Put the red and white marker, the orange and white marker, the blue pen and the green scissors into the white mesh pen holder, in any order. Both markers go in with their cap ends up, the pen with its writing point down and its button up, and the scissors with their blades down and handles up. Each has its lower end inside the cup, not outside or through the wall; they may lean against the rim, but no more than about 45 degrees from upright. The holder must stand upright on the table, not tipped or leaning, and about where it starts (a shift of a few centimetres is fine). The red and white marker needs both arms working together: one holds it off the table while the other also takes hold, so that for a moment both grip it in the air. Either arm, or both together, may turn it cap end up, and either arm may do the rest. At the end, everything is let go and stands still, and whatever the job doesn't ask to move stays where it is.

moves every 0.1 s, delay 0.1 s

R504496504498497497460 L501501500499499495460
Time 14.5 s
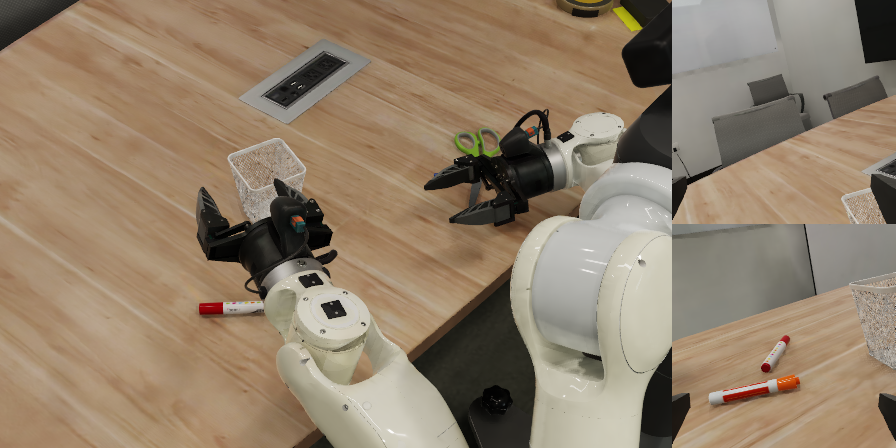C545 R535751510407509466468520593089e628729463 L468699463462502592590524537090e546717349

R507492507497494494460 L501502499498499490460
R511487513496492491460e520495538 L502500499497498486466
R513484514495490489474e525491548 L502501498496497483485
R515485515495488488486 L504499498497497482495
R514484514495488488500 L503499498497497482500
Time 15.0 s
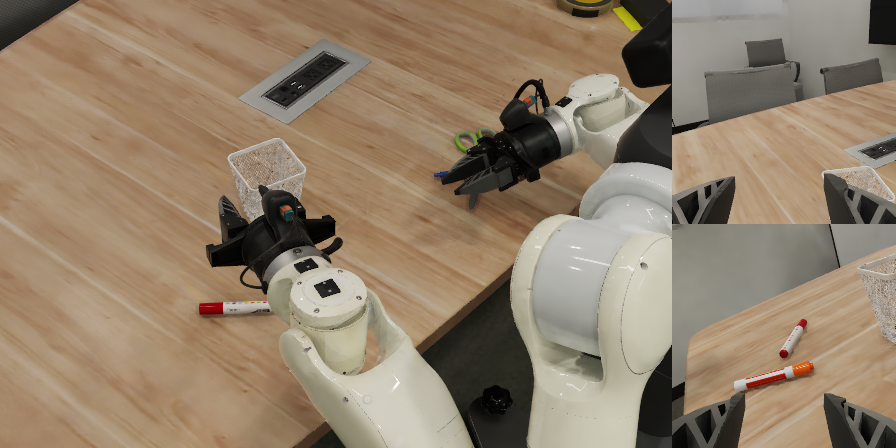C545 R540745514414519453460533586033e635727478 L469702462461517590592504539043e545719351

R514483516495489488500 L503499499497497482500
R515484515494488488500e524465562 L502499499496497482500
R514488514496489488500e519462556 L502499499496497482500e478499506
R514492515498491486500 L502498499497497483500e466482482
R511494513501494486500 L503504497495498483500
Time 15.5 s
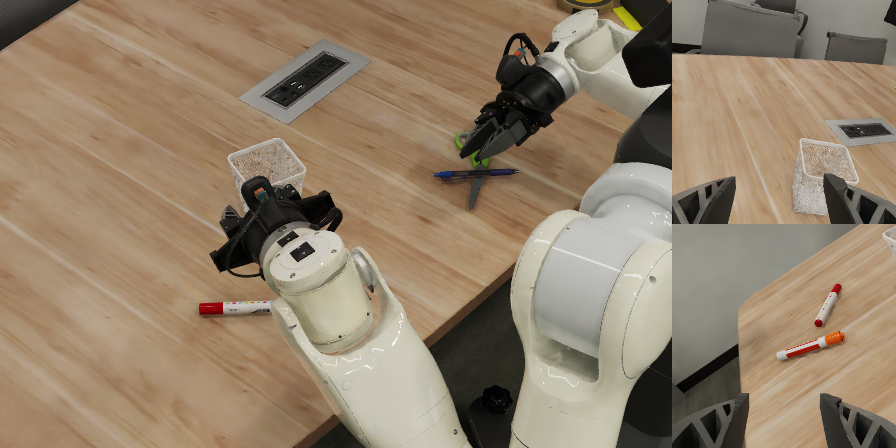C545 R548737522430530435453550573031e643713504 L471703461465536587586474545043e538721358

R509496513504496487500 L503506497494498482500
R507499510508498488500 L501508499493496483500e469482494
R506501510510500488500e512473517 L501509502493494485500e470482496
R505503508512501488500e513472516 L502512505492492487500
R507504508513501487500 L502516507490491489500
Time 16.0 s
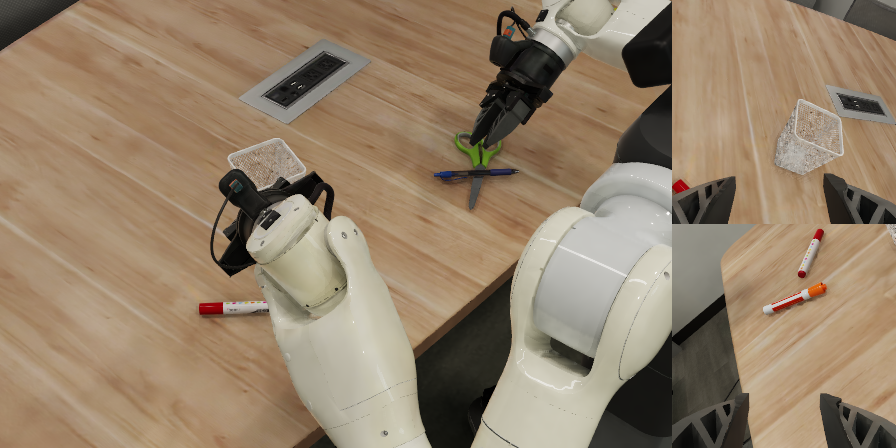C545 R551737528441552438463551578031e646700516 L472706461472554580570455555043e522711352

R506504507512501487500 L503520511488489491500e463475506
R505503509512501487500 L503522513487488492500e463479516
R504503509513501488500e502475514 L504524513486488493500
R504502509513501488500e501474514 L505523515487488493500
R506503508512501487500 L506522516488488492500e476496540
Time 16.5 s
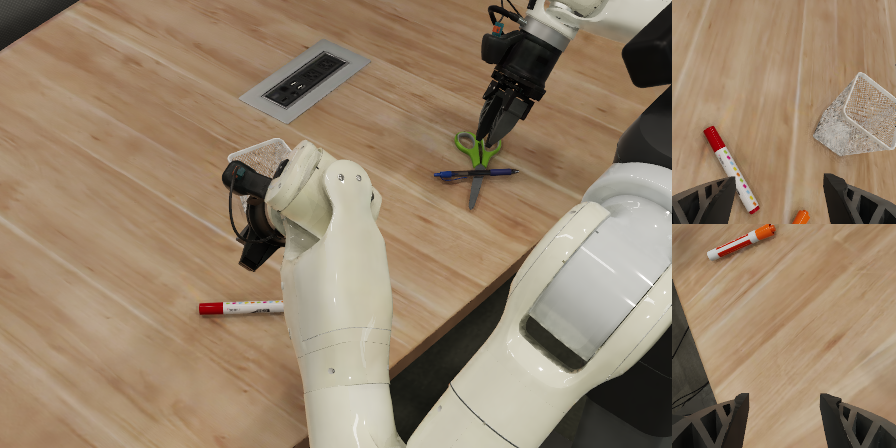C545 R554739532455576454477540589031e649690522 L473717466466574558548460578043e506703361

R504503509513501487500 L505522516488488492500e470481534
R504503509513501488500 L503522514487488493500
R504502509512500488500 L502523512486488493500
R508503511513501486500 L500523511486487493500e466447533
R509503513515502485500e479426519 L499523510485487494500
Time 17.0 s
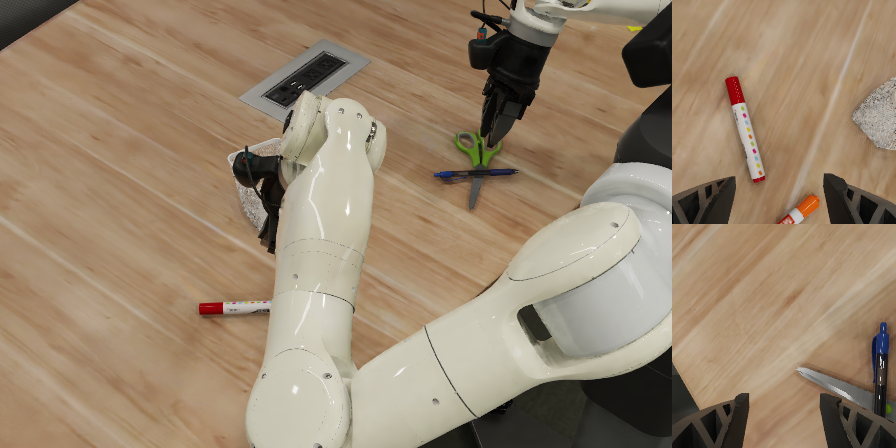C545 R555741536471591471485526595031e646675529 L476729474469589533522473594043e492692378

R513504517516503483500e473421515 L499520510487488495500
R517504521517505483500e471423511 L500517509489490495500
R520503524517506483500e470427507 L498513507491492496500
R522500526515506486500e477439503 L498507504495495498500
R521498526514505488500e482452500 L499506503496496499500
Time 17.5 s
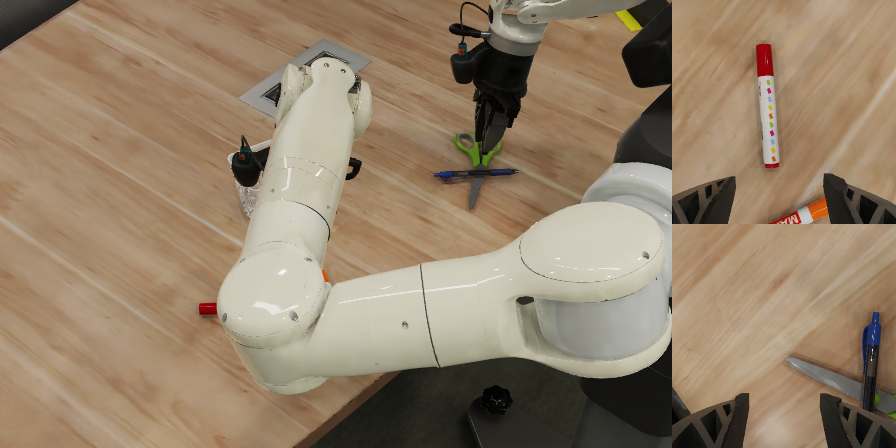C545 R555743536484597483487515598031e637657534 L477737478474596511503490599043e485677395

R515498520510503491500e485468499 L500507503496495498500e499486515
R506499508505501494500 L500507504496496498500e499485515
R503500503503501496500 L498505503497497499500
R502500503503501497500 L500505503497497499500
R501500502503500498500 L500505502497497499500
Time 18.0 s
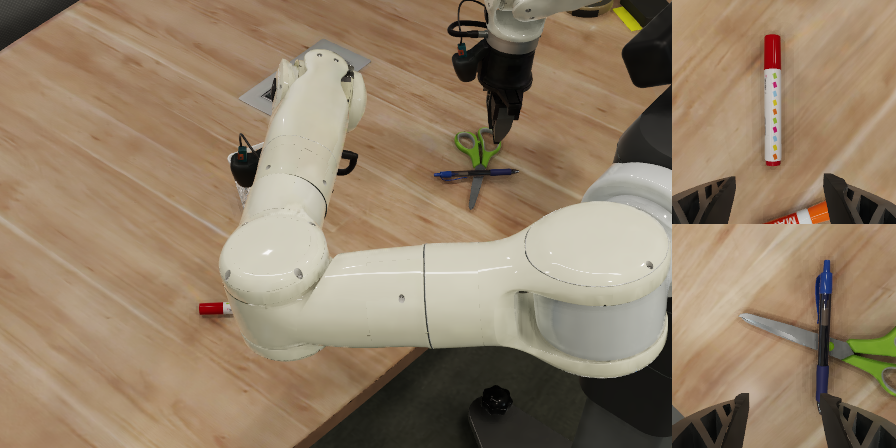C545 R559743542496600496493504600031e630644534 L477740480477597503497496600043e485672401

R501501501503500498500 L500505502497497498500e500486511
R502501501502500497500e487485498 L500505502497497498500e500484511
Re486483497 L496501501
R501499503
R501499502
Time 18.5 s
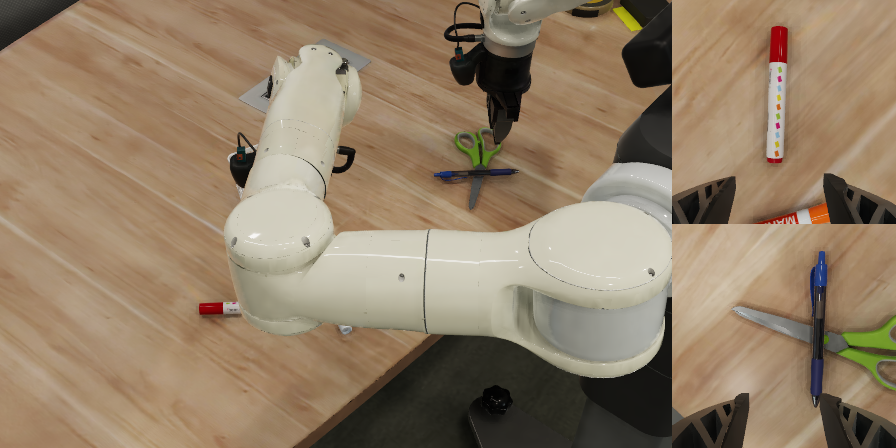C545 R560743543500600499493501600031e624639534 L477742481479598498493500600043e485669405

hold
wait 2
R492510504501500497500 L499512500
R485521507501500494500 L497524499500501499500
R481529507501500493500 L496533495
R481530508501500492500e442506495 L495534495499501498500
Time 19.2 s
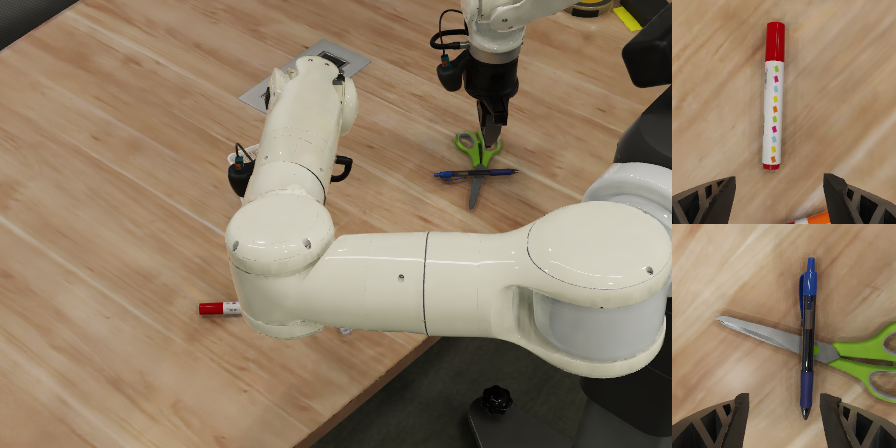C545 R556748545505600501493500600031e615639534 L476748481480598499493499600043e486671406

R480530508500500492500e440508490 L496534496
R484529510501500492500 L496533496
R488529508501501494500 L498530496500501499500
R490525505501500495500 L498525497
R492518503500500497500e470509488 L498518497
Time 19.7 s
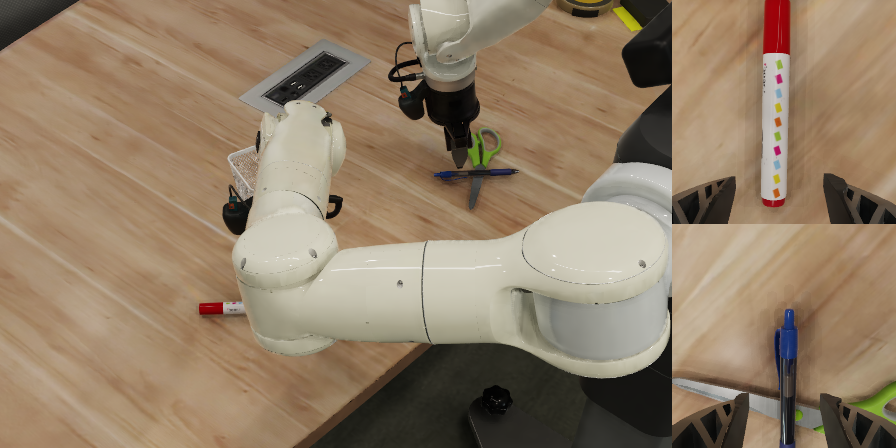C545 R547762549516599502494499600031e591646530 L474763480482598499494499600043e487677406

R495515502500500498500e474505488 L499515498
R500512505 L500514499
R500512502 L501512499499501499500
R500510500500500499500 L501510499
R499508500e486504492 L500508499
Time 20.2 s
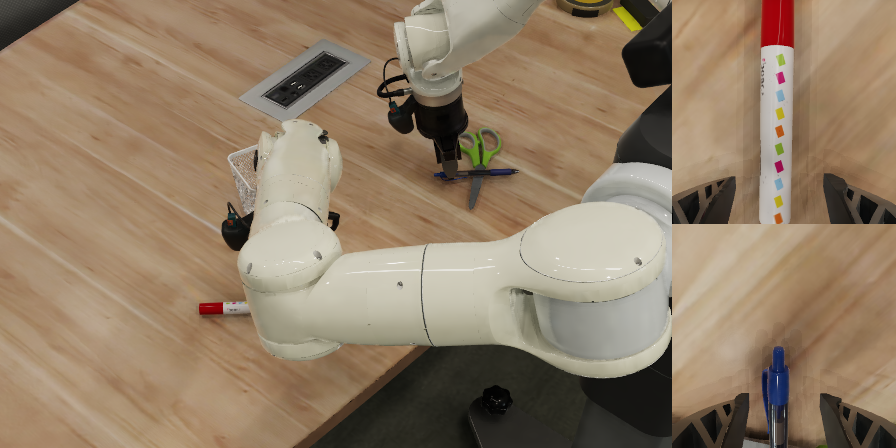C545 R545769550519598502494499600031e582650527 L474770479482598499495500600043e488680407

R499507500e485502491 L501507499
R501505502501500498500 L500506499
R500505502 L500506499
R500506500 L500506499
R501506500 L501506499
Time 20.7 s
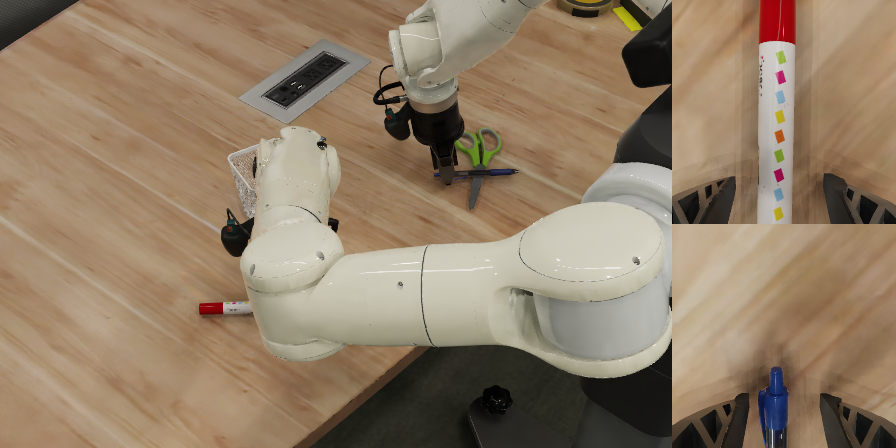C545 R544772550520598502494499600031e578652524 L473773479482598499495500600043e489681407

R501503500e493501495 L501504499
R500502499e494499495 L501502499
hold
hold
hold
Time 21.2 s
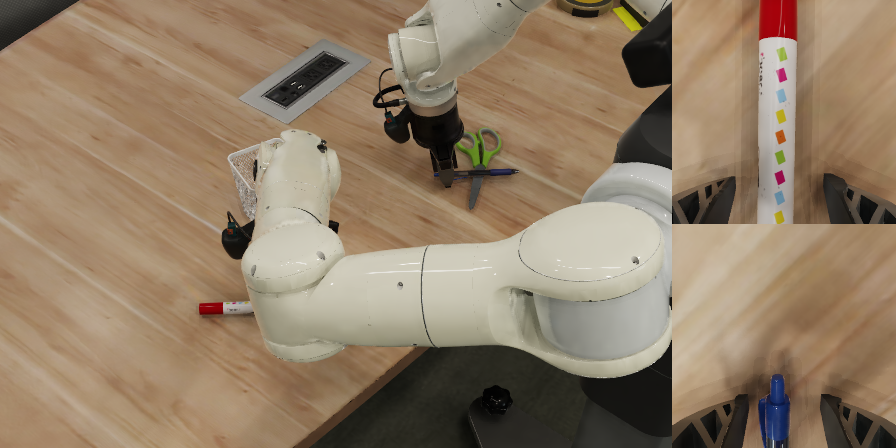C545 R544773550520598502494499600031e576653523 L474774479483598499495500600043e489682408

hold
R500500500500500500469 L500501500500501500460
R500500500500500500469 L500501500500500500460
R500500500500500500483 L500500500500500500472
R500500500500500500491 L500500500500500500485
R500500500500500500491 L500500500500500500485
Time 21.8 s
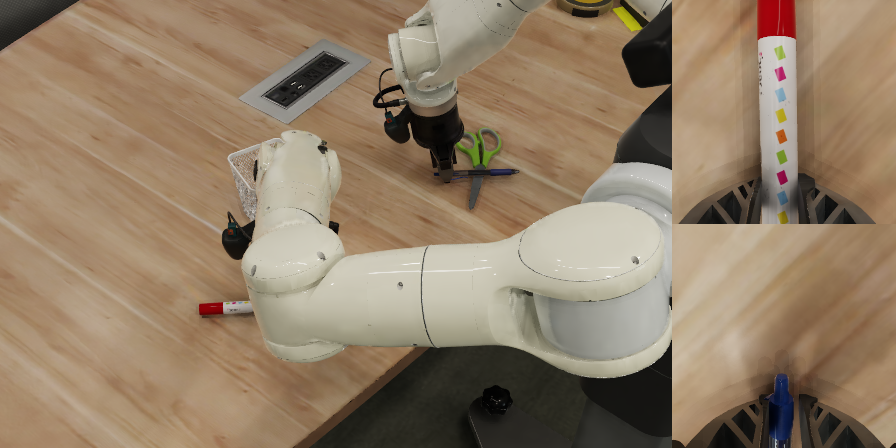C545 R544773550520598502494499600010e576652523 L474774479482598499495500600016e489682407

R500500500500500500491 L500500500500500500485
R500493500 L500493500
R499486500 L500486500501501501490
R493475499501501505491 L499482501506505503490
R489468498501502510491 L499482502509508505490
R490474497500502508491 L500487501506506504490
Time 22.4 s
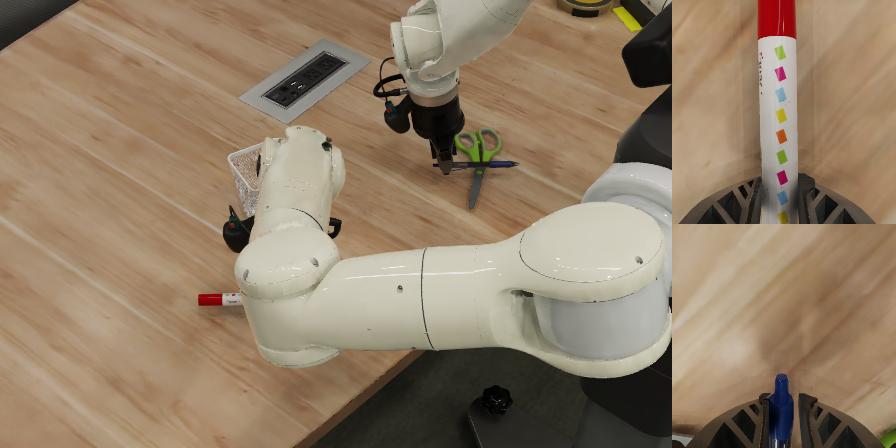C545 R543766550516599503495498600010e579647523 L474769479480598505500495600016e487680404

R489474497501502508491e511474499 L501489502507507504490
R487471495501503511491e515471499 L500488502510509506490
R489472499502502509491 L500490499508508505490
R489473498501502509491 L502490501508508505490
R486470496501503511491 L501488502509509506490
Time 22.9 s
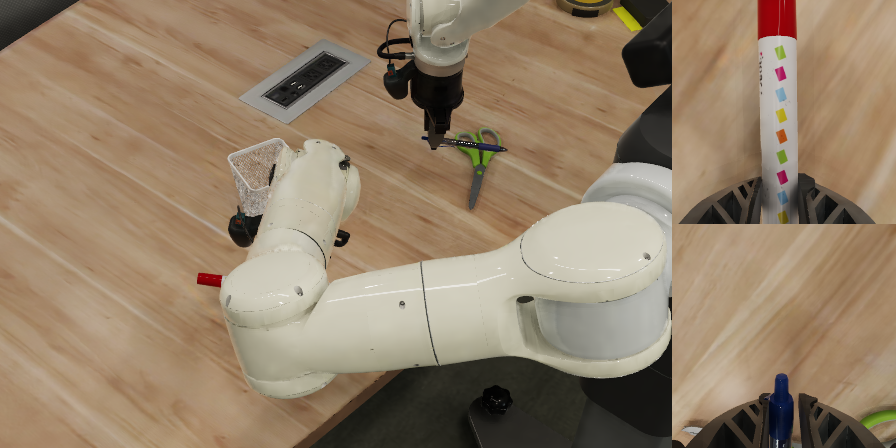C545 R537753549500600505499495600010e587633524 L474764480473594521515482597016e485677393

R486471497502503511491 L501489500508508505490
R484472495502502511491 L500489501509509505490
R482470494501502512491 L500488502510510506490
R484473496501502511491 L501490499508508505490
R482476495501502511491 L503490500508508505490
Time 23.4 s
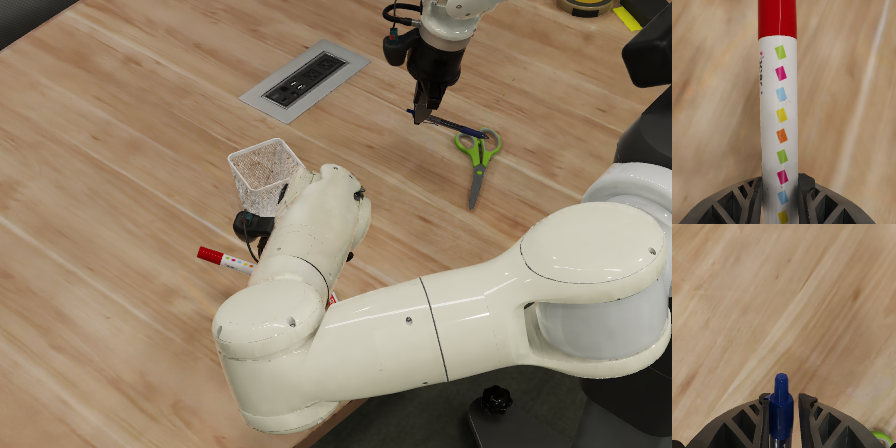C545 R529739547481598508506492600010e596624524 L473758481468586541532469590016e485675382

R477475493501503512491 L502489501509510506490
R480478494501502510491e515498503 L502492500507508504490
R478481494502502510491e512501504 L502492500508508504490e505503481
R473481492502503512491 L502489502510509506490e506503479
R475483491501502510491 L502492500508507505490
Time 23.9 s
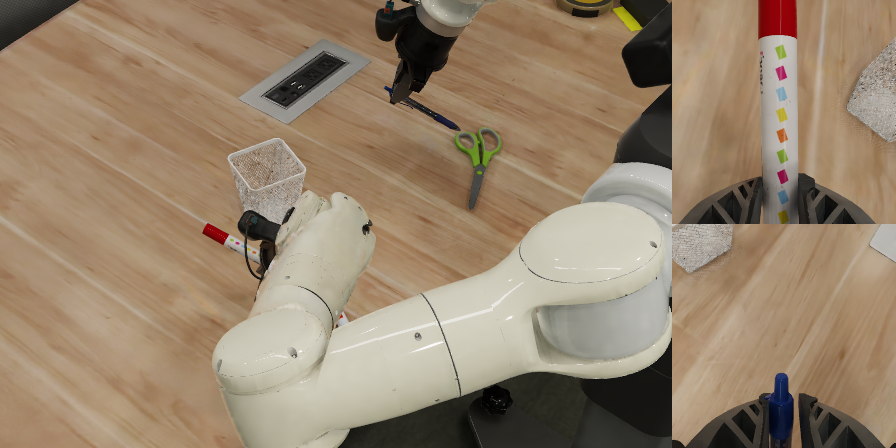C545 R518728545463592513512491599010e603622525 L474753482468575558549460578016e486675373

R475484493501501510491 L502491502508508505490
R471483493501502512491 L502490502509509505490
R474486492501502510491 L501492500508507504490
R474488491501502510491 L502492501508508505490
R469487490501502511491 L502489502509510506490
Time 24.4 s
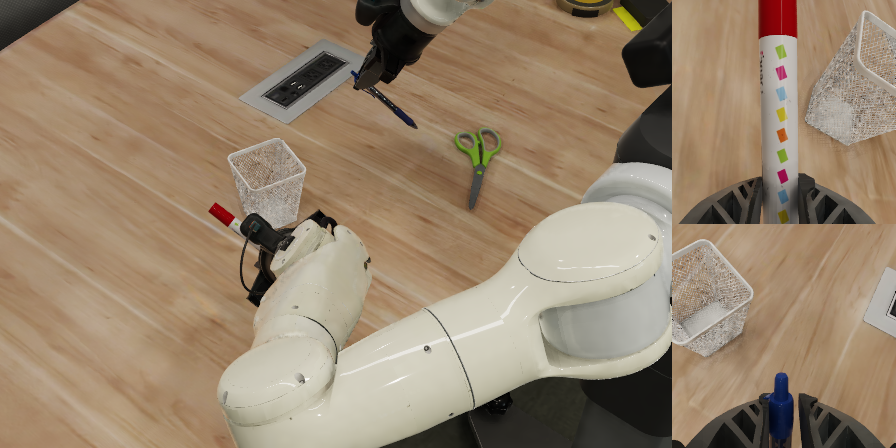C545 R504720542447583517518491598010e603622525 L475749483472562573564455563016e488674366

R474490491501502509491 L502491500508507505490
R473492492501502510491e493511504 L500492501508507505490
R468492492502502512491e491514505 L502491502509509506490
R473494492501502510491 L498492500508507505490
R472496491501502510491 L499493500508507505490
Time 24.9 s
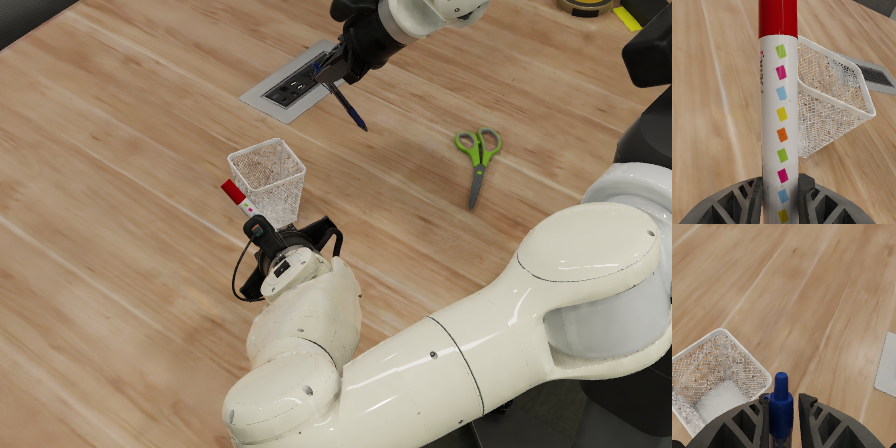C545 R490715539433571522524492597010e598626526 L476743485479546586577453544016e490674361

R467497492501503512491 L499490502509509506490
R472499491501502509491 L499493500507507505490
R472500492501502509491 L498492500508507505490
R469499492501502511491 L500491501509508505490
R472502491501502509491 L498493501507507505490
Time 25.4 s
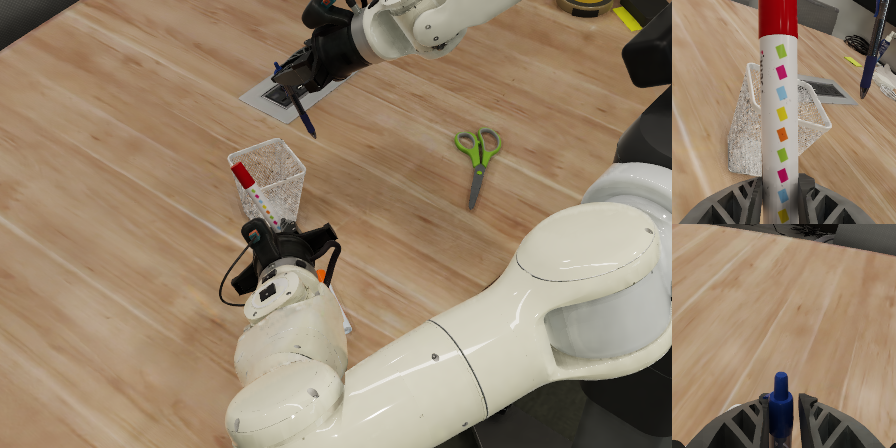C545 R474712536422556527530495595010e590632525 L477738486490531595586456524016e491674360

R484502495501501505491e490514501 L499496500504504503490
R487500496501501504491e493513501 L500496501504503503490
R486500497500501505491 L500496501504504503490
R485500495500500505491 L500496501503503502490
R489501497501501504491 L499496501503502502490e502505499
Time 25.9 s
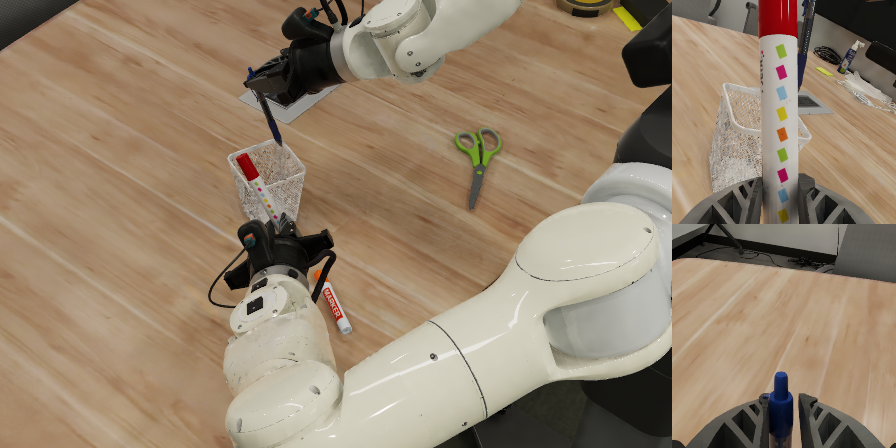C545 R465713533417547530532497595010e584638524 L477736487496523597590459513016e491675360

R491500497501501503491 L500496501503503502490e502506499
R492500497500500502491 L499497501503502502490
R493499498500500502491 L499498501
R494499498500500502491 L500497501502501501490
R494499498500500502491 L500496501502502501490
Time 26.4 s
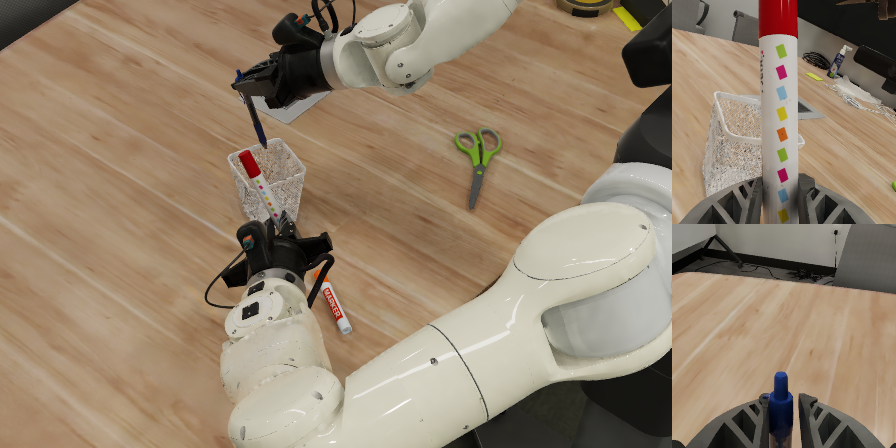C545 R461713532415543531534498594010e580641523 L477735487499519598592461508016e491677360

R494499499501501502491 L499497501
R495499498501501502491 L499497501502501501490
R497500498 L499497501
hold
hold
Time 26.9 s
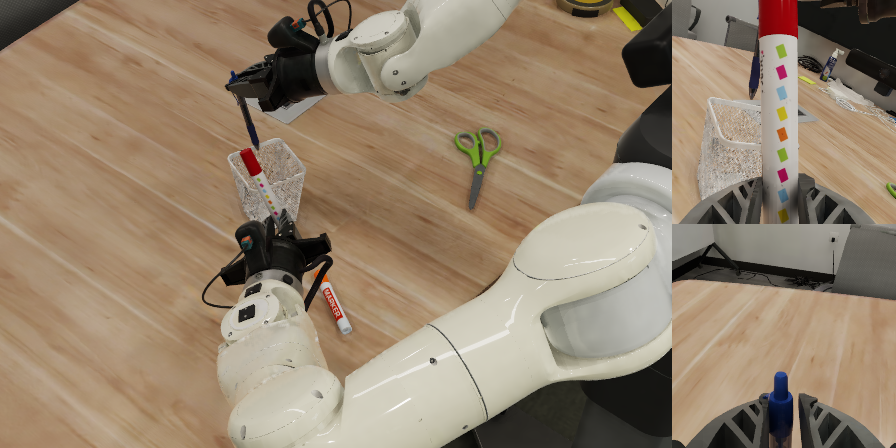C545 R459713532415541533535498594010e578642522 L478734487501517599592462506016e491677360

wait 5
R499510499
R498521499499499501491
R499534499
R500538502
R500531500
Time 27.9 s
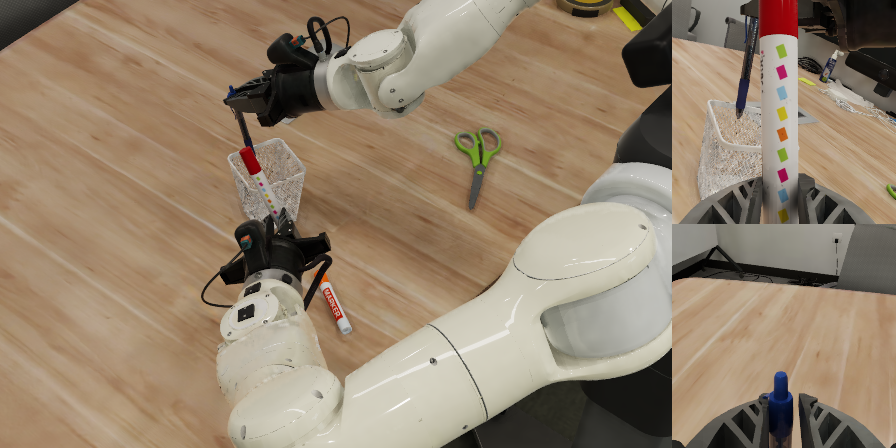C545 R458721532414540531534499594010e576648522 L477734487501516599592462506016e491677361

R499530501
R498529501e496526499
R500531500e497527499
R501518501
R500513500
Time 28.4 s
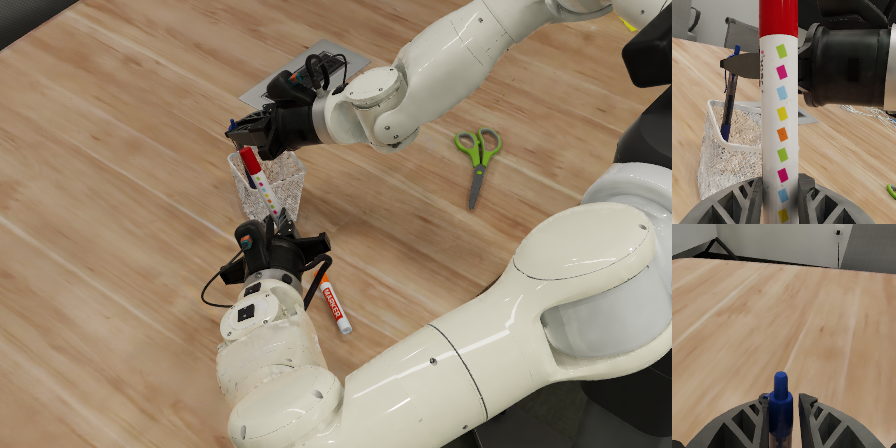C545 R458735532414540531534499594010e573659521 L477734487501516599592462506016e491677361

R499512500
R500515500
R500513501
R500510500
R500508500
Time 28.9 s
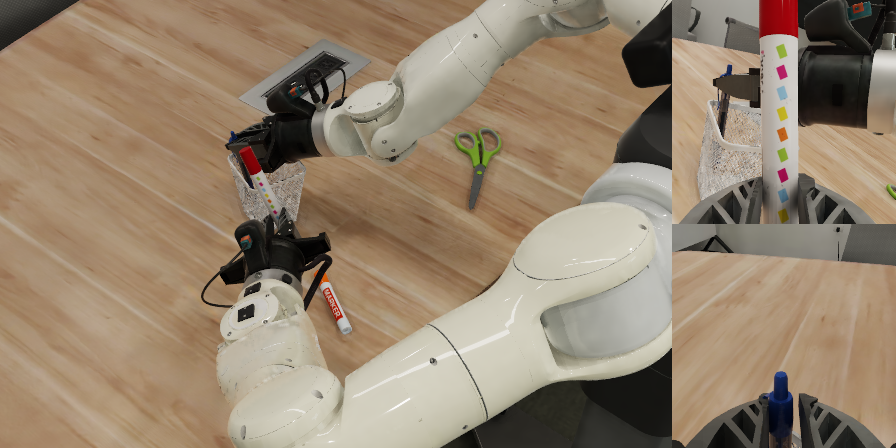C545 R457741532414540532534499594010e572663520 L477734487501516599592462506016e491677361

R500506500
R500506501
R500506500
R500507500
R500505500
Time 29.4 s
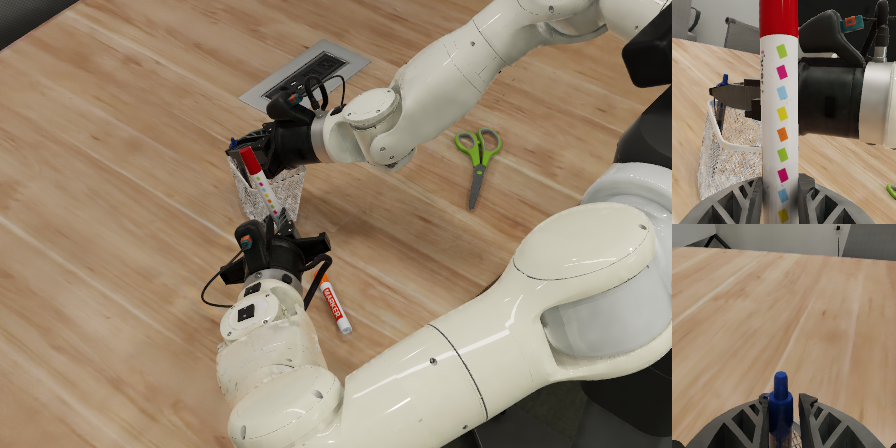C545 R457744532414540532534499594010e571665519 L477734487501516599592462506016e491677361

R501503500
hold
hold
hold
R501501500500500500533
R501501500500500500533
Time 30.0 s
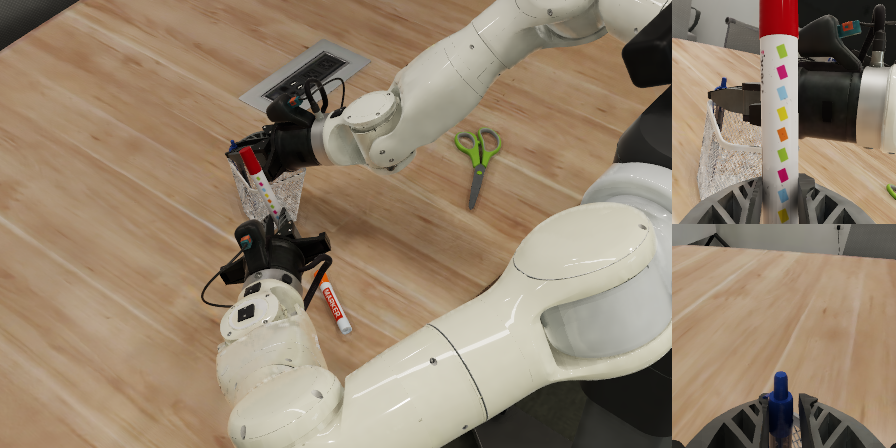C545 R457745532414540531534499594013e571666519 L477734487501516599592462506016e491677361

R500501500500500500525
R500501501500500500506
hold
hold
hold
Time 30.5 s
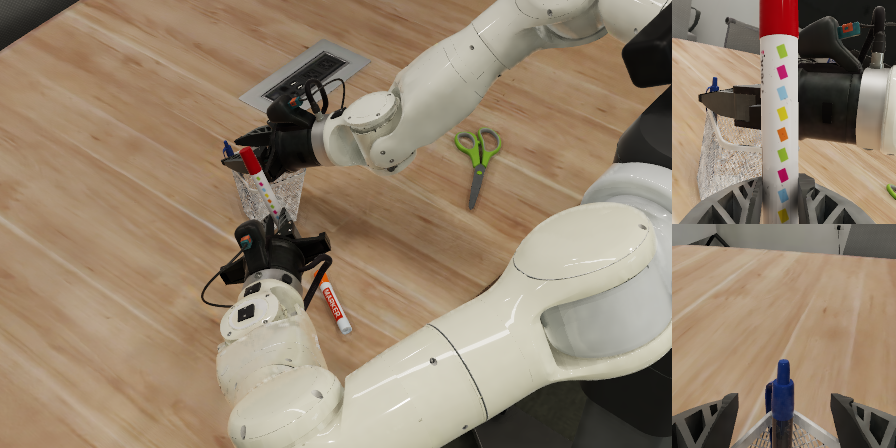C545 R457745532414540531534499594042e572666519 L477734487501516599592462506016e491677361

R507493497
R515487495
R519479489499498498500
R521476485497496496500
R518474481494494494500
R515475479492492492500
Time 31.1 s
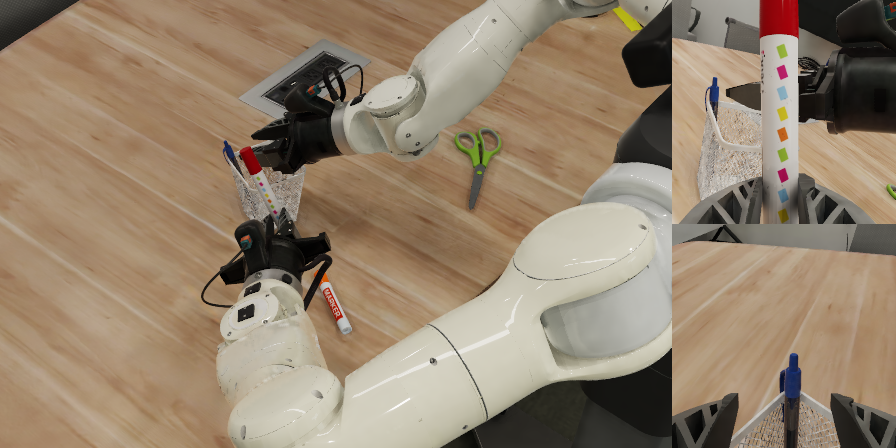C545 R465738527415545527530500595042e577656524 L477734487501516599592462506016e491677361

R511473475491490491500
R510473475490489489500e520479508
R509474474490488489500e518483506
R507473475490489490500
R508474474490489490500
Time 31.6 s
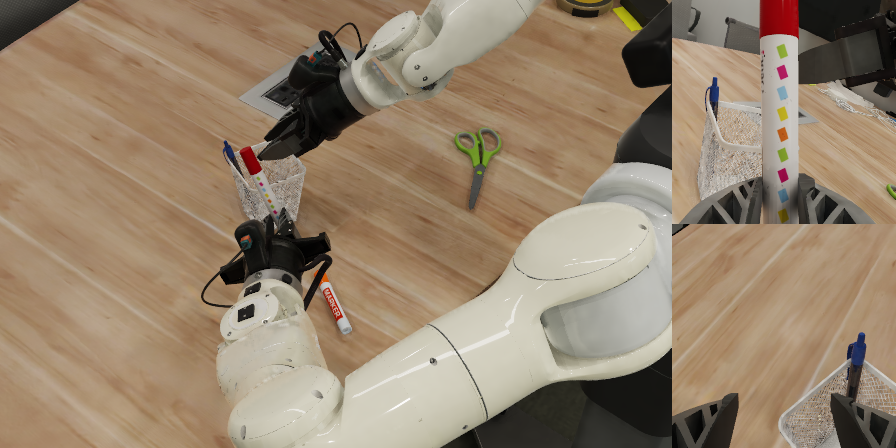C545 R472728514424565501512513598042e586645528 L477734487501516599592462506016e491677361

R508473476490489490500
R508474477490489489500
R507474477490489490500
R503480477491490491500
R501487478493492492500
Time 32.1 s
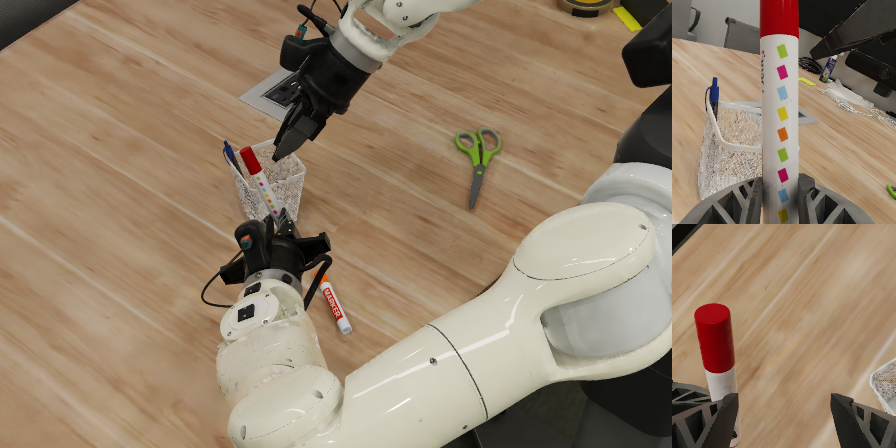C545 R478717500441577474497530595042e587638526 L477734487501516599592462506016e491677361

R495499479495494494500e484508494
R491507482496496496500e483513494
R493509488497498498500
R494508492
R493509495
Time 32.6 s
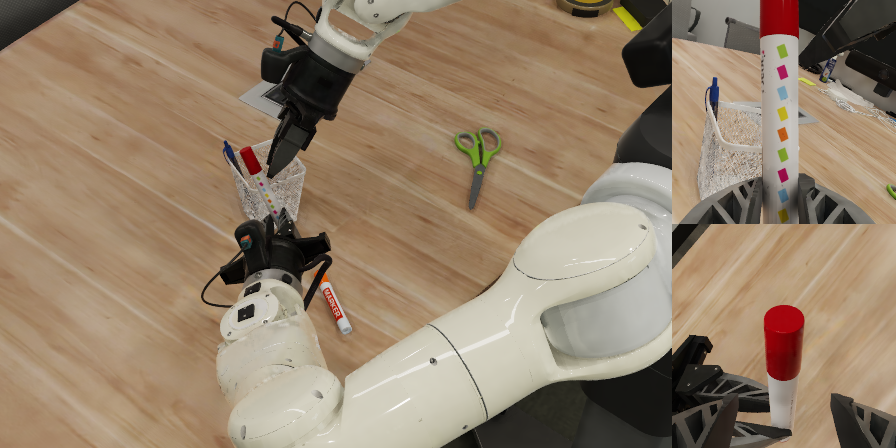C545 R476718492450579463492538592042e580640523 L477734487501516599592462506016e491677361

R493510494
R494508496
R496506496
R497504497
R497504497
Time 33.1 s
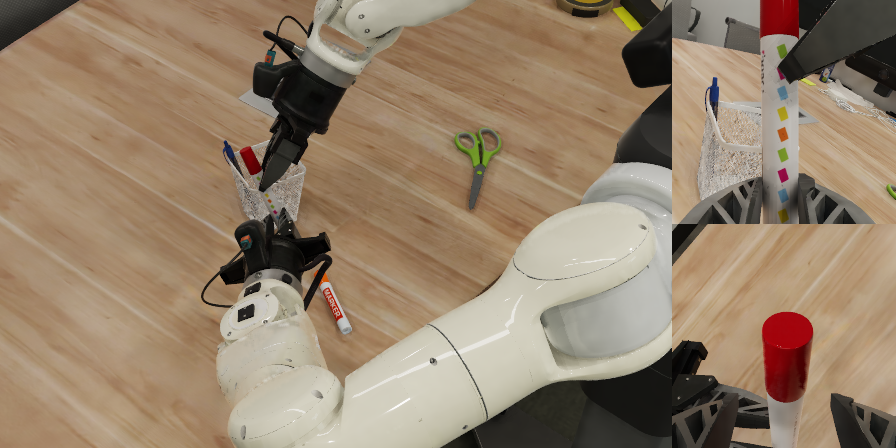C545 R473722490450579463492538592042e577643522 L477734487501516599592462506016e491677361

R496504498
R497504498
R497504498
R498503498
hold
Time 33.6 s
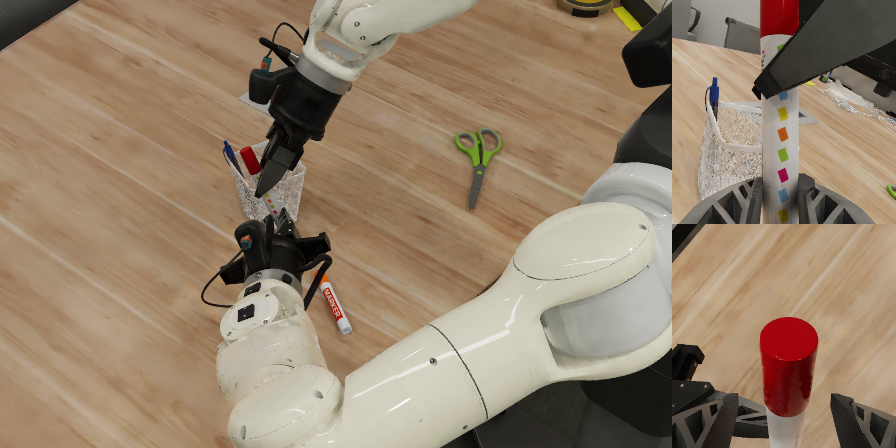C545 R472724489450579463492538592042e576644521 L477734487501516599592462506016e491677361

hold
hold
hold
R500500500500500500460
R500500500500500500460
R500500500500500500473
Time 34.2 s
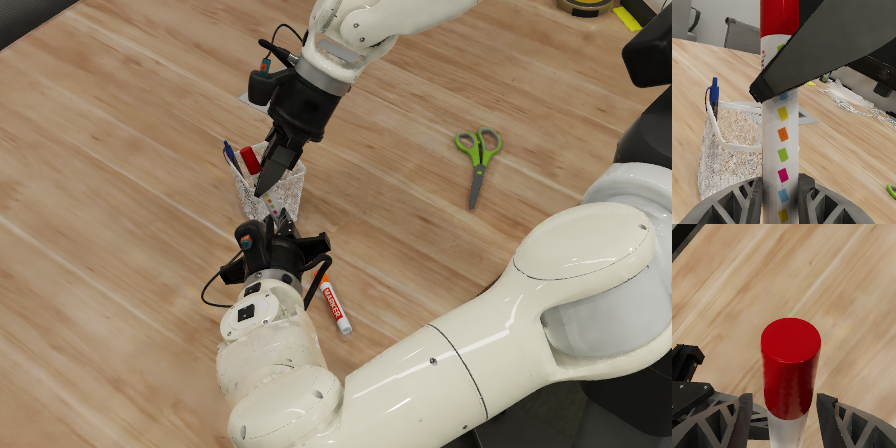C545 R472724489450579463492538592022e576644521 L477734487501516599592462506016e491677361

R500499499500500500485
R500499499500500500486
R500500499500500500486
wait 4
L500500500500500500527
L500500500500500500527
L500500500500500500521
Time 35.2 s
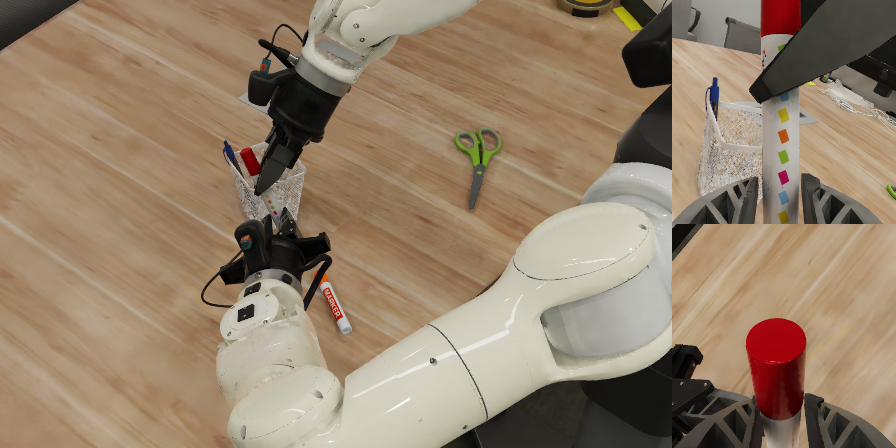C545 R472724489450579464492538592016e575644521 L477734487501516599592462506029e491677360

hold
hold
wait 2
R498499510502502501490 L500499491
R497499519505504501490 L500497481
R496500530508507501490 L502500477495500500500
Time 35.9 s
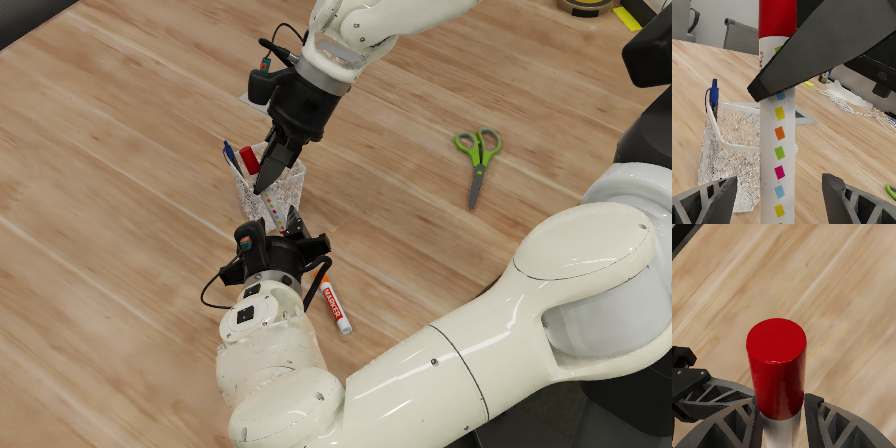C545 R471724491449579466493536593016e576644521 L477733485501516599592462505041e492676359

R495500534509509502490 L506503479491500500500
R495500536510510502490 L508503486487500501500
R496500535510509502490 L510506490485500501500
R495499535510509502490 L512505496484500500500
R496500536510509502490e503505503 L512507498482500500500
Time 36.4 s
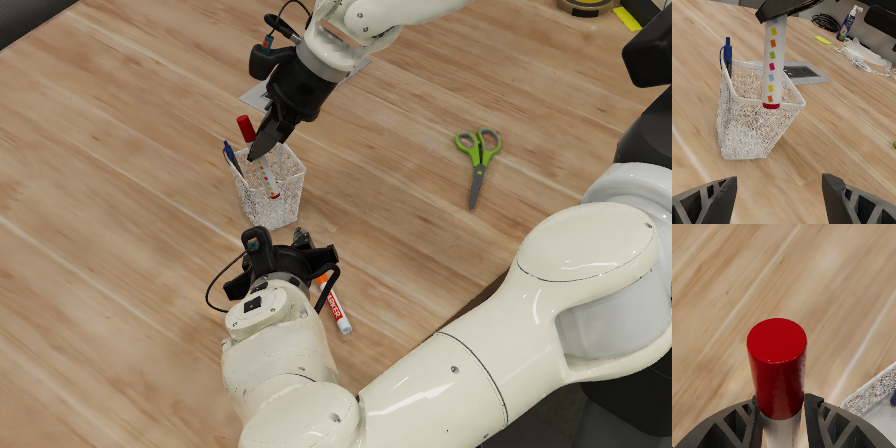C545 R468724508443581488507520598016e577642521 L480736477500536593593465513041e494670352

R495500536510509502490e502506503 L512505500482500501500
R495500536509509502490 L512505500482500501500
R495500530508508502490 L513505501482501501500
R496501525507507502490 L513505501482501501500
R498502517505504501490 L513506501482500501500
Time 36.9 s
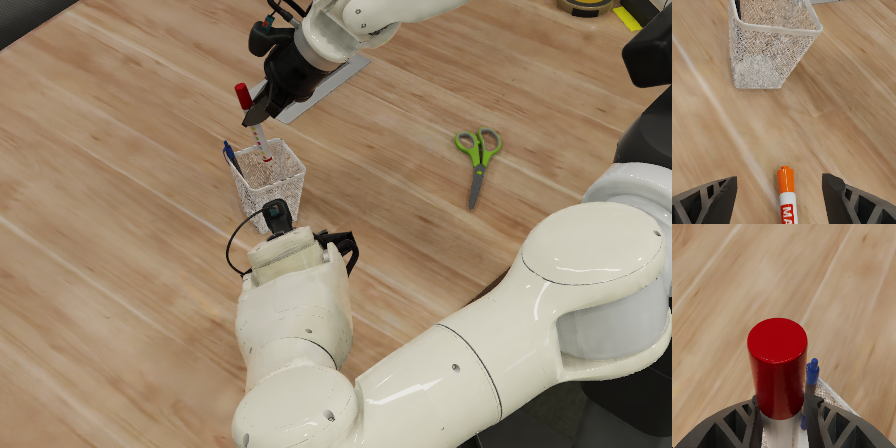C545 R466723525439579510522504597016e577643522 L486741476499566575593472525041e492668355

R499502513504503500490 L513506501482501501500
R500501507 L513506501481501501500
R500501502 L511506501481500502500e489507532
L511507501482501502500e490507535
L512508501482501500500
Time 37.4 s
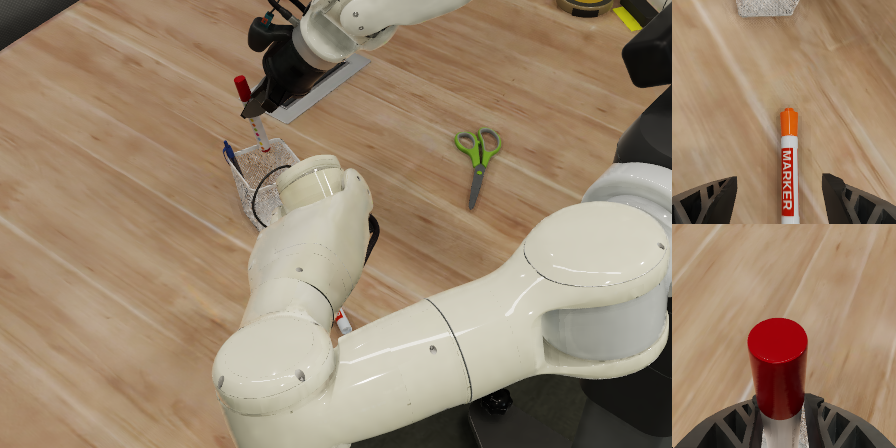C545 R465723530439578516526500597016e577644522 L492745475498588548593484533041e486669369

L509507500483500501500
L507506501486500502500
L506505500488500501500
L503503499493500500500
L501503499494500501500
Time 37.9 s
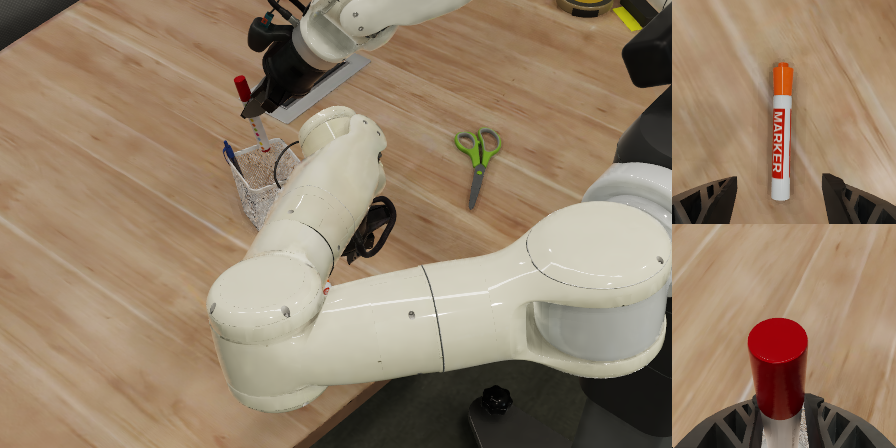C545 R465723530439578516526500597016e577644521 L497748475497597525593493536041e483669385

L502504498493500501500e498488518
L504504500493501501500e499486521
L502504499492500501500
L502504498492500501500
L501502499495500501500
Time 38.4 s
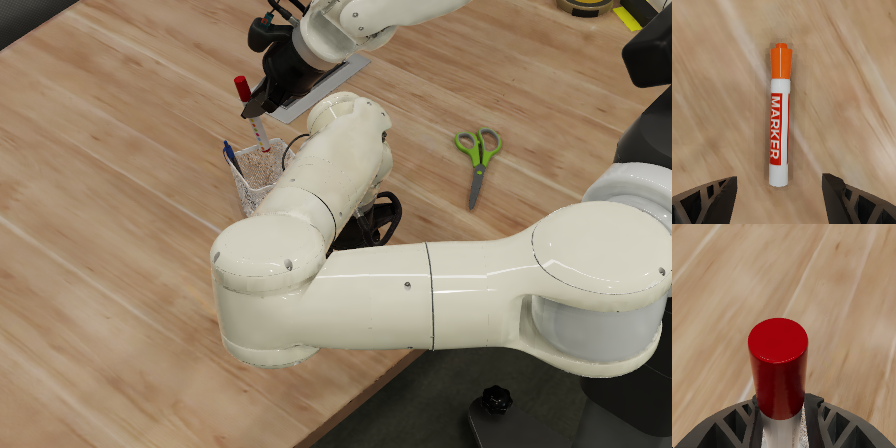C545 R465723530439578516526500597016e577644521 L498749475497599513593498536041e483665394

hold
hold
hold
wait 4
R500511500
R500522500
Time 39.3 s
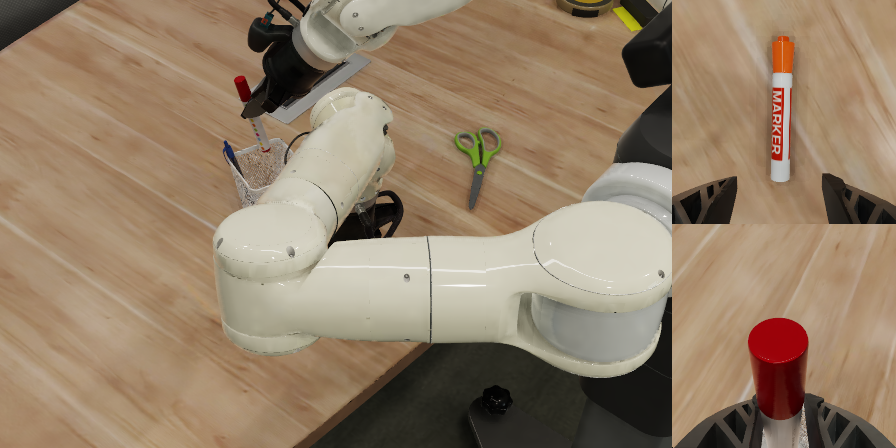C545 R465724530439578516526500597016e576645521 L499750474496599510593500536041e483664396

R501533500
R500536500
R500529500
R500528499e497522500
R499527500e498523500
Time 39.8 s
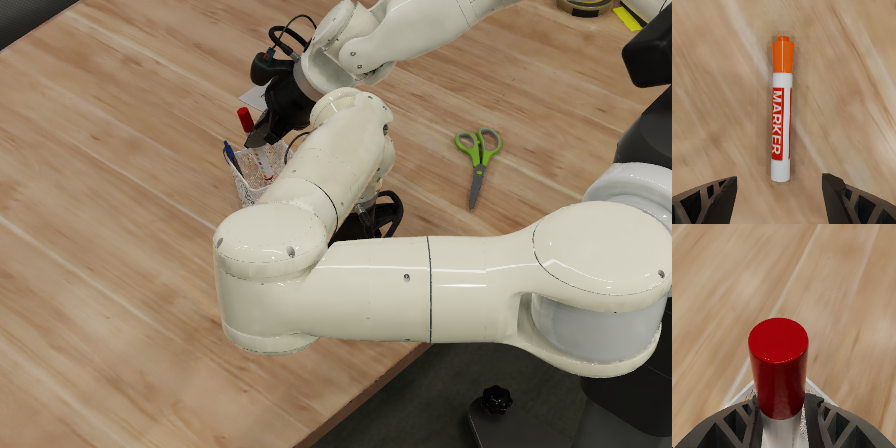C545 R465738530439578517526499597016e574652521 L499750474496599510593500536041e483664396

R500529499
R499515499
R499512499
R499512501
R500514500
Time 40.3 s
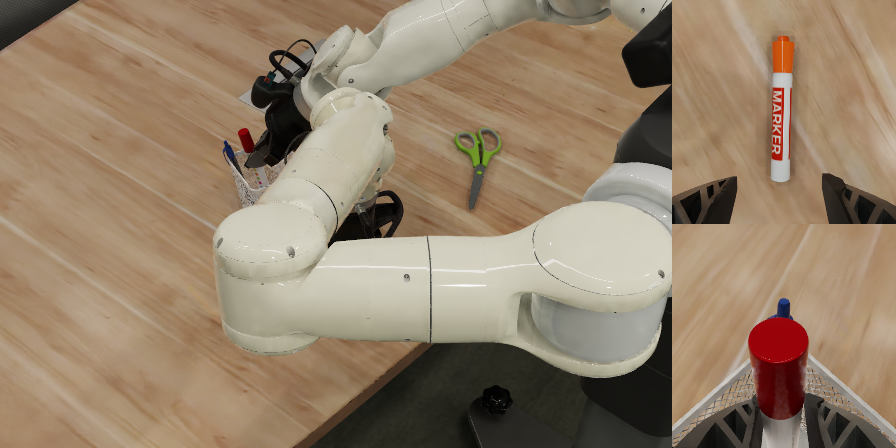C545 R465748530439578516526500597016e572660520 L499750474496599510593500536041e483664396

R500511500
R499508499
R499507500
R499506500
R500505500
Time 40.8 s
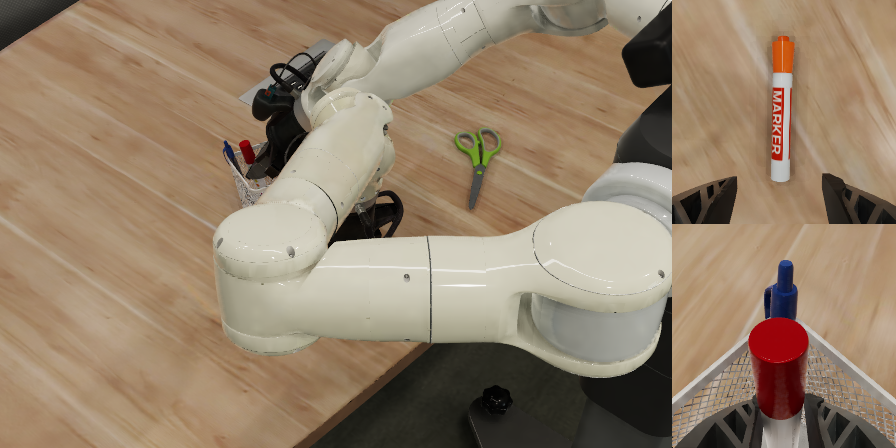C545 R465753530439578516526500597016e571663519 L499750474496599510593500536041e483664396

R500505500
R499505500
R499504500
hold
hold
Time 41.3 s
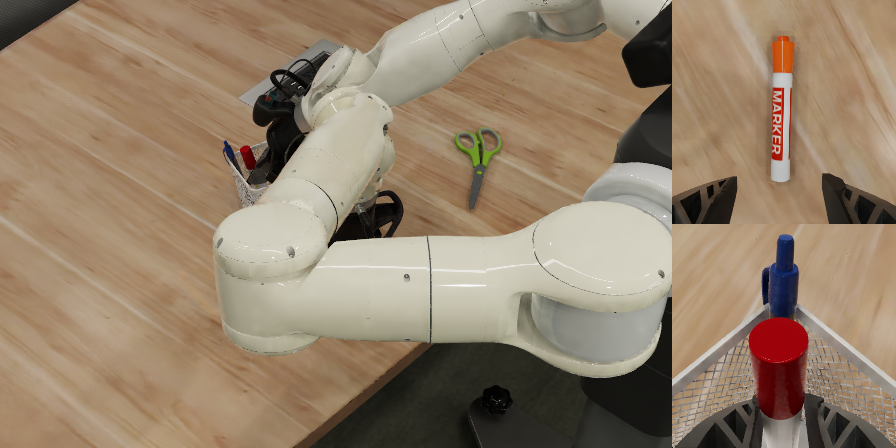C545 R465756530440578516526500597016e571664518 L499750474496599510593500536041e483664396

hold
hold
R500499500500500501514
R500500500500500501512
R500500500500500500509
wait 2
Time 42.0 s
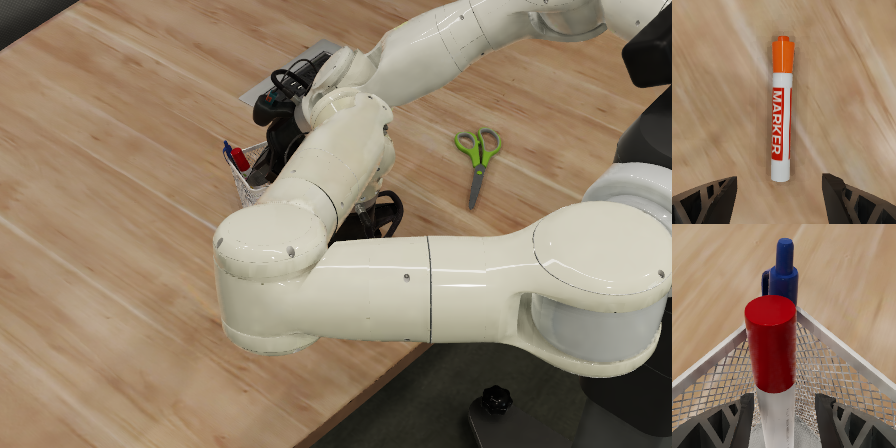C545 R465755530439577516526500597026e571664519 L499750474496599510593500536041e483664396

hold
R505492498
R509483497
R515473500499503500500
R519469501498505499500
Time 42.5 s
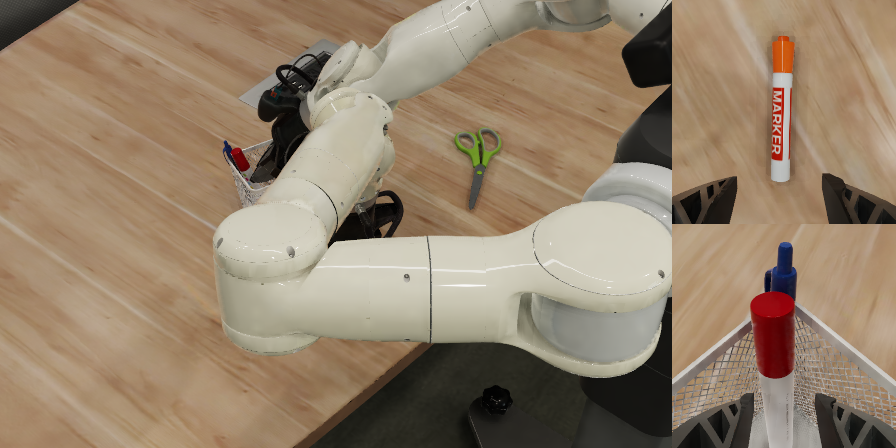C545 R468752529440578517527500596026e574661521 L499750474496599510593500536041e483664396

R513479500498503500500
R515482503497505499500 Le500491503
R525483506496510497500 Le500489503
R516484506498507499500e517495510
R518491506496508499500e517501509
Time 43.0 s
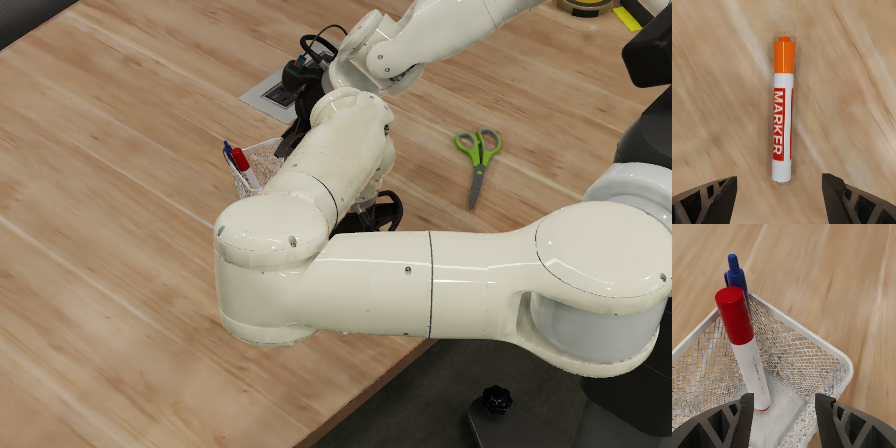C545 R477742531444580520538503592026e582654527 L498750474496599510593501536041e483662397

R528496509494514497500
R521497508496510497500
R520499506496509498500
R529504510494513497500 Le500490503
R524504509496511497500 Le500489504
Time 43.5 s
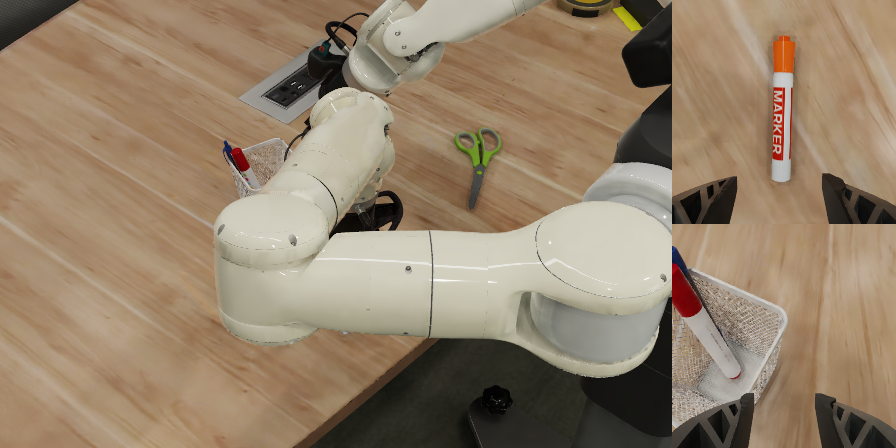C545 R489741535452585523555508583026e590653531 L499750474496599510593500536041e483662397

R522504508496510498500
R528506508495513497500
R524506509496511497500
R523507507495510497500e516509505
R529508510494514497500e520511506
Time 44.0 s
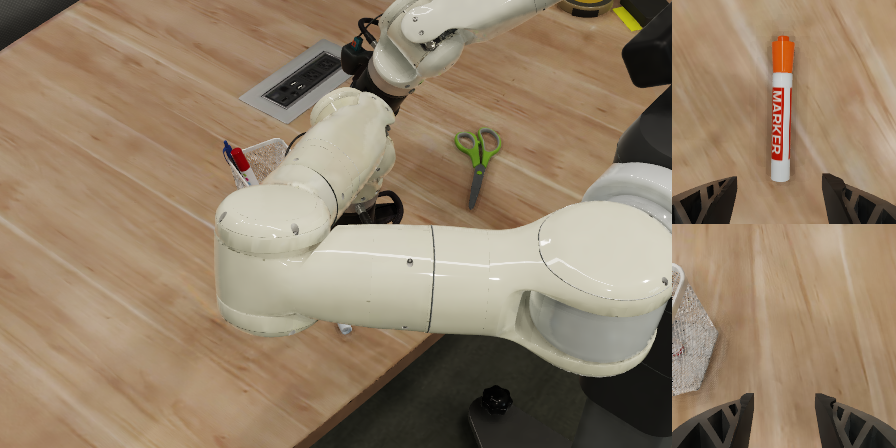C545 R502744540462589525571510569026e597654533 L499750474496599510593500536041e483659398

R525508508495511498500 Le501491503
R524507506496510497500 Le501491503
R530508509495514496500
R524507508496511497500
R524507508496510498500 L498506506498500499500
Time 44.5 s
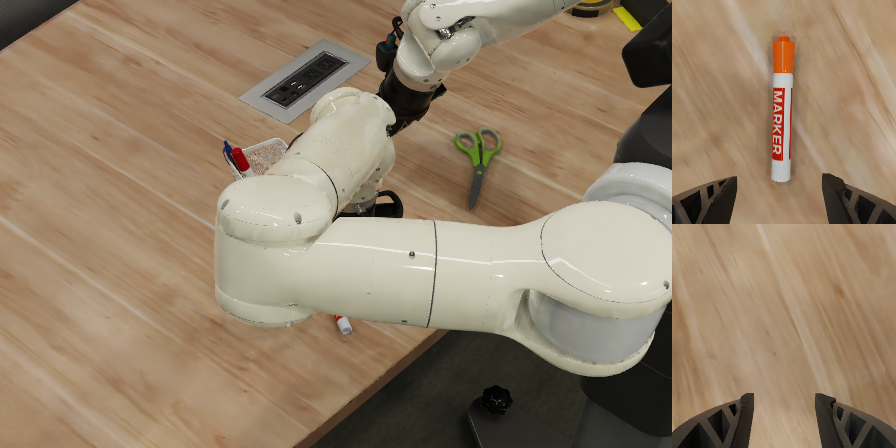C545 R516748545473593525585511551026e605657536 L499750474496599510593500536041e483658399

R529508509494513497500 L495511511496501498500
R525507509495511497500 L497511509497501498500
R524507509496511497500e516511502 L495514513495500498500e506500526
R530508510495514497500e520513502 L492520519493501498500e511502538
R525508507495511498500 L492516516495501499500
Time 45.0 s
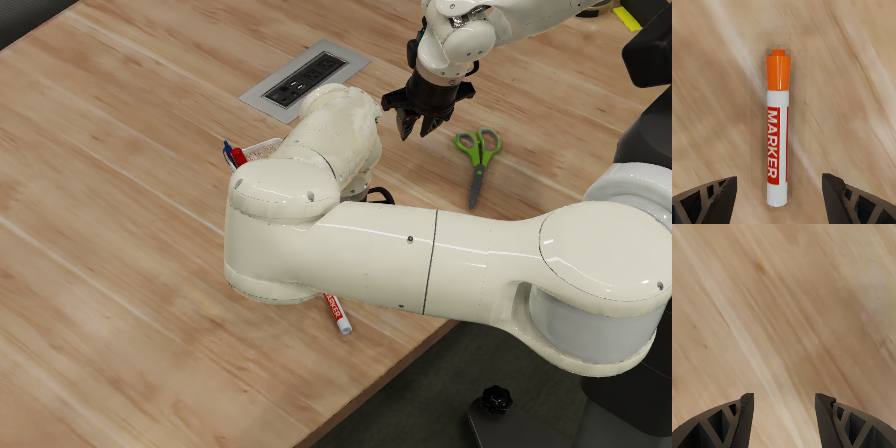C545 R529751549483596522594510531026e612659537 L497755480500600503594499535041e485660408

R524507507495511497500 L492517513495500499500
R529508510495514496500 L492520515495500498500
R525507510496511497500 L495516512496500499500
R523507509496510498500e516513499 L494515511496500499500e513503525
R525507509496512497500e517515498 L495516512496501499500e516503527
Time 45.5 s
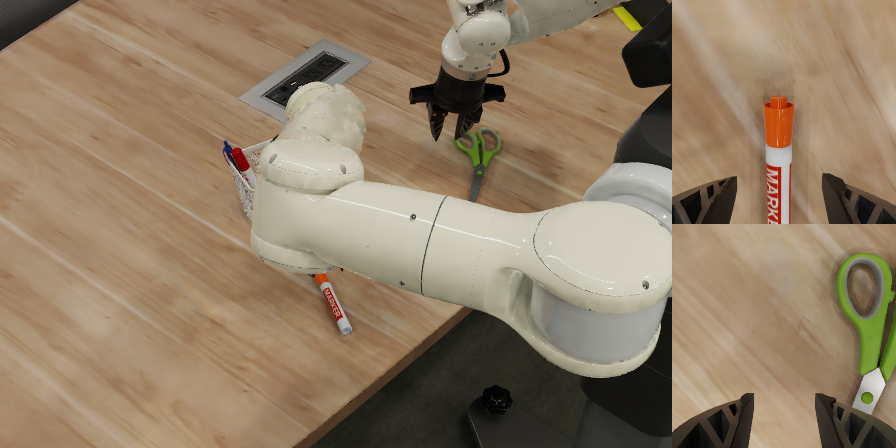C545 R542755553492598516599507511026e619662537 L494764487503600495594499535041e491665421

R525508509496512497500 L491515510496500501500
R513504504497506499500 L494509505
R511503504498505499500 L497507502
R512503504498506499500 L498507501e506494509
R513503505498506498500 L499507500e507492510
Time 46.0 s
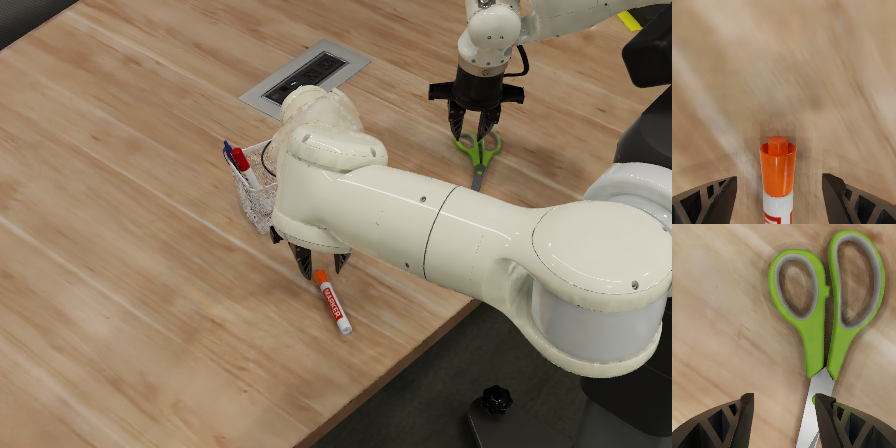C545 R550757556497599511600504497026e625666536 L493770490504599491594499535041e496667430

R511503504498505498500e507510498 L495504500
R508502504499504499500e507511498 L496503501
R507503502499503500500 L498503501
R506502502499502500500 L499503501e505493508
R505501502499503499500 L498503501e506491509
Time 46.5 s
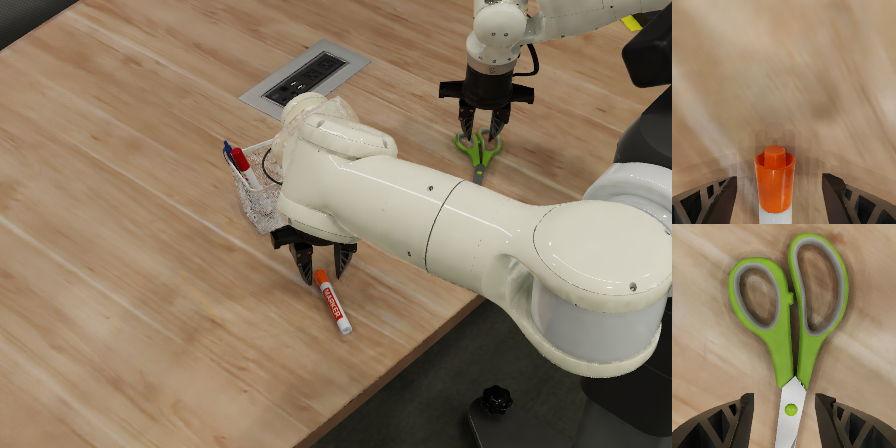C545 R555759557500600509599501490026e627668536 L493773490504599490594499535041e498666432

R505501503499503499500 L495501500
R505501503 L496501500
R504501501499502500500 L498500502
Re503506499 L498500501e505495506
Re502506499 L498500500e504494505
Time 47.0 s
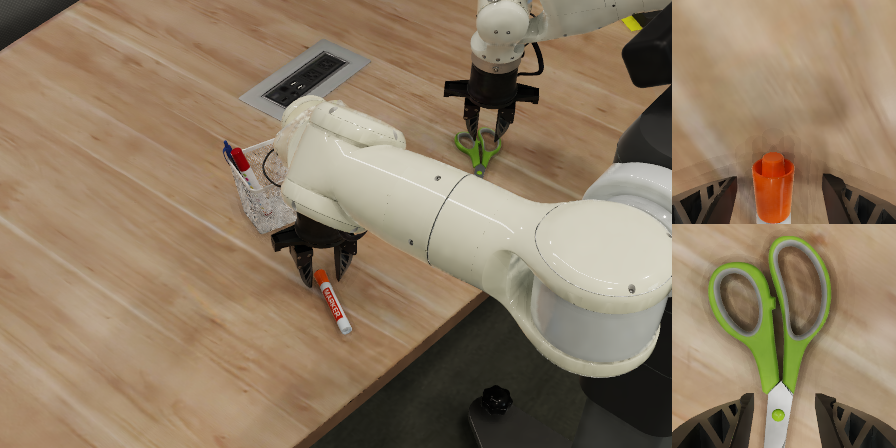C545 R557759558501600508599500486026e628669536 L493774491504599490594499535041e499665434

L496498500
L498498501
L498498501
hold
hold
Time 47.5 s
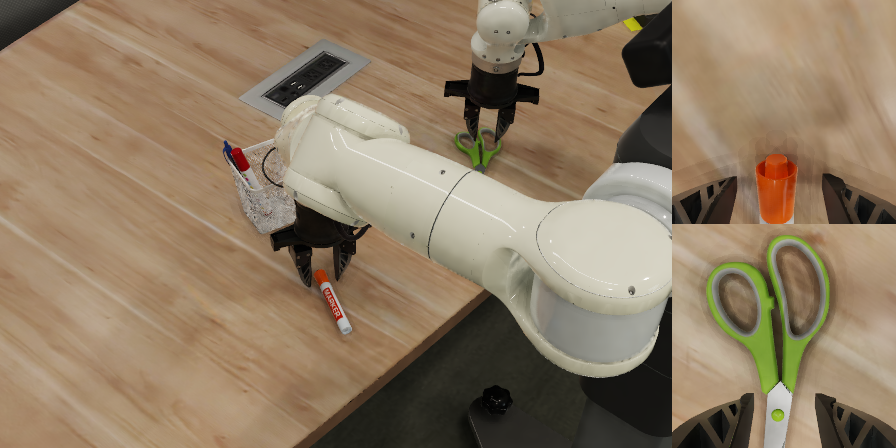C545 R557759558501600507599500486026e629670535 L492774491503599490594500535041e500663435

hold
hold
hold
R500500500500500500530 L500500500500500499460
R500500500500500500530 L500500500500501499460
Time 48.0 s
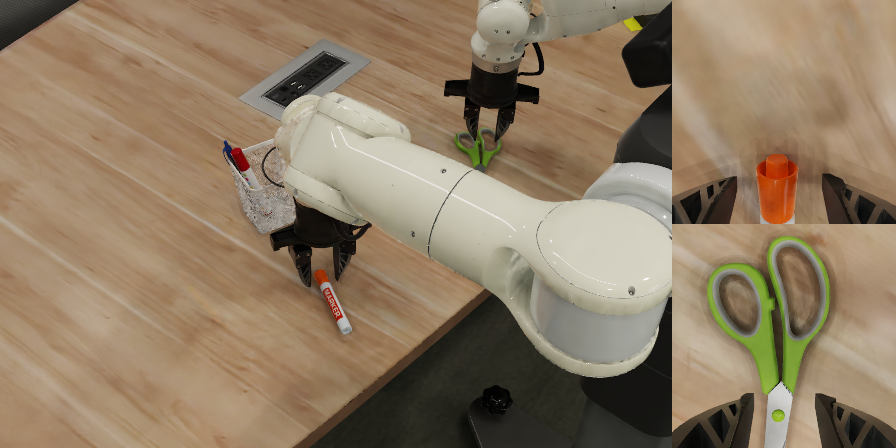C545 R557759558501600507599500485032e629670535 L492774491504599491594500535034e500663435

R500500501500500500518 L499501499500500500473
L500501499500500500485
L500501499500500500485
L500501499499500500485
hold
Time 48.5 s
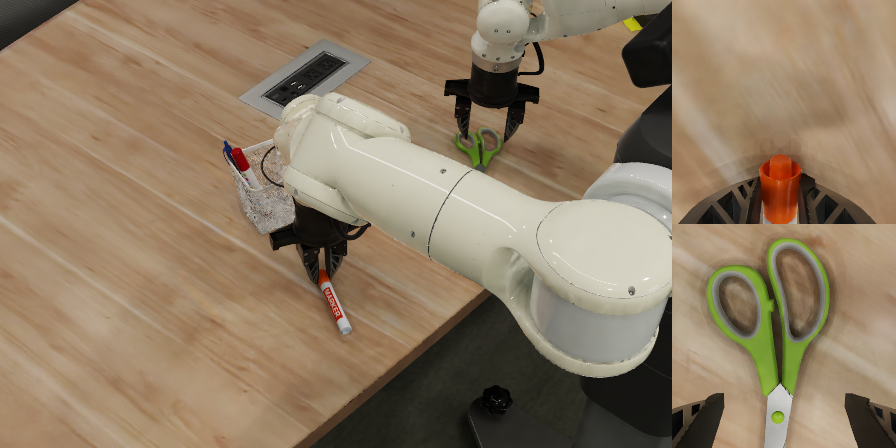C545 R557759558501600507599500485056e628670535 L492773491504599491594500534016e500663435

R499505500495499501500 L500493500500500500490
R499511501491499501500 L500486500501500500490
R500518504489500501500 L497473505507501502490
R500523504487499502500 L496465509513501504490
R501516503492500501500e492518497 L497475506509501503490e494470488
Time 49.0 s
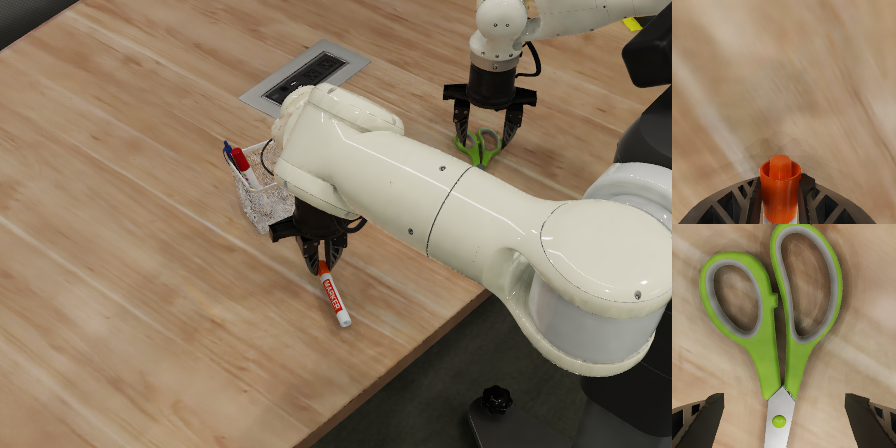C545 R557764559499600494599500488056e626672535 L492767492502600497594499534016e497657432

R500514502497501500500e495518496 L499476505509501502490e496472488
R497516499496500501500 L497470507512501504490
R499513499497500500500 L496474506509501503490
R500508500 L498474507510501503490
R499508500e500512496 L497469510514501504490
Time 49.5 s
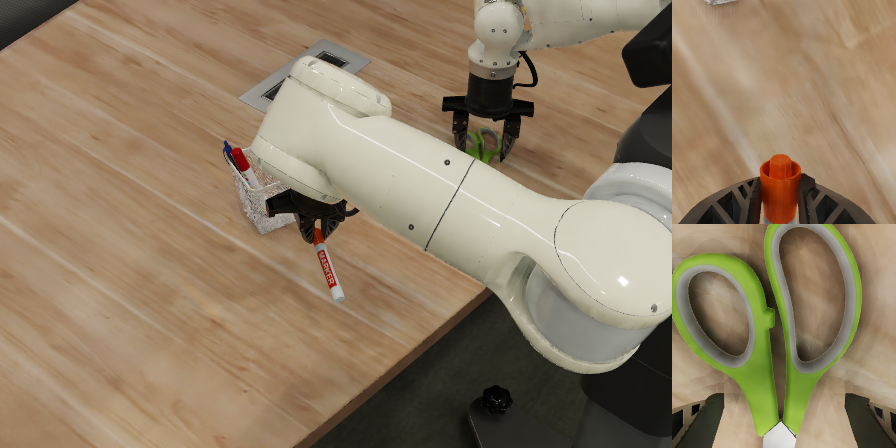C545 R557771559499599487599500488056e622679534 L490754495497599515595498532016e493644423

R500507500e501513496 L496474507511500503490
R499504498 L498474507511501503490
L496468511514501505490
L496475509511500503490e493496478
L496477510511501503490e493501480
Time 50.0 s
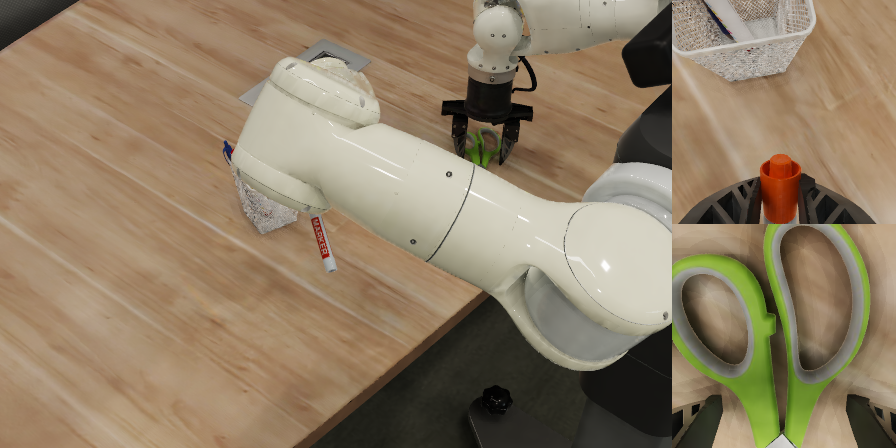C545 R557773559499599487599500488056e622682533 L488741500490592537595498531016e490637412

L494473515514501504490
Re502507497 L496478512510501503490
Re503508497 L495480515510501503490
L491476522515501504490
L493481516511500503490
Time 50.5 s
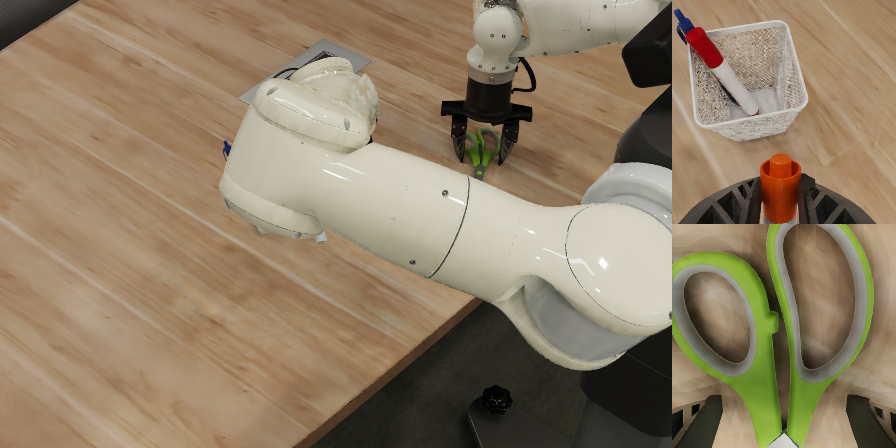C545 R557773559499599487599500488056e622684532 L485730507485582555596498529016e488637405

L493483516510500503490
L489478524514501504490
L492484517511501502490e496510494
L489488519511500503490e495514497
L486486527515500504490
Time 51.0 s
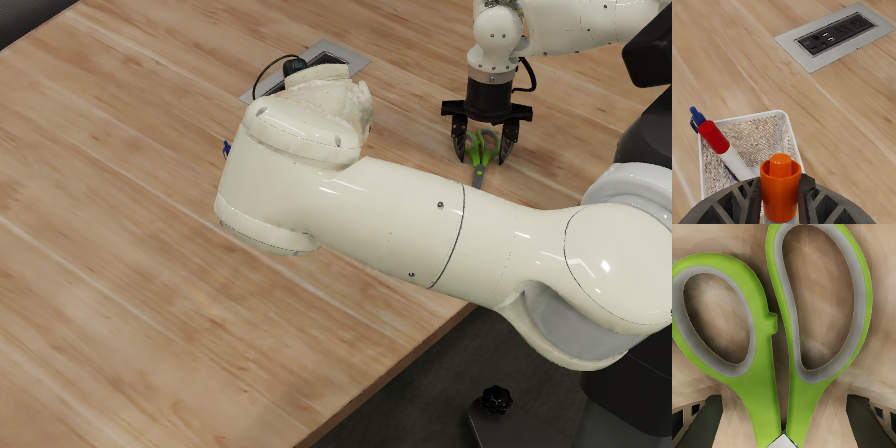C545 R557773559499599487599500488056e622684532 L481721516482568571596497527016e487639402

Re502506498 L490491519510500503490
Re502506497 L491496518508500502490
L490495523511500503490
L489497522511500503490
L494499512505500502490
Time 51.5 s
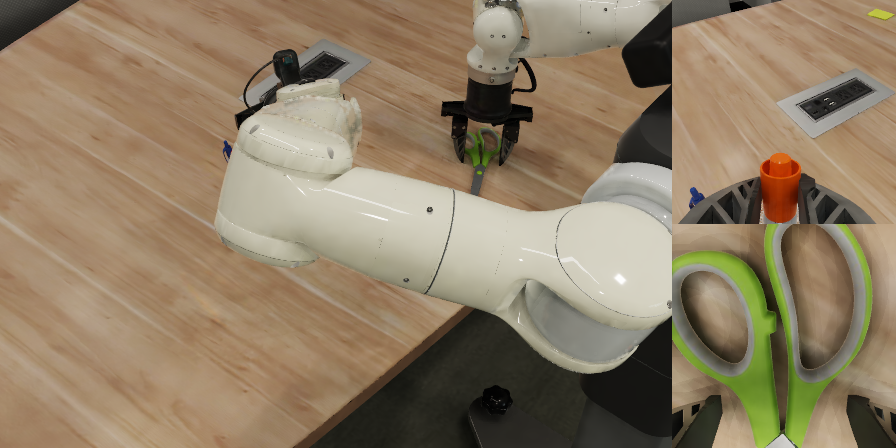C545 R557773559499599487599500488056e622685532 L476718527479551584597497526016e486645405

L494498510504500502490
L493497513506500502490e499512504
L494499512506500501490e499514504
L495499510504500501490
L496498509503500501490
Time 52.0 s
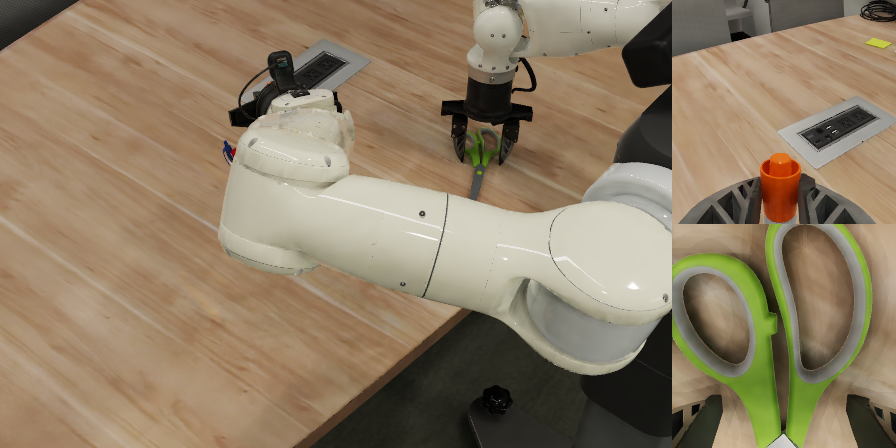C545 R557773559499599487599500488056e622685532 L473717532478542588597498526016e486650407

L497498508503500501490
L497499506503500501490
L497499506503501501490
L497499506
L496498506502500501490
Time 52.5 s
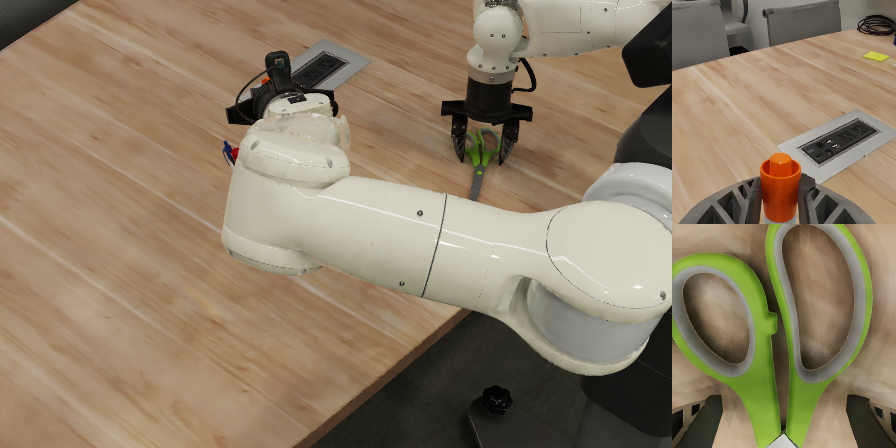C545 R557773559499599487599500488056e622685532 L472717535478538590597498525016e486653409

L498498505
L499499503
L499498502
L499498501
L500498501
L500498501
L500498501
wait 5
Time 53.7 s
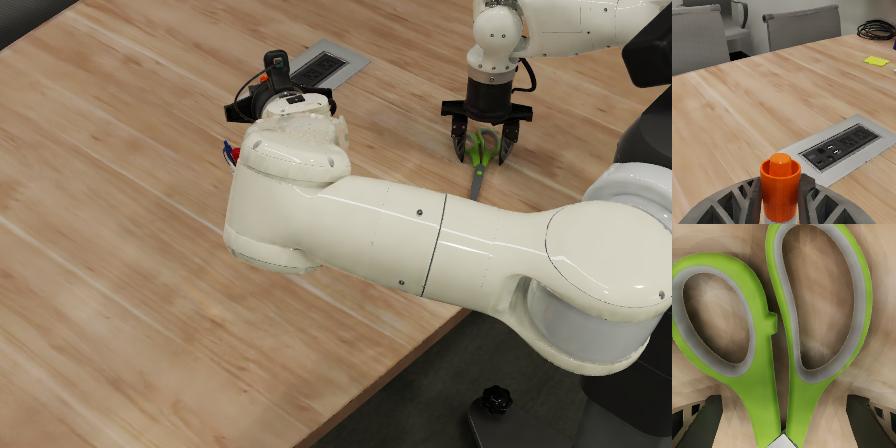C545 R557773559499599487599500488056e622685532 L471717536478536591597498524016e486654410

L500503500501504499490
L500506500501509498490
L498512497501513497490
L498515496502515497490
L497522496501514497490
L497527496501512498490
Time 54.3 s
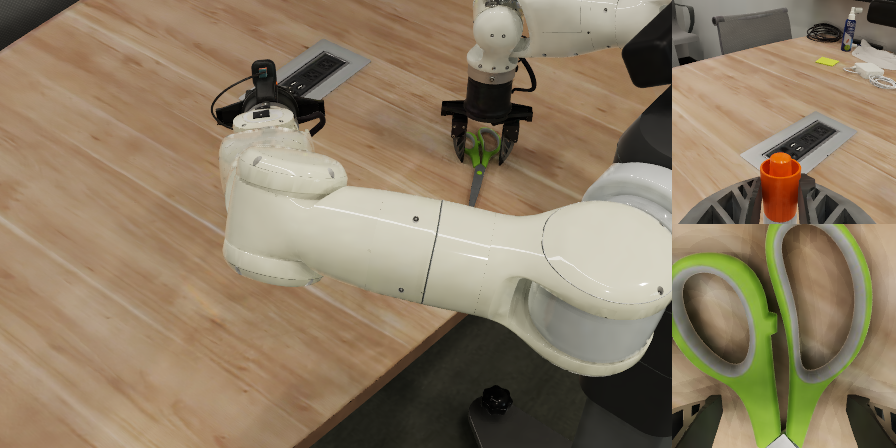C545 R557773559499599487599500488056e622685532 L473720537499533594600493503016e486658410

L499534497501508499490
L500538496500504499490
L502531497499503499490e504525504
L502525498e504521502
L500520499
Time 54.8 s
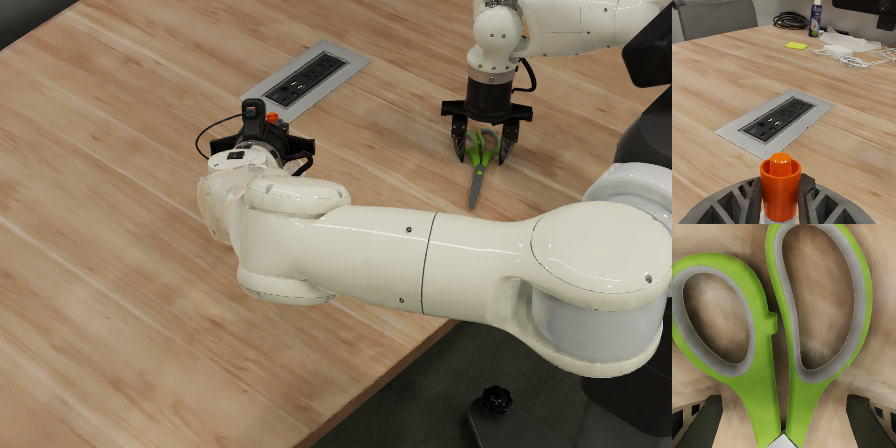C545 R557773559499599487599500488056e622685532 L473735536511532594599492491016e487669413

L502519498
L502516498
L502513498
L502512498
L502511499
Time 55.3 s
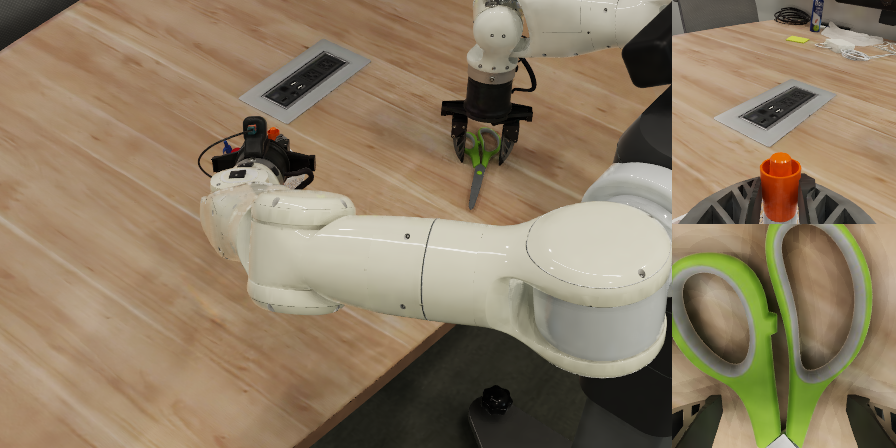C545 R557773559499599487599500488056e622685532 L473741535511532594599491492016e489674414

L502511499
L502510498
L501510498
L501507498
L502504499
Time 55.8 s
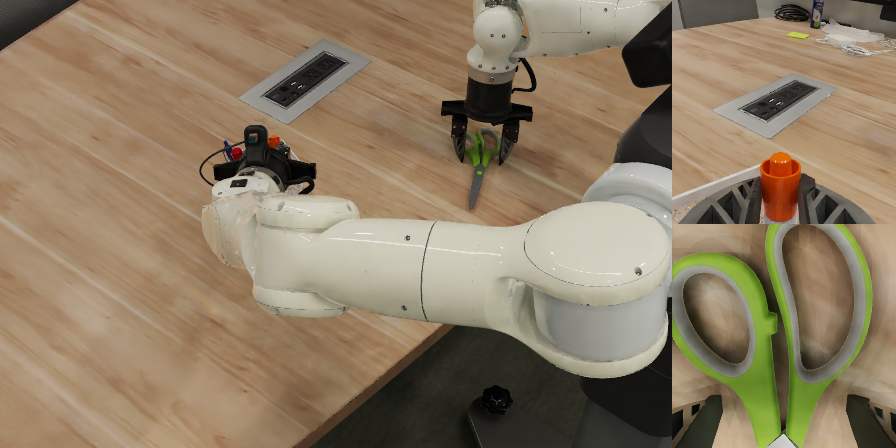C545 R557773559499599487599500488056e622685532 L473745535511532594599491492016e490677415

L501502499
L501503499
L501503499
L502502498
L501501499
hold
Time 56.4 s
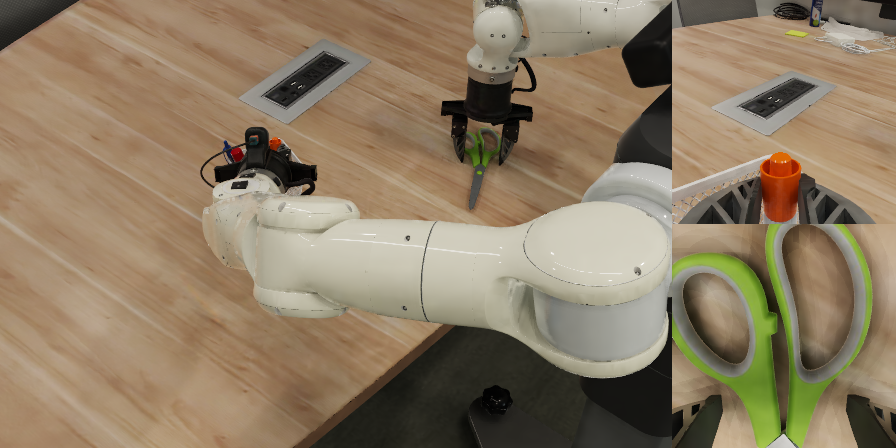C545 R557773559499599487599500488056e622685532 L474746535511532594599491491016e490677416

hold
hold
R500500500500500500460 L500500500500500500514
R500500500500500500460 L500500500500500500512
R500500500500500500460 L500500500500500500509
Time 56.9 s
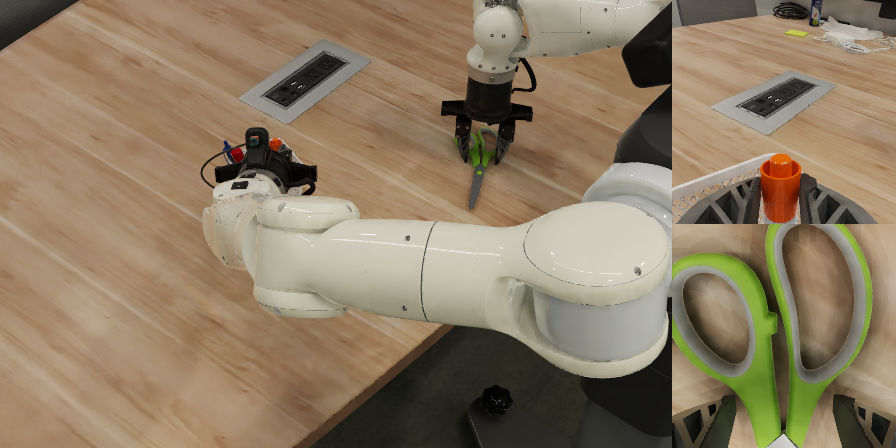C545 R557773559499599487599500488038e622685532 L474746535511532594599491491022e490677415

R500500500500500500467
R500500500500500500467
R500500500500500500467
R499492500 L499496494
R498484499501499501490 L498492488
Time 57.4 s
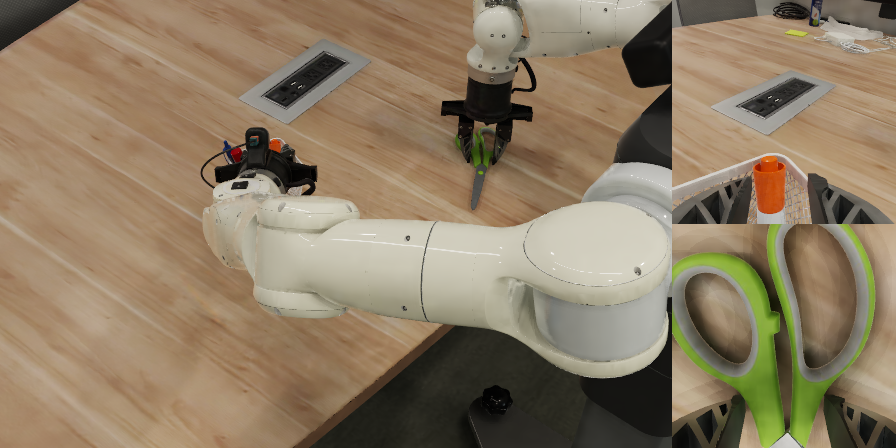C545 R557773559499599486599499488034e623685532 L474746535511532594599491491027e490676415

R491473500506498502490 L497490483
R487467499509496503490 L498489481
R486469497508495503490 L498490482
R487470498509495503490 L497491482
R485468497510495503490 L497492480
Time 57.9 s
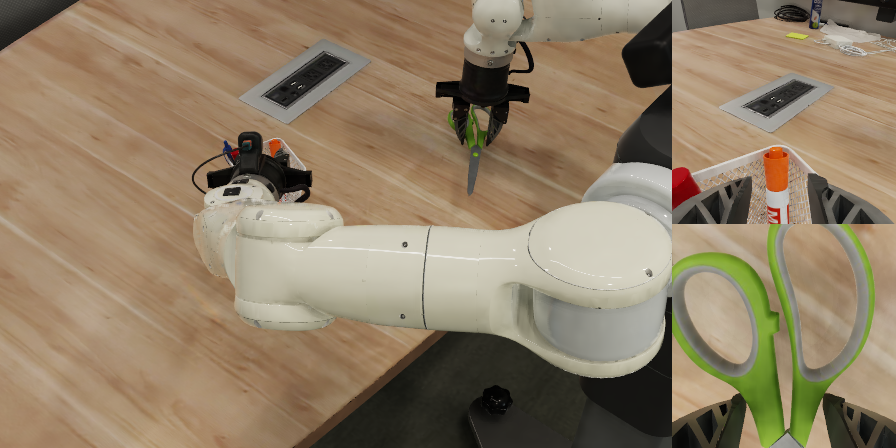C545 R553760558496600497600503494034e626681533 L472741526511532594599491491027e486671406

R484466497510494503490 L496492479499500501500
R484466497510494503490 L495492478
R484466497511494503490 L495492477e496495474
R483467497511494503490 L495493476e497497474
R480468496511494503490 L495492476500500500500
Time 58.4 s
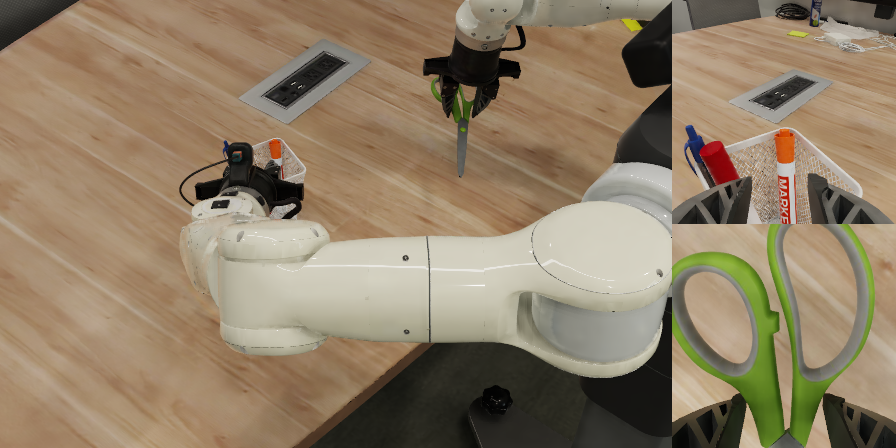C545 R545744556492599515600508505034e627676534 L469737515511533594599493491027e483667396

R477469495511494504490e492485504 L495493475
R477472493510494504490e491483505 L494494475
R477474494511494503490 L494494474500500501500
R473476493511494502490 L494493474
R473479492510494503490 L494494475499500501500
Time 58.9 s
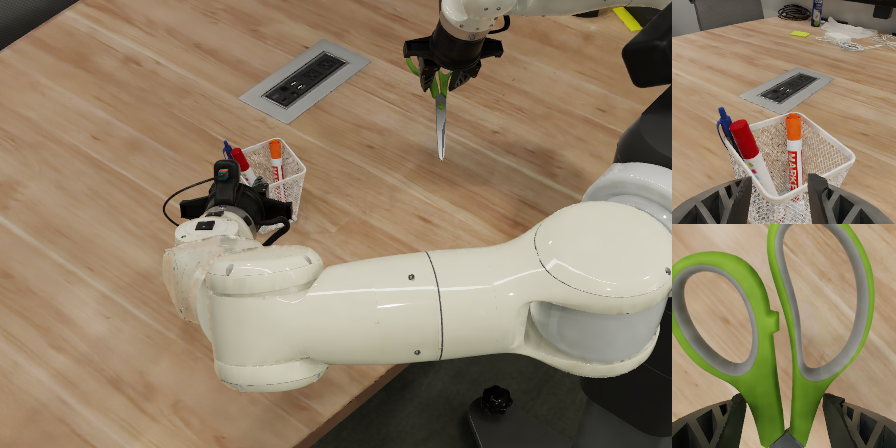C545 R534730554484593532598511517034e622671536 L466734502510534594599494491027e483664384

R471481492510494503490e480487502 L495494476
R470483491511495503490e477484502 L495494475e504500474
R468481491511494503490 L494494474500500501500e505501474
R469483491511494502490 L493493475
R468484491511494503490 L494493475500501501500
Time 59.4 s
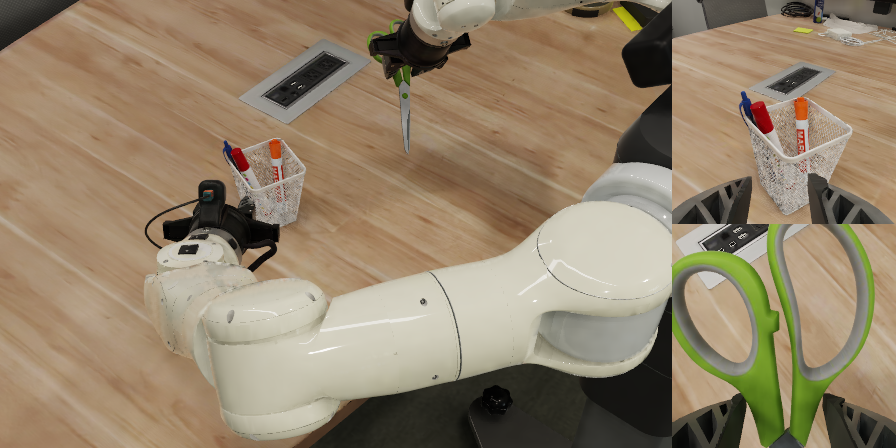C545 R519721550476585547595511529034e611667536 L462731490510535593600496491027e485662372

R468486491510494503490e474484497 L494494475
R468488491510495503490e473481496 L494493475
R467487493512495502490 L494494474499500500500
R468490492511494502490 L493494475
R467493491511494503490 L494494475499500501500
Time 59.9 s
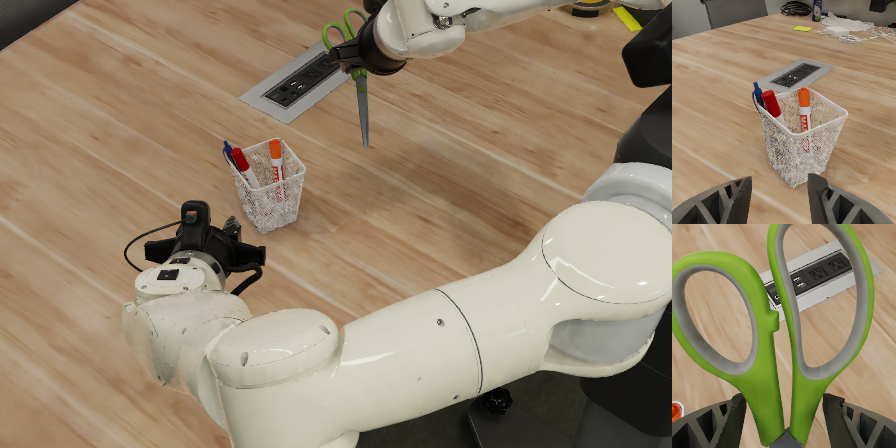C545 R502715545466573560591509541034e597662533 L459728477510535593600497491027e488660362

R466495491511495503490e471490489 L494494475
R467497490510495502490e471488488 L494493475e511504479
R466496493511494502490 L493494475500500501500e511504480
R466498492511494503490 L493493476
R469499491510495503490 L494494478
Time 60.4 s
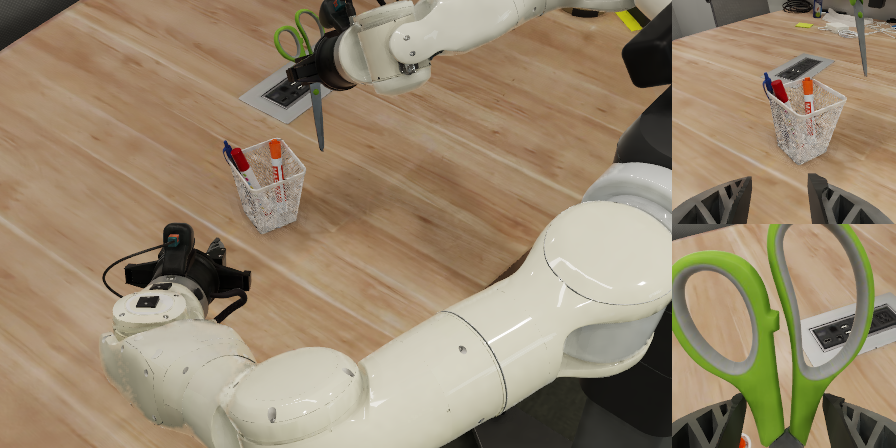C545 R485713540456559568586504551034e584659528 L455725464510537593600498490027e493661352

R481501494506497501490 L495495486
R484501496505498501490e486493490 L495496488499499501500
R484500497505498501490e486492490 L496496488
R484498497505497501490 L497495489
R487498499504498501490 L498497491
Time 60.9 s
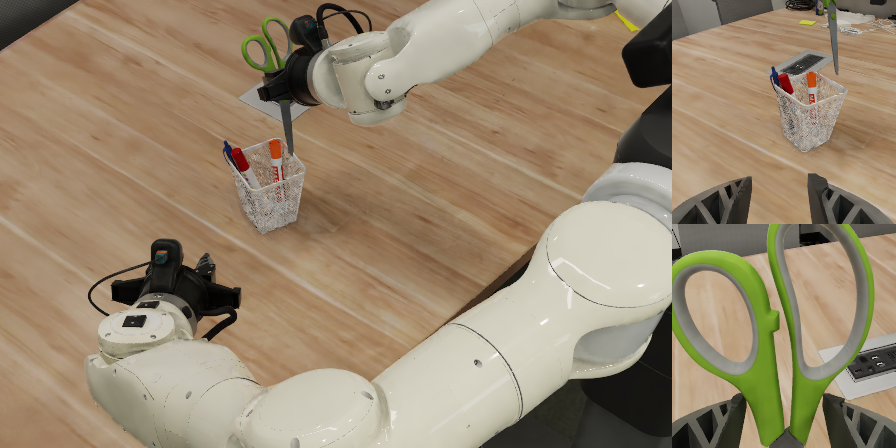C545 R475713537451550571582500557034e575658522 L453723456509537592600499491027e496660347

R490499499503499501490 L498497492
R492500498503499501490 L497497494
R493500499 L497498495
R494500499502499501490e494493494 L498498496
R495500499e494492495 L498498496
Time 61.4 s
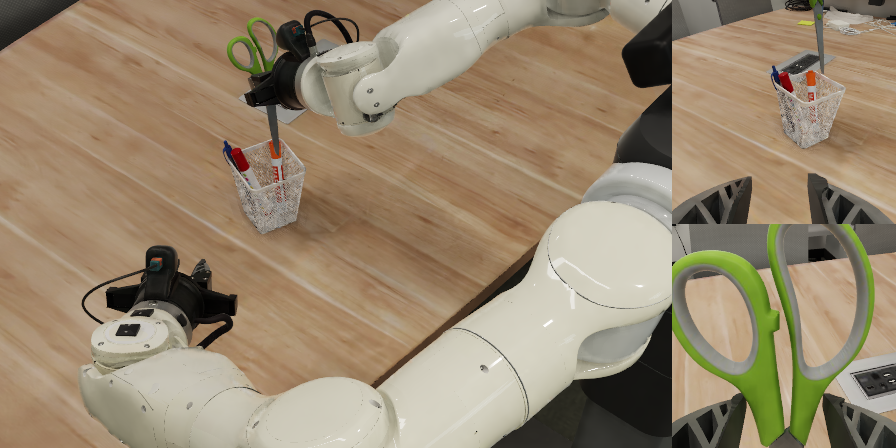C545 R470713536449546573581499558034e571659519 L452722453509537592600499491027e498661346

R495498500502499500490 L499498496500500501500
R494498500502499500490 L498498496
R496499500 L499498498
R498499500
hold
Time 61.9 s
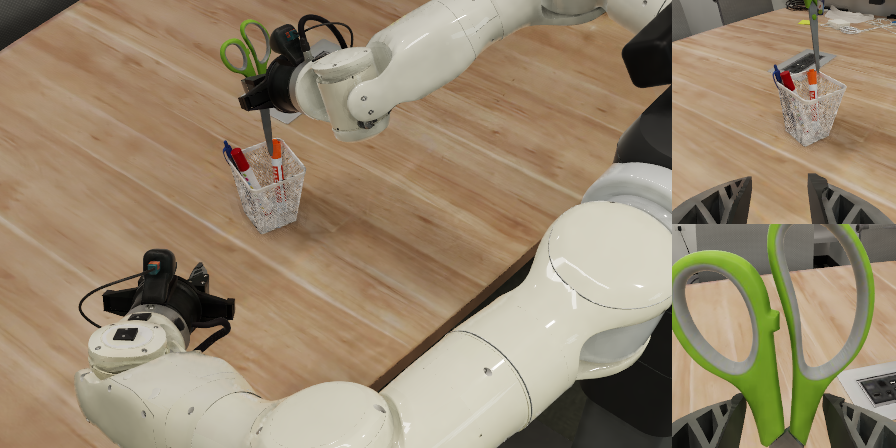C545 R468712535447544573580497559034e569657517 L452722451509537592600500491027e498661345

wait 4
R500510500
R500521500501501501490
R502534499
R502538498
R502530499
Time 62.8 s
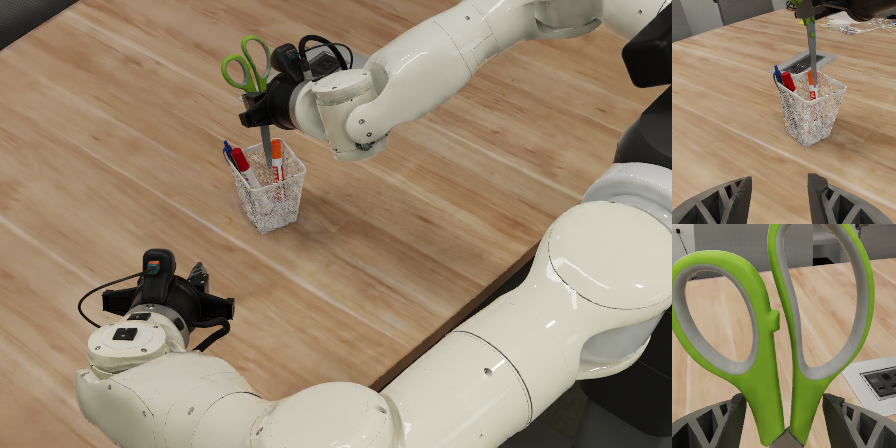C545 R468721535447542574581498559034e568662516 L452721451508537592600500491027e498661345

R502529499
R501529500
R503530499
R502516499
R501513499
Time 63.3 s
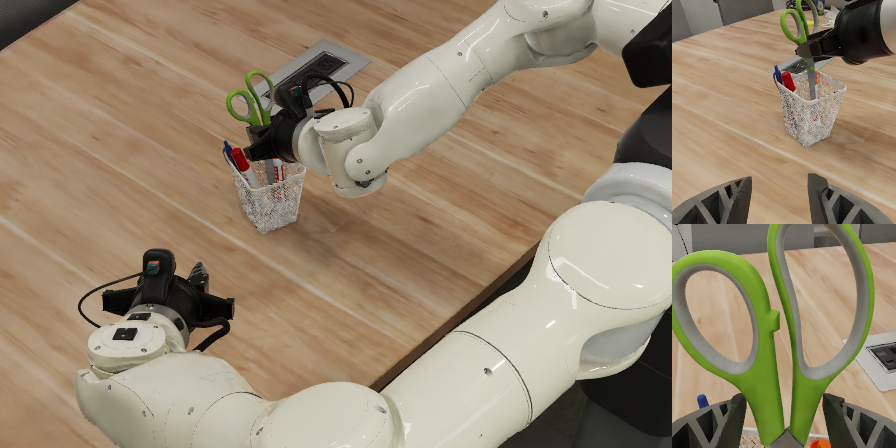C545 R468735535448543574581497559034e566670513 L452721451508537592600500491027e498661345

R500513500
R502516499
R501512500
R501510500
R501508500
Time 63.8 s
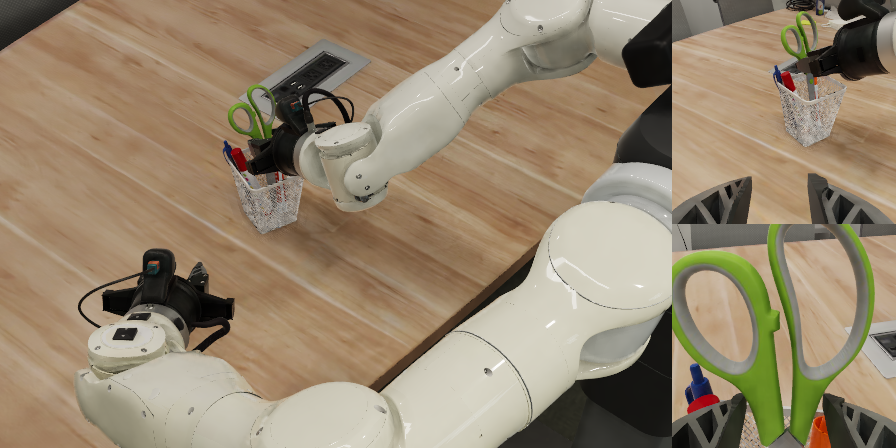C545 R468740534448543574581497559034e566673511 L452721451508537592600500491027e498661345

R501507499
R500506499
R500506500
R501506500
R501505500
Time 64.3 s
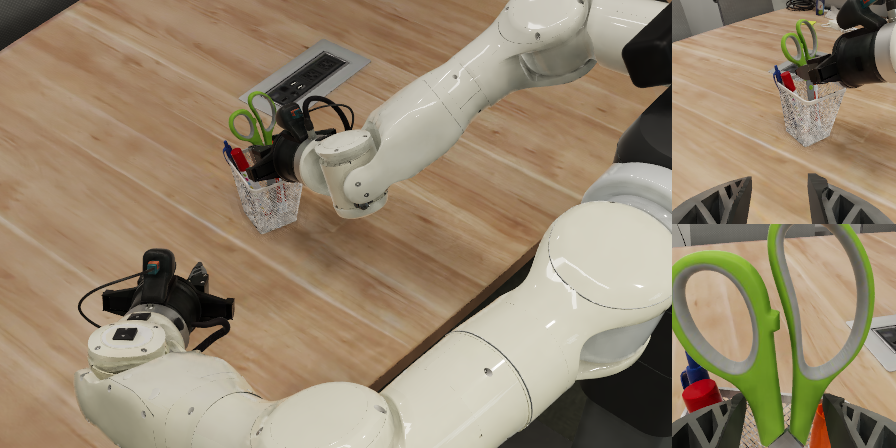C545 R469743534448543574581497559034e565675511 L452721451508537592600500491027e498661345

R500503499
hold
hold
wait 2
R501500500500500500515
R500500500500500500515
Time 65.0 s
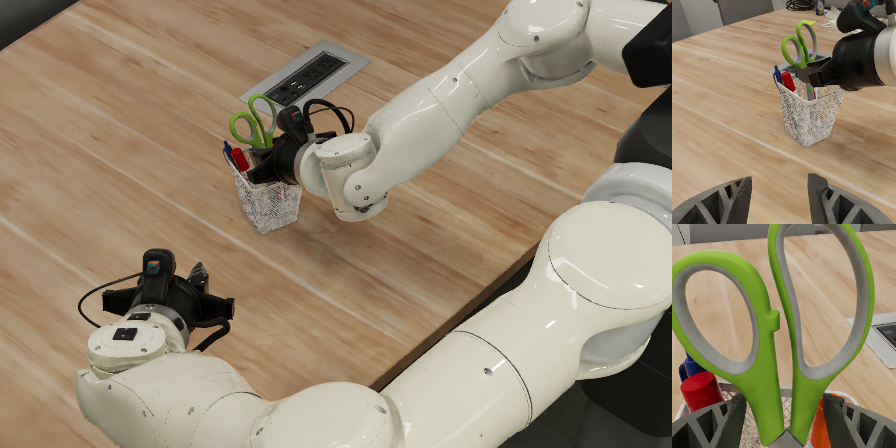C545 R469744534448543574581498559034e565676510 L452721451508537592600500491027e498661345

R500500500500500500513
hold
hold
hold
hold
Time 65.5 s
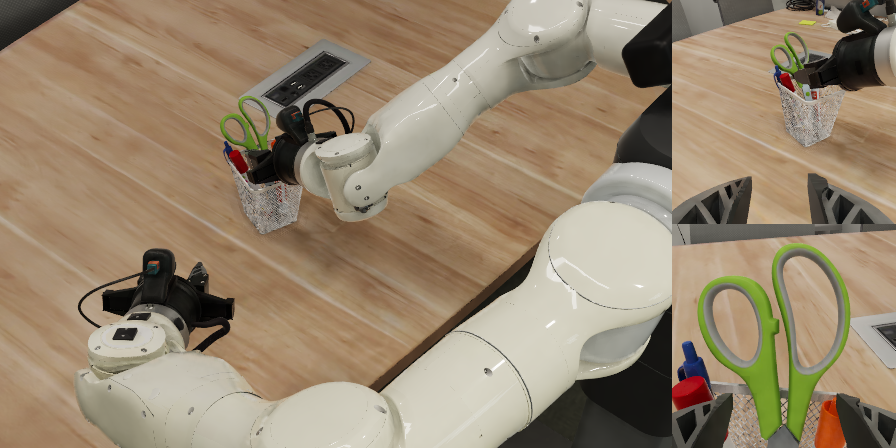C545 R469744534448543574581498559047e565675510 L452721451508537592600500491027e498661345

R505494494
R509488488
R512479481
R516473477
R517469473
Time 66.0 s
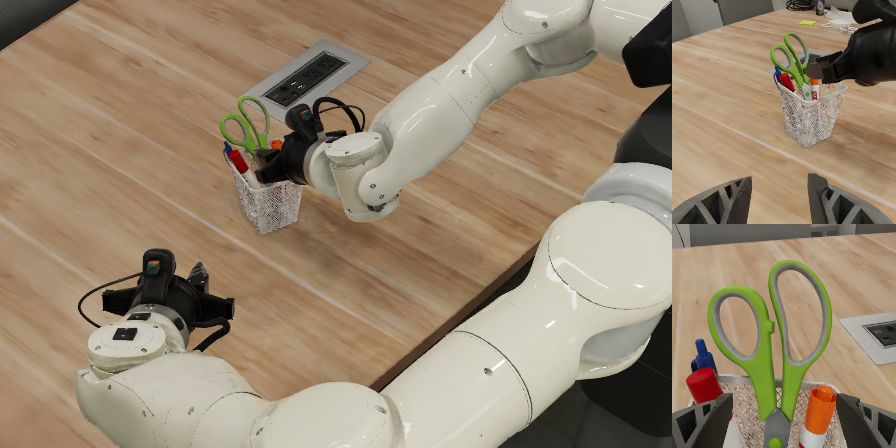C545 R473739529448543574581497558047e566671513 L452721451508537592600500491027e498661345

R517468472
R517468472
R517467472
R510480483e498478499
R502492494e498488498
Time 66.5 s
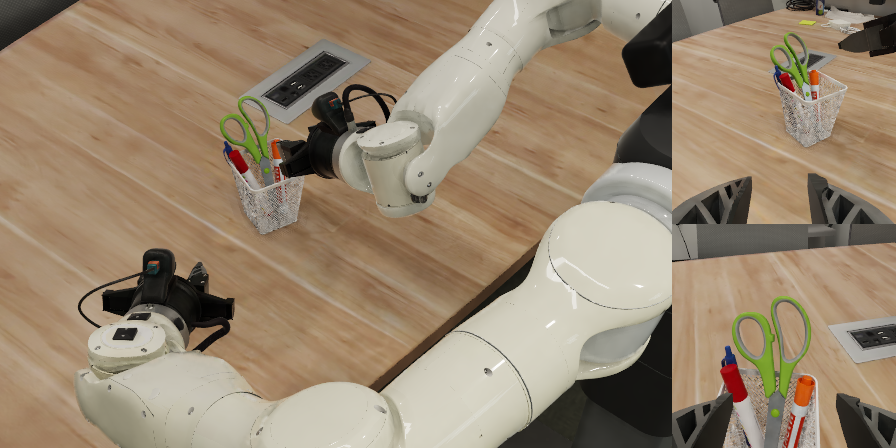C545 R482724516448543574581498558047e567661515 L452721451508537592600500491027e498661345

hold
hold
hold
hold
hold
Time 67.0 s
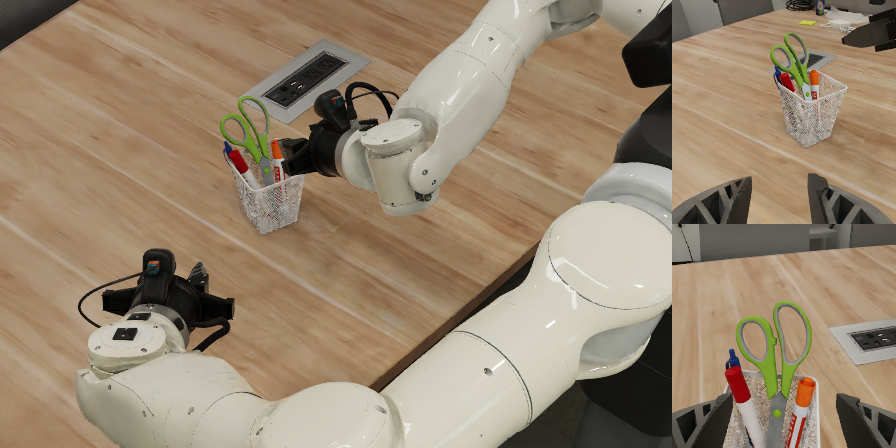C545 R483723515448543574581498559047e567658515 L452721451508537592600500491027e498661345

hold
hold
hold
hold
hold
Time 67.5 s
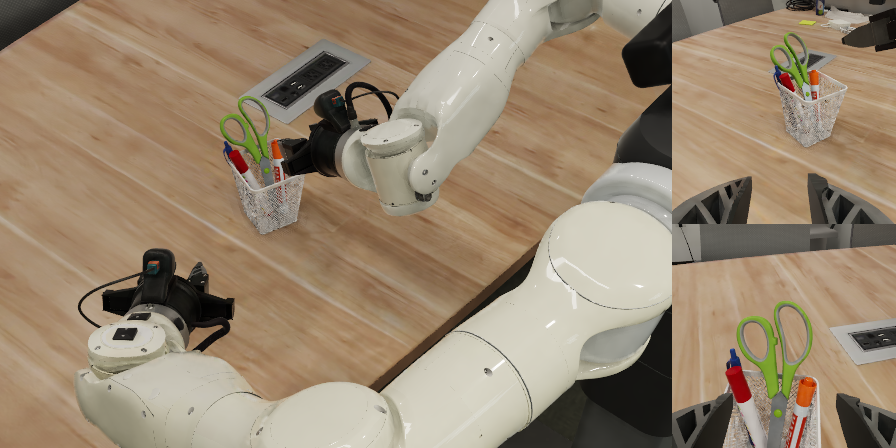C545 R482723515448543574581498559047e567658515 L452721451508537592600500491027e498661345

hold
hold
hold
hold
hold
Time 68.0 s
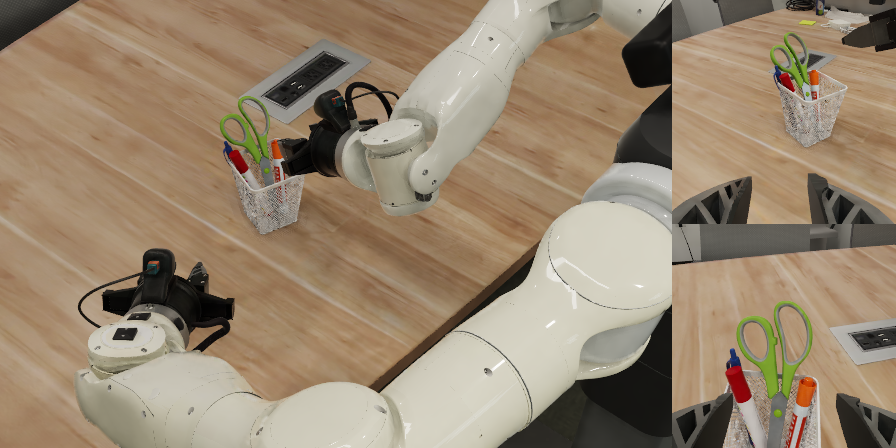C545 R483723515448543574581498559047e567658515 L452721451508537592600500491027e498661345

done
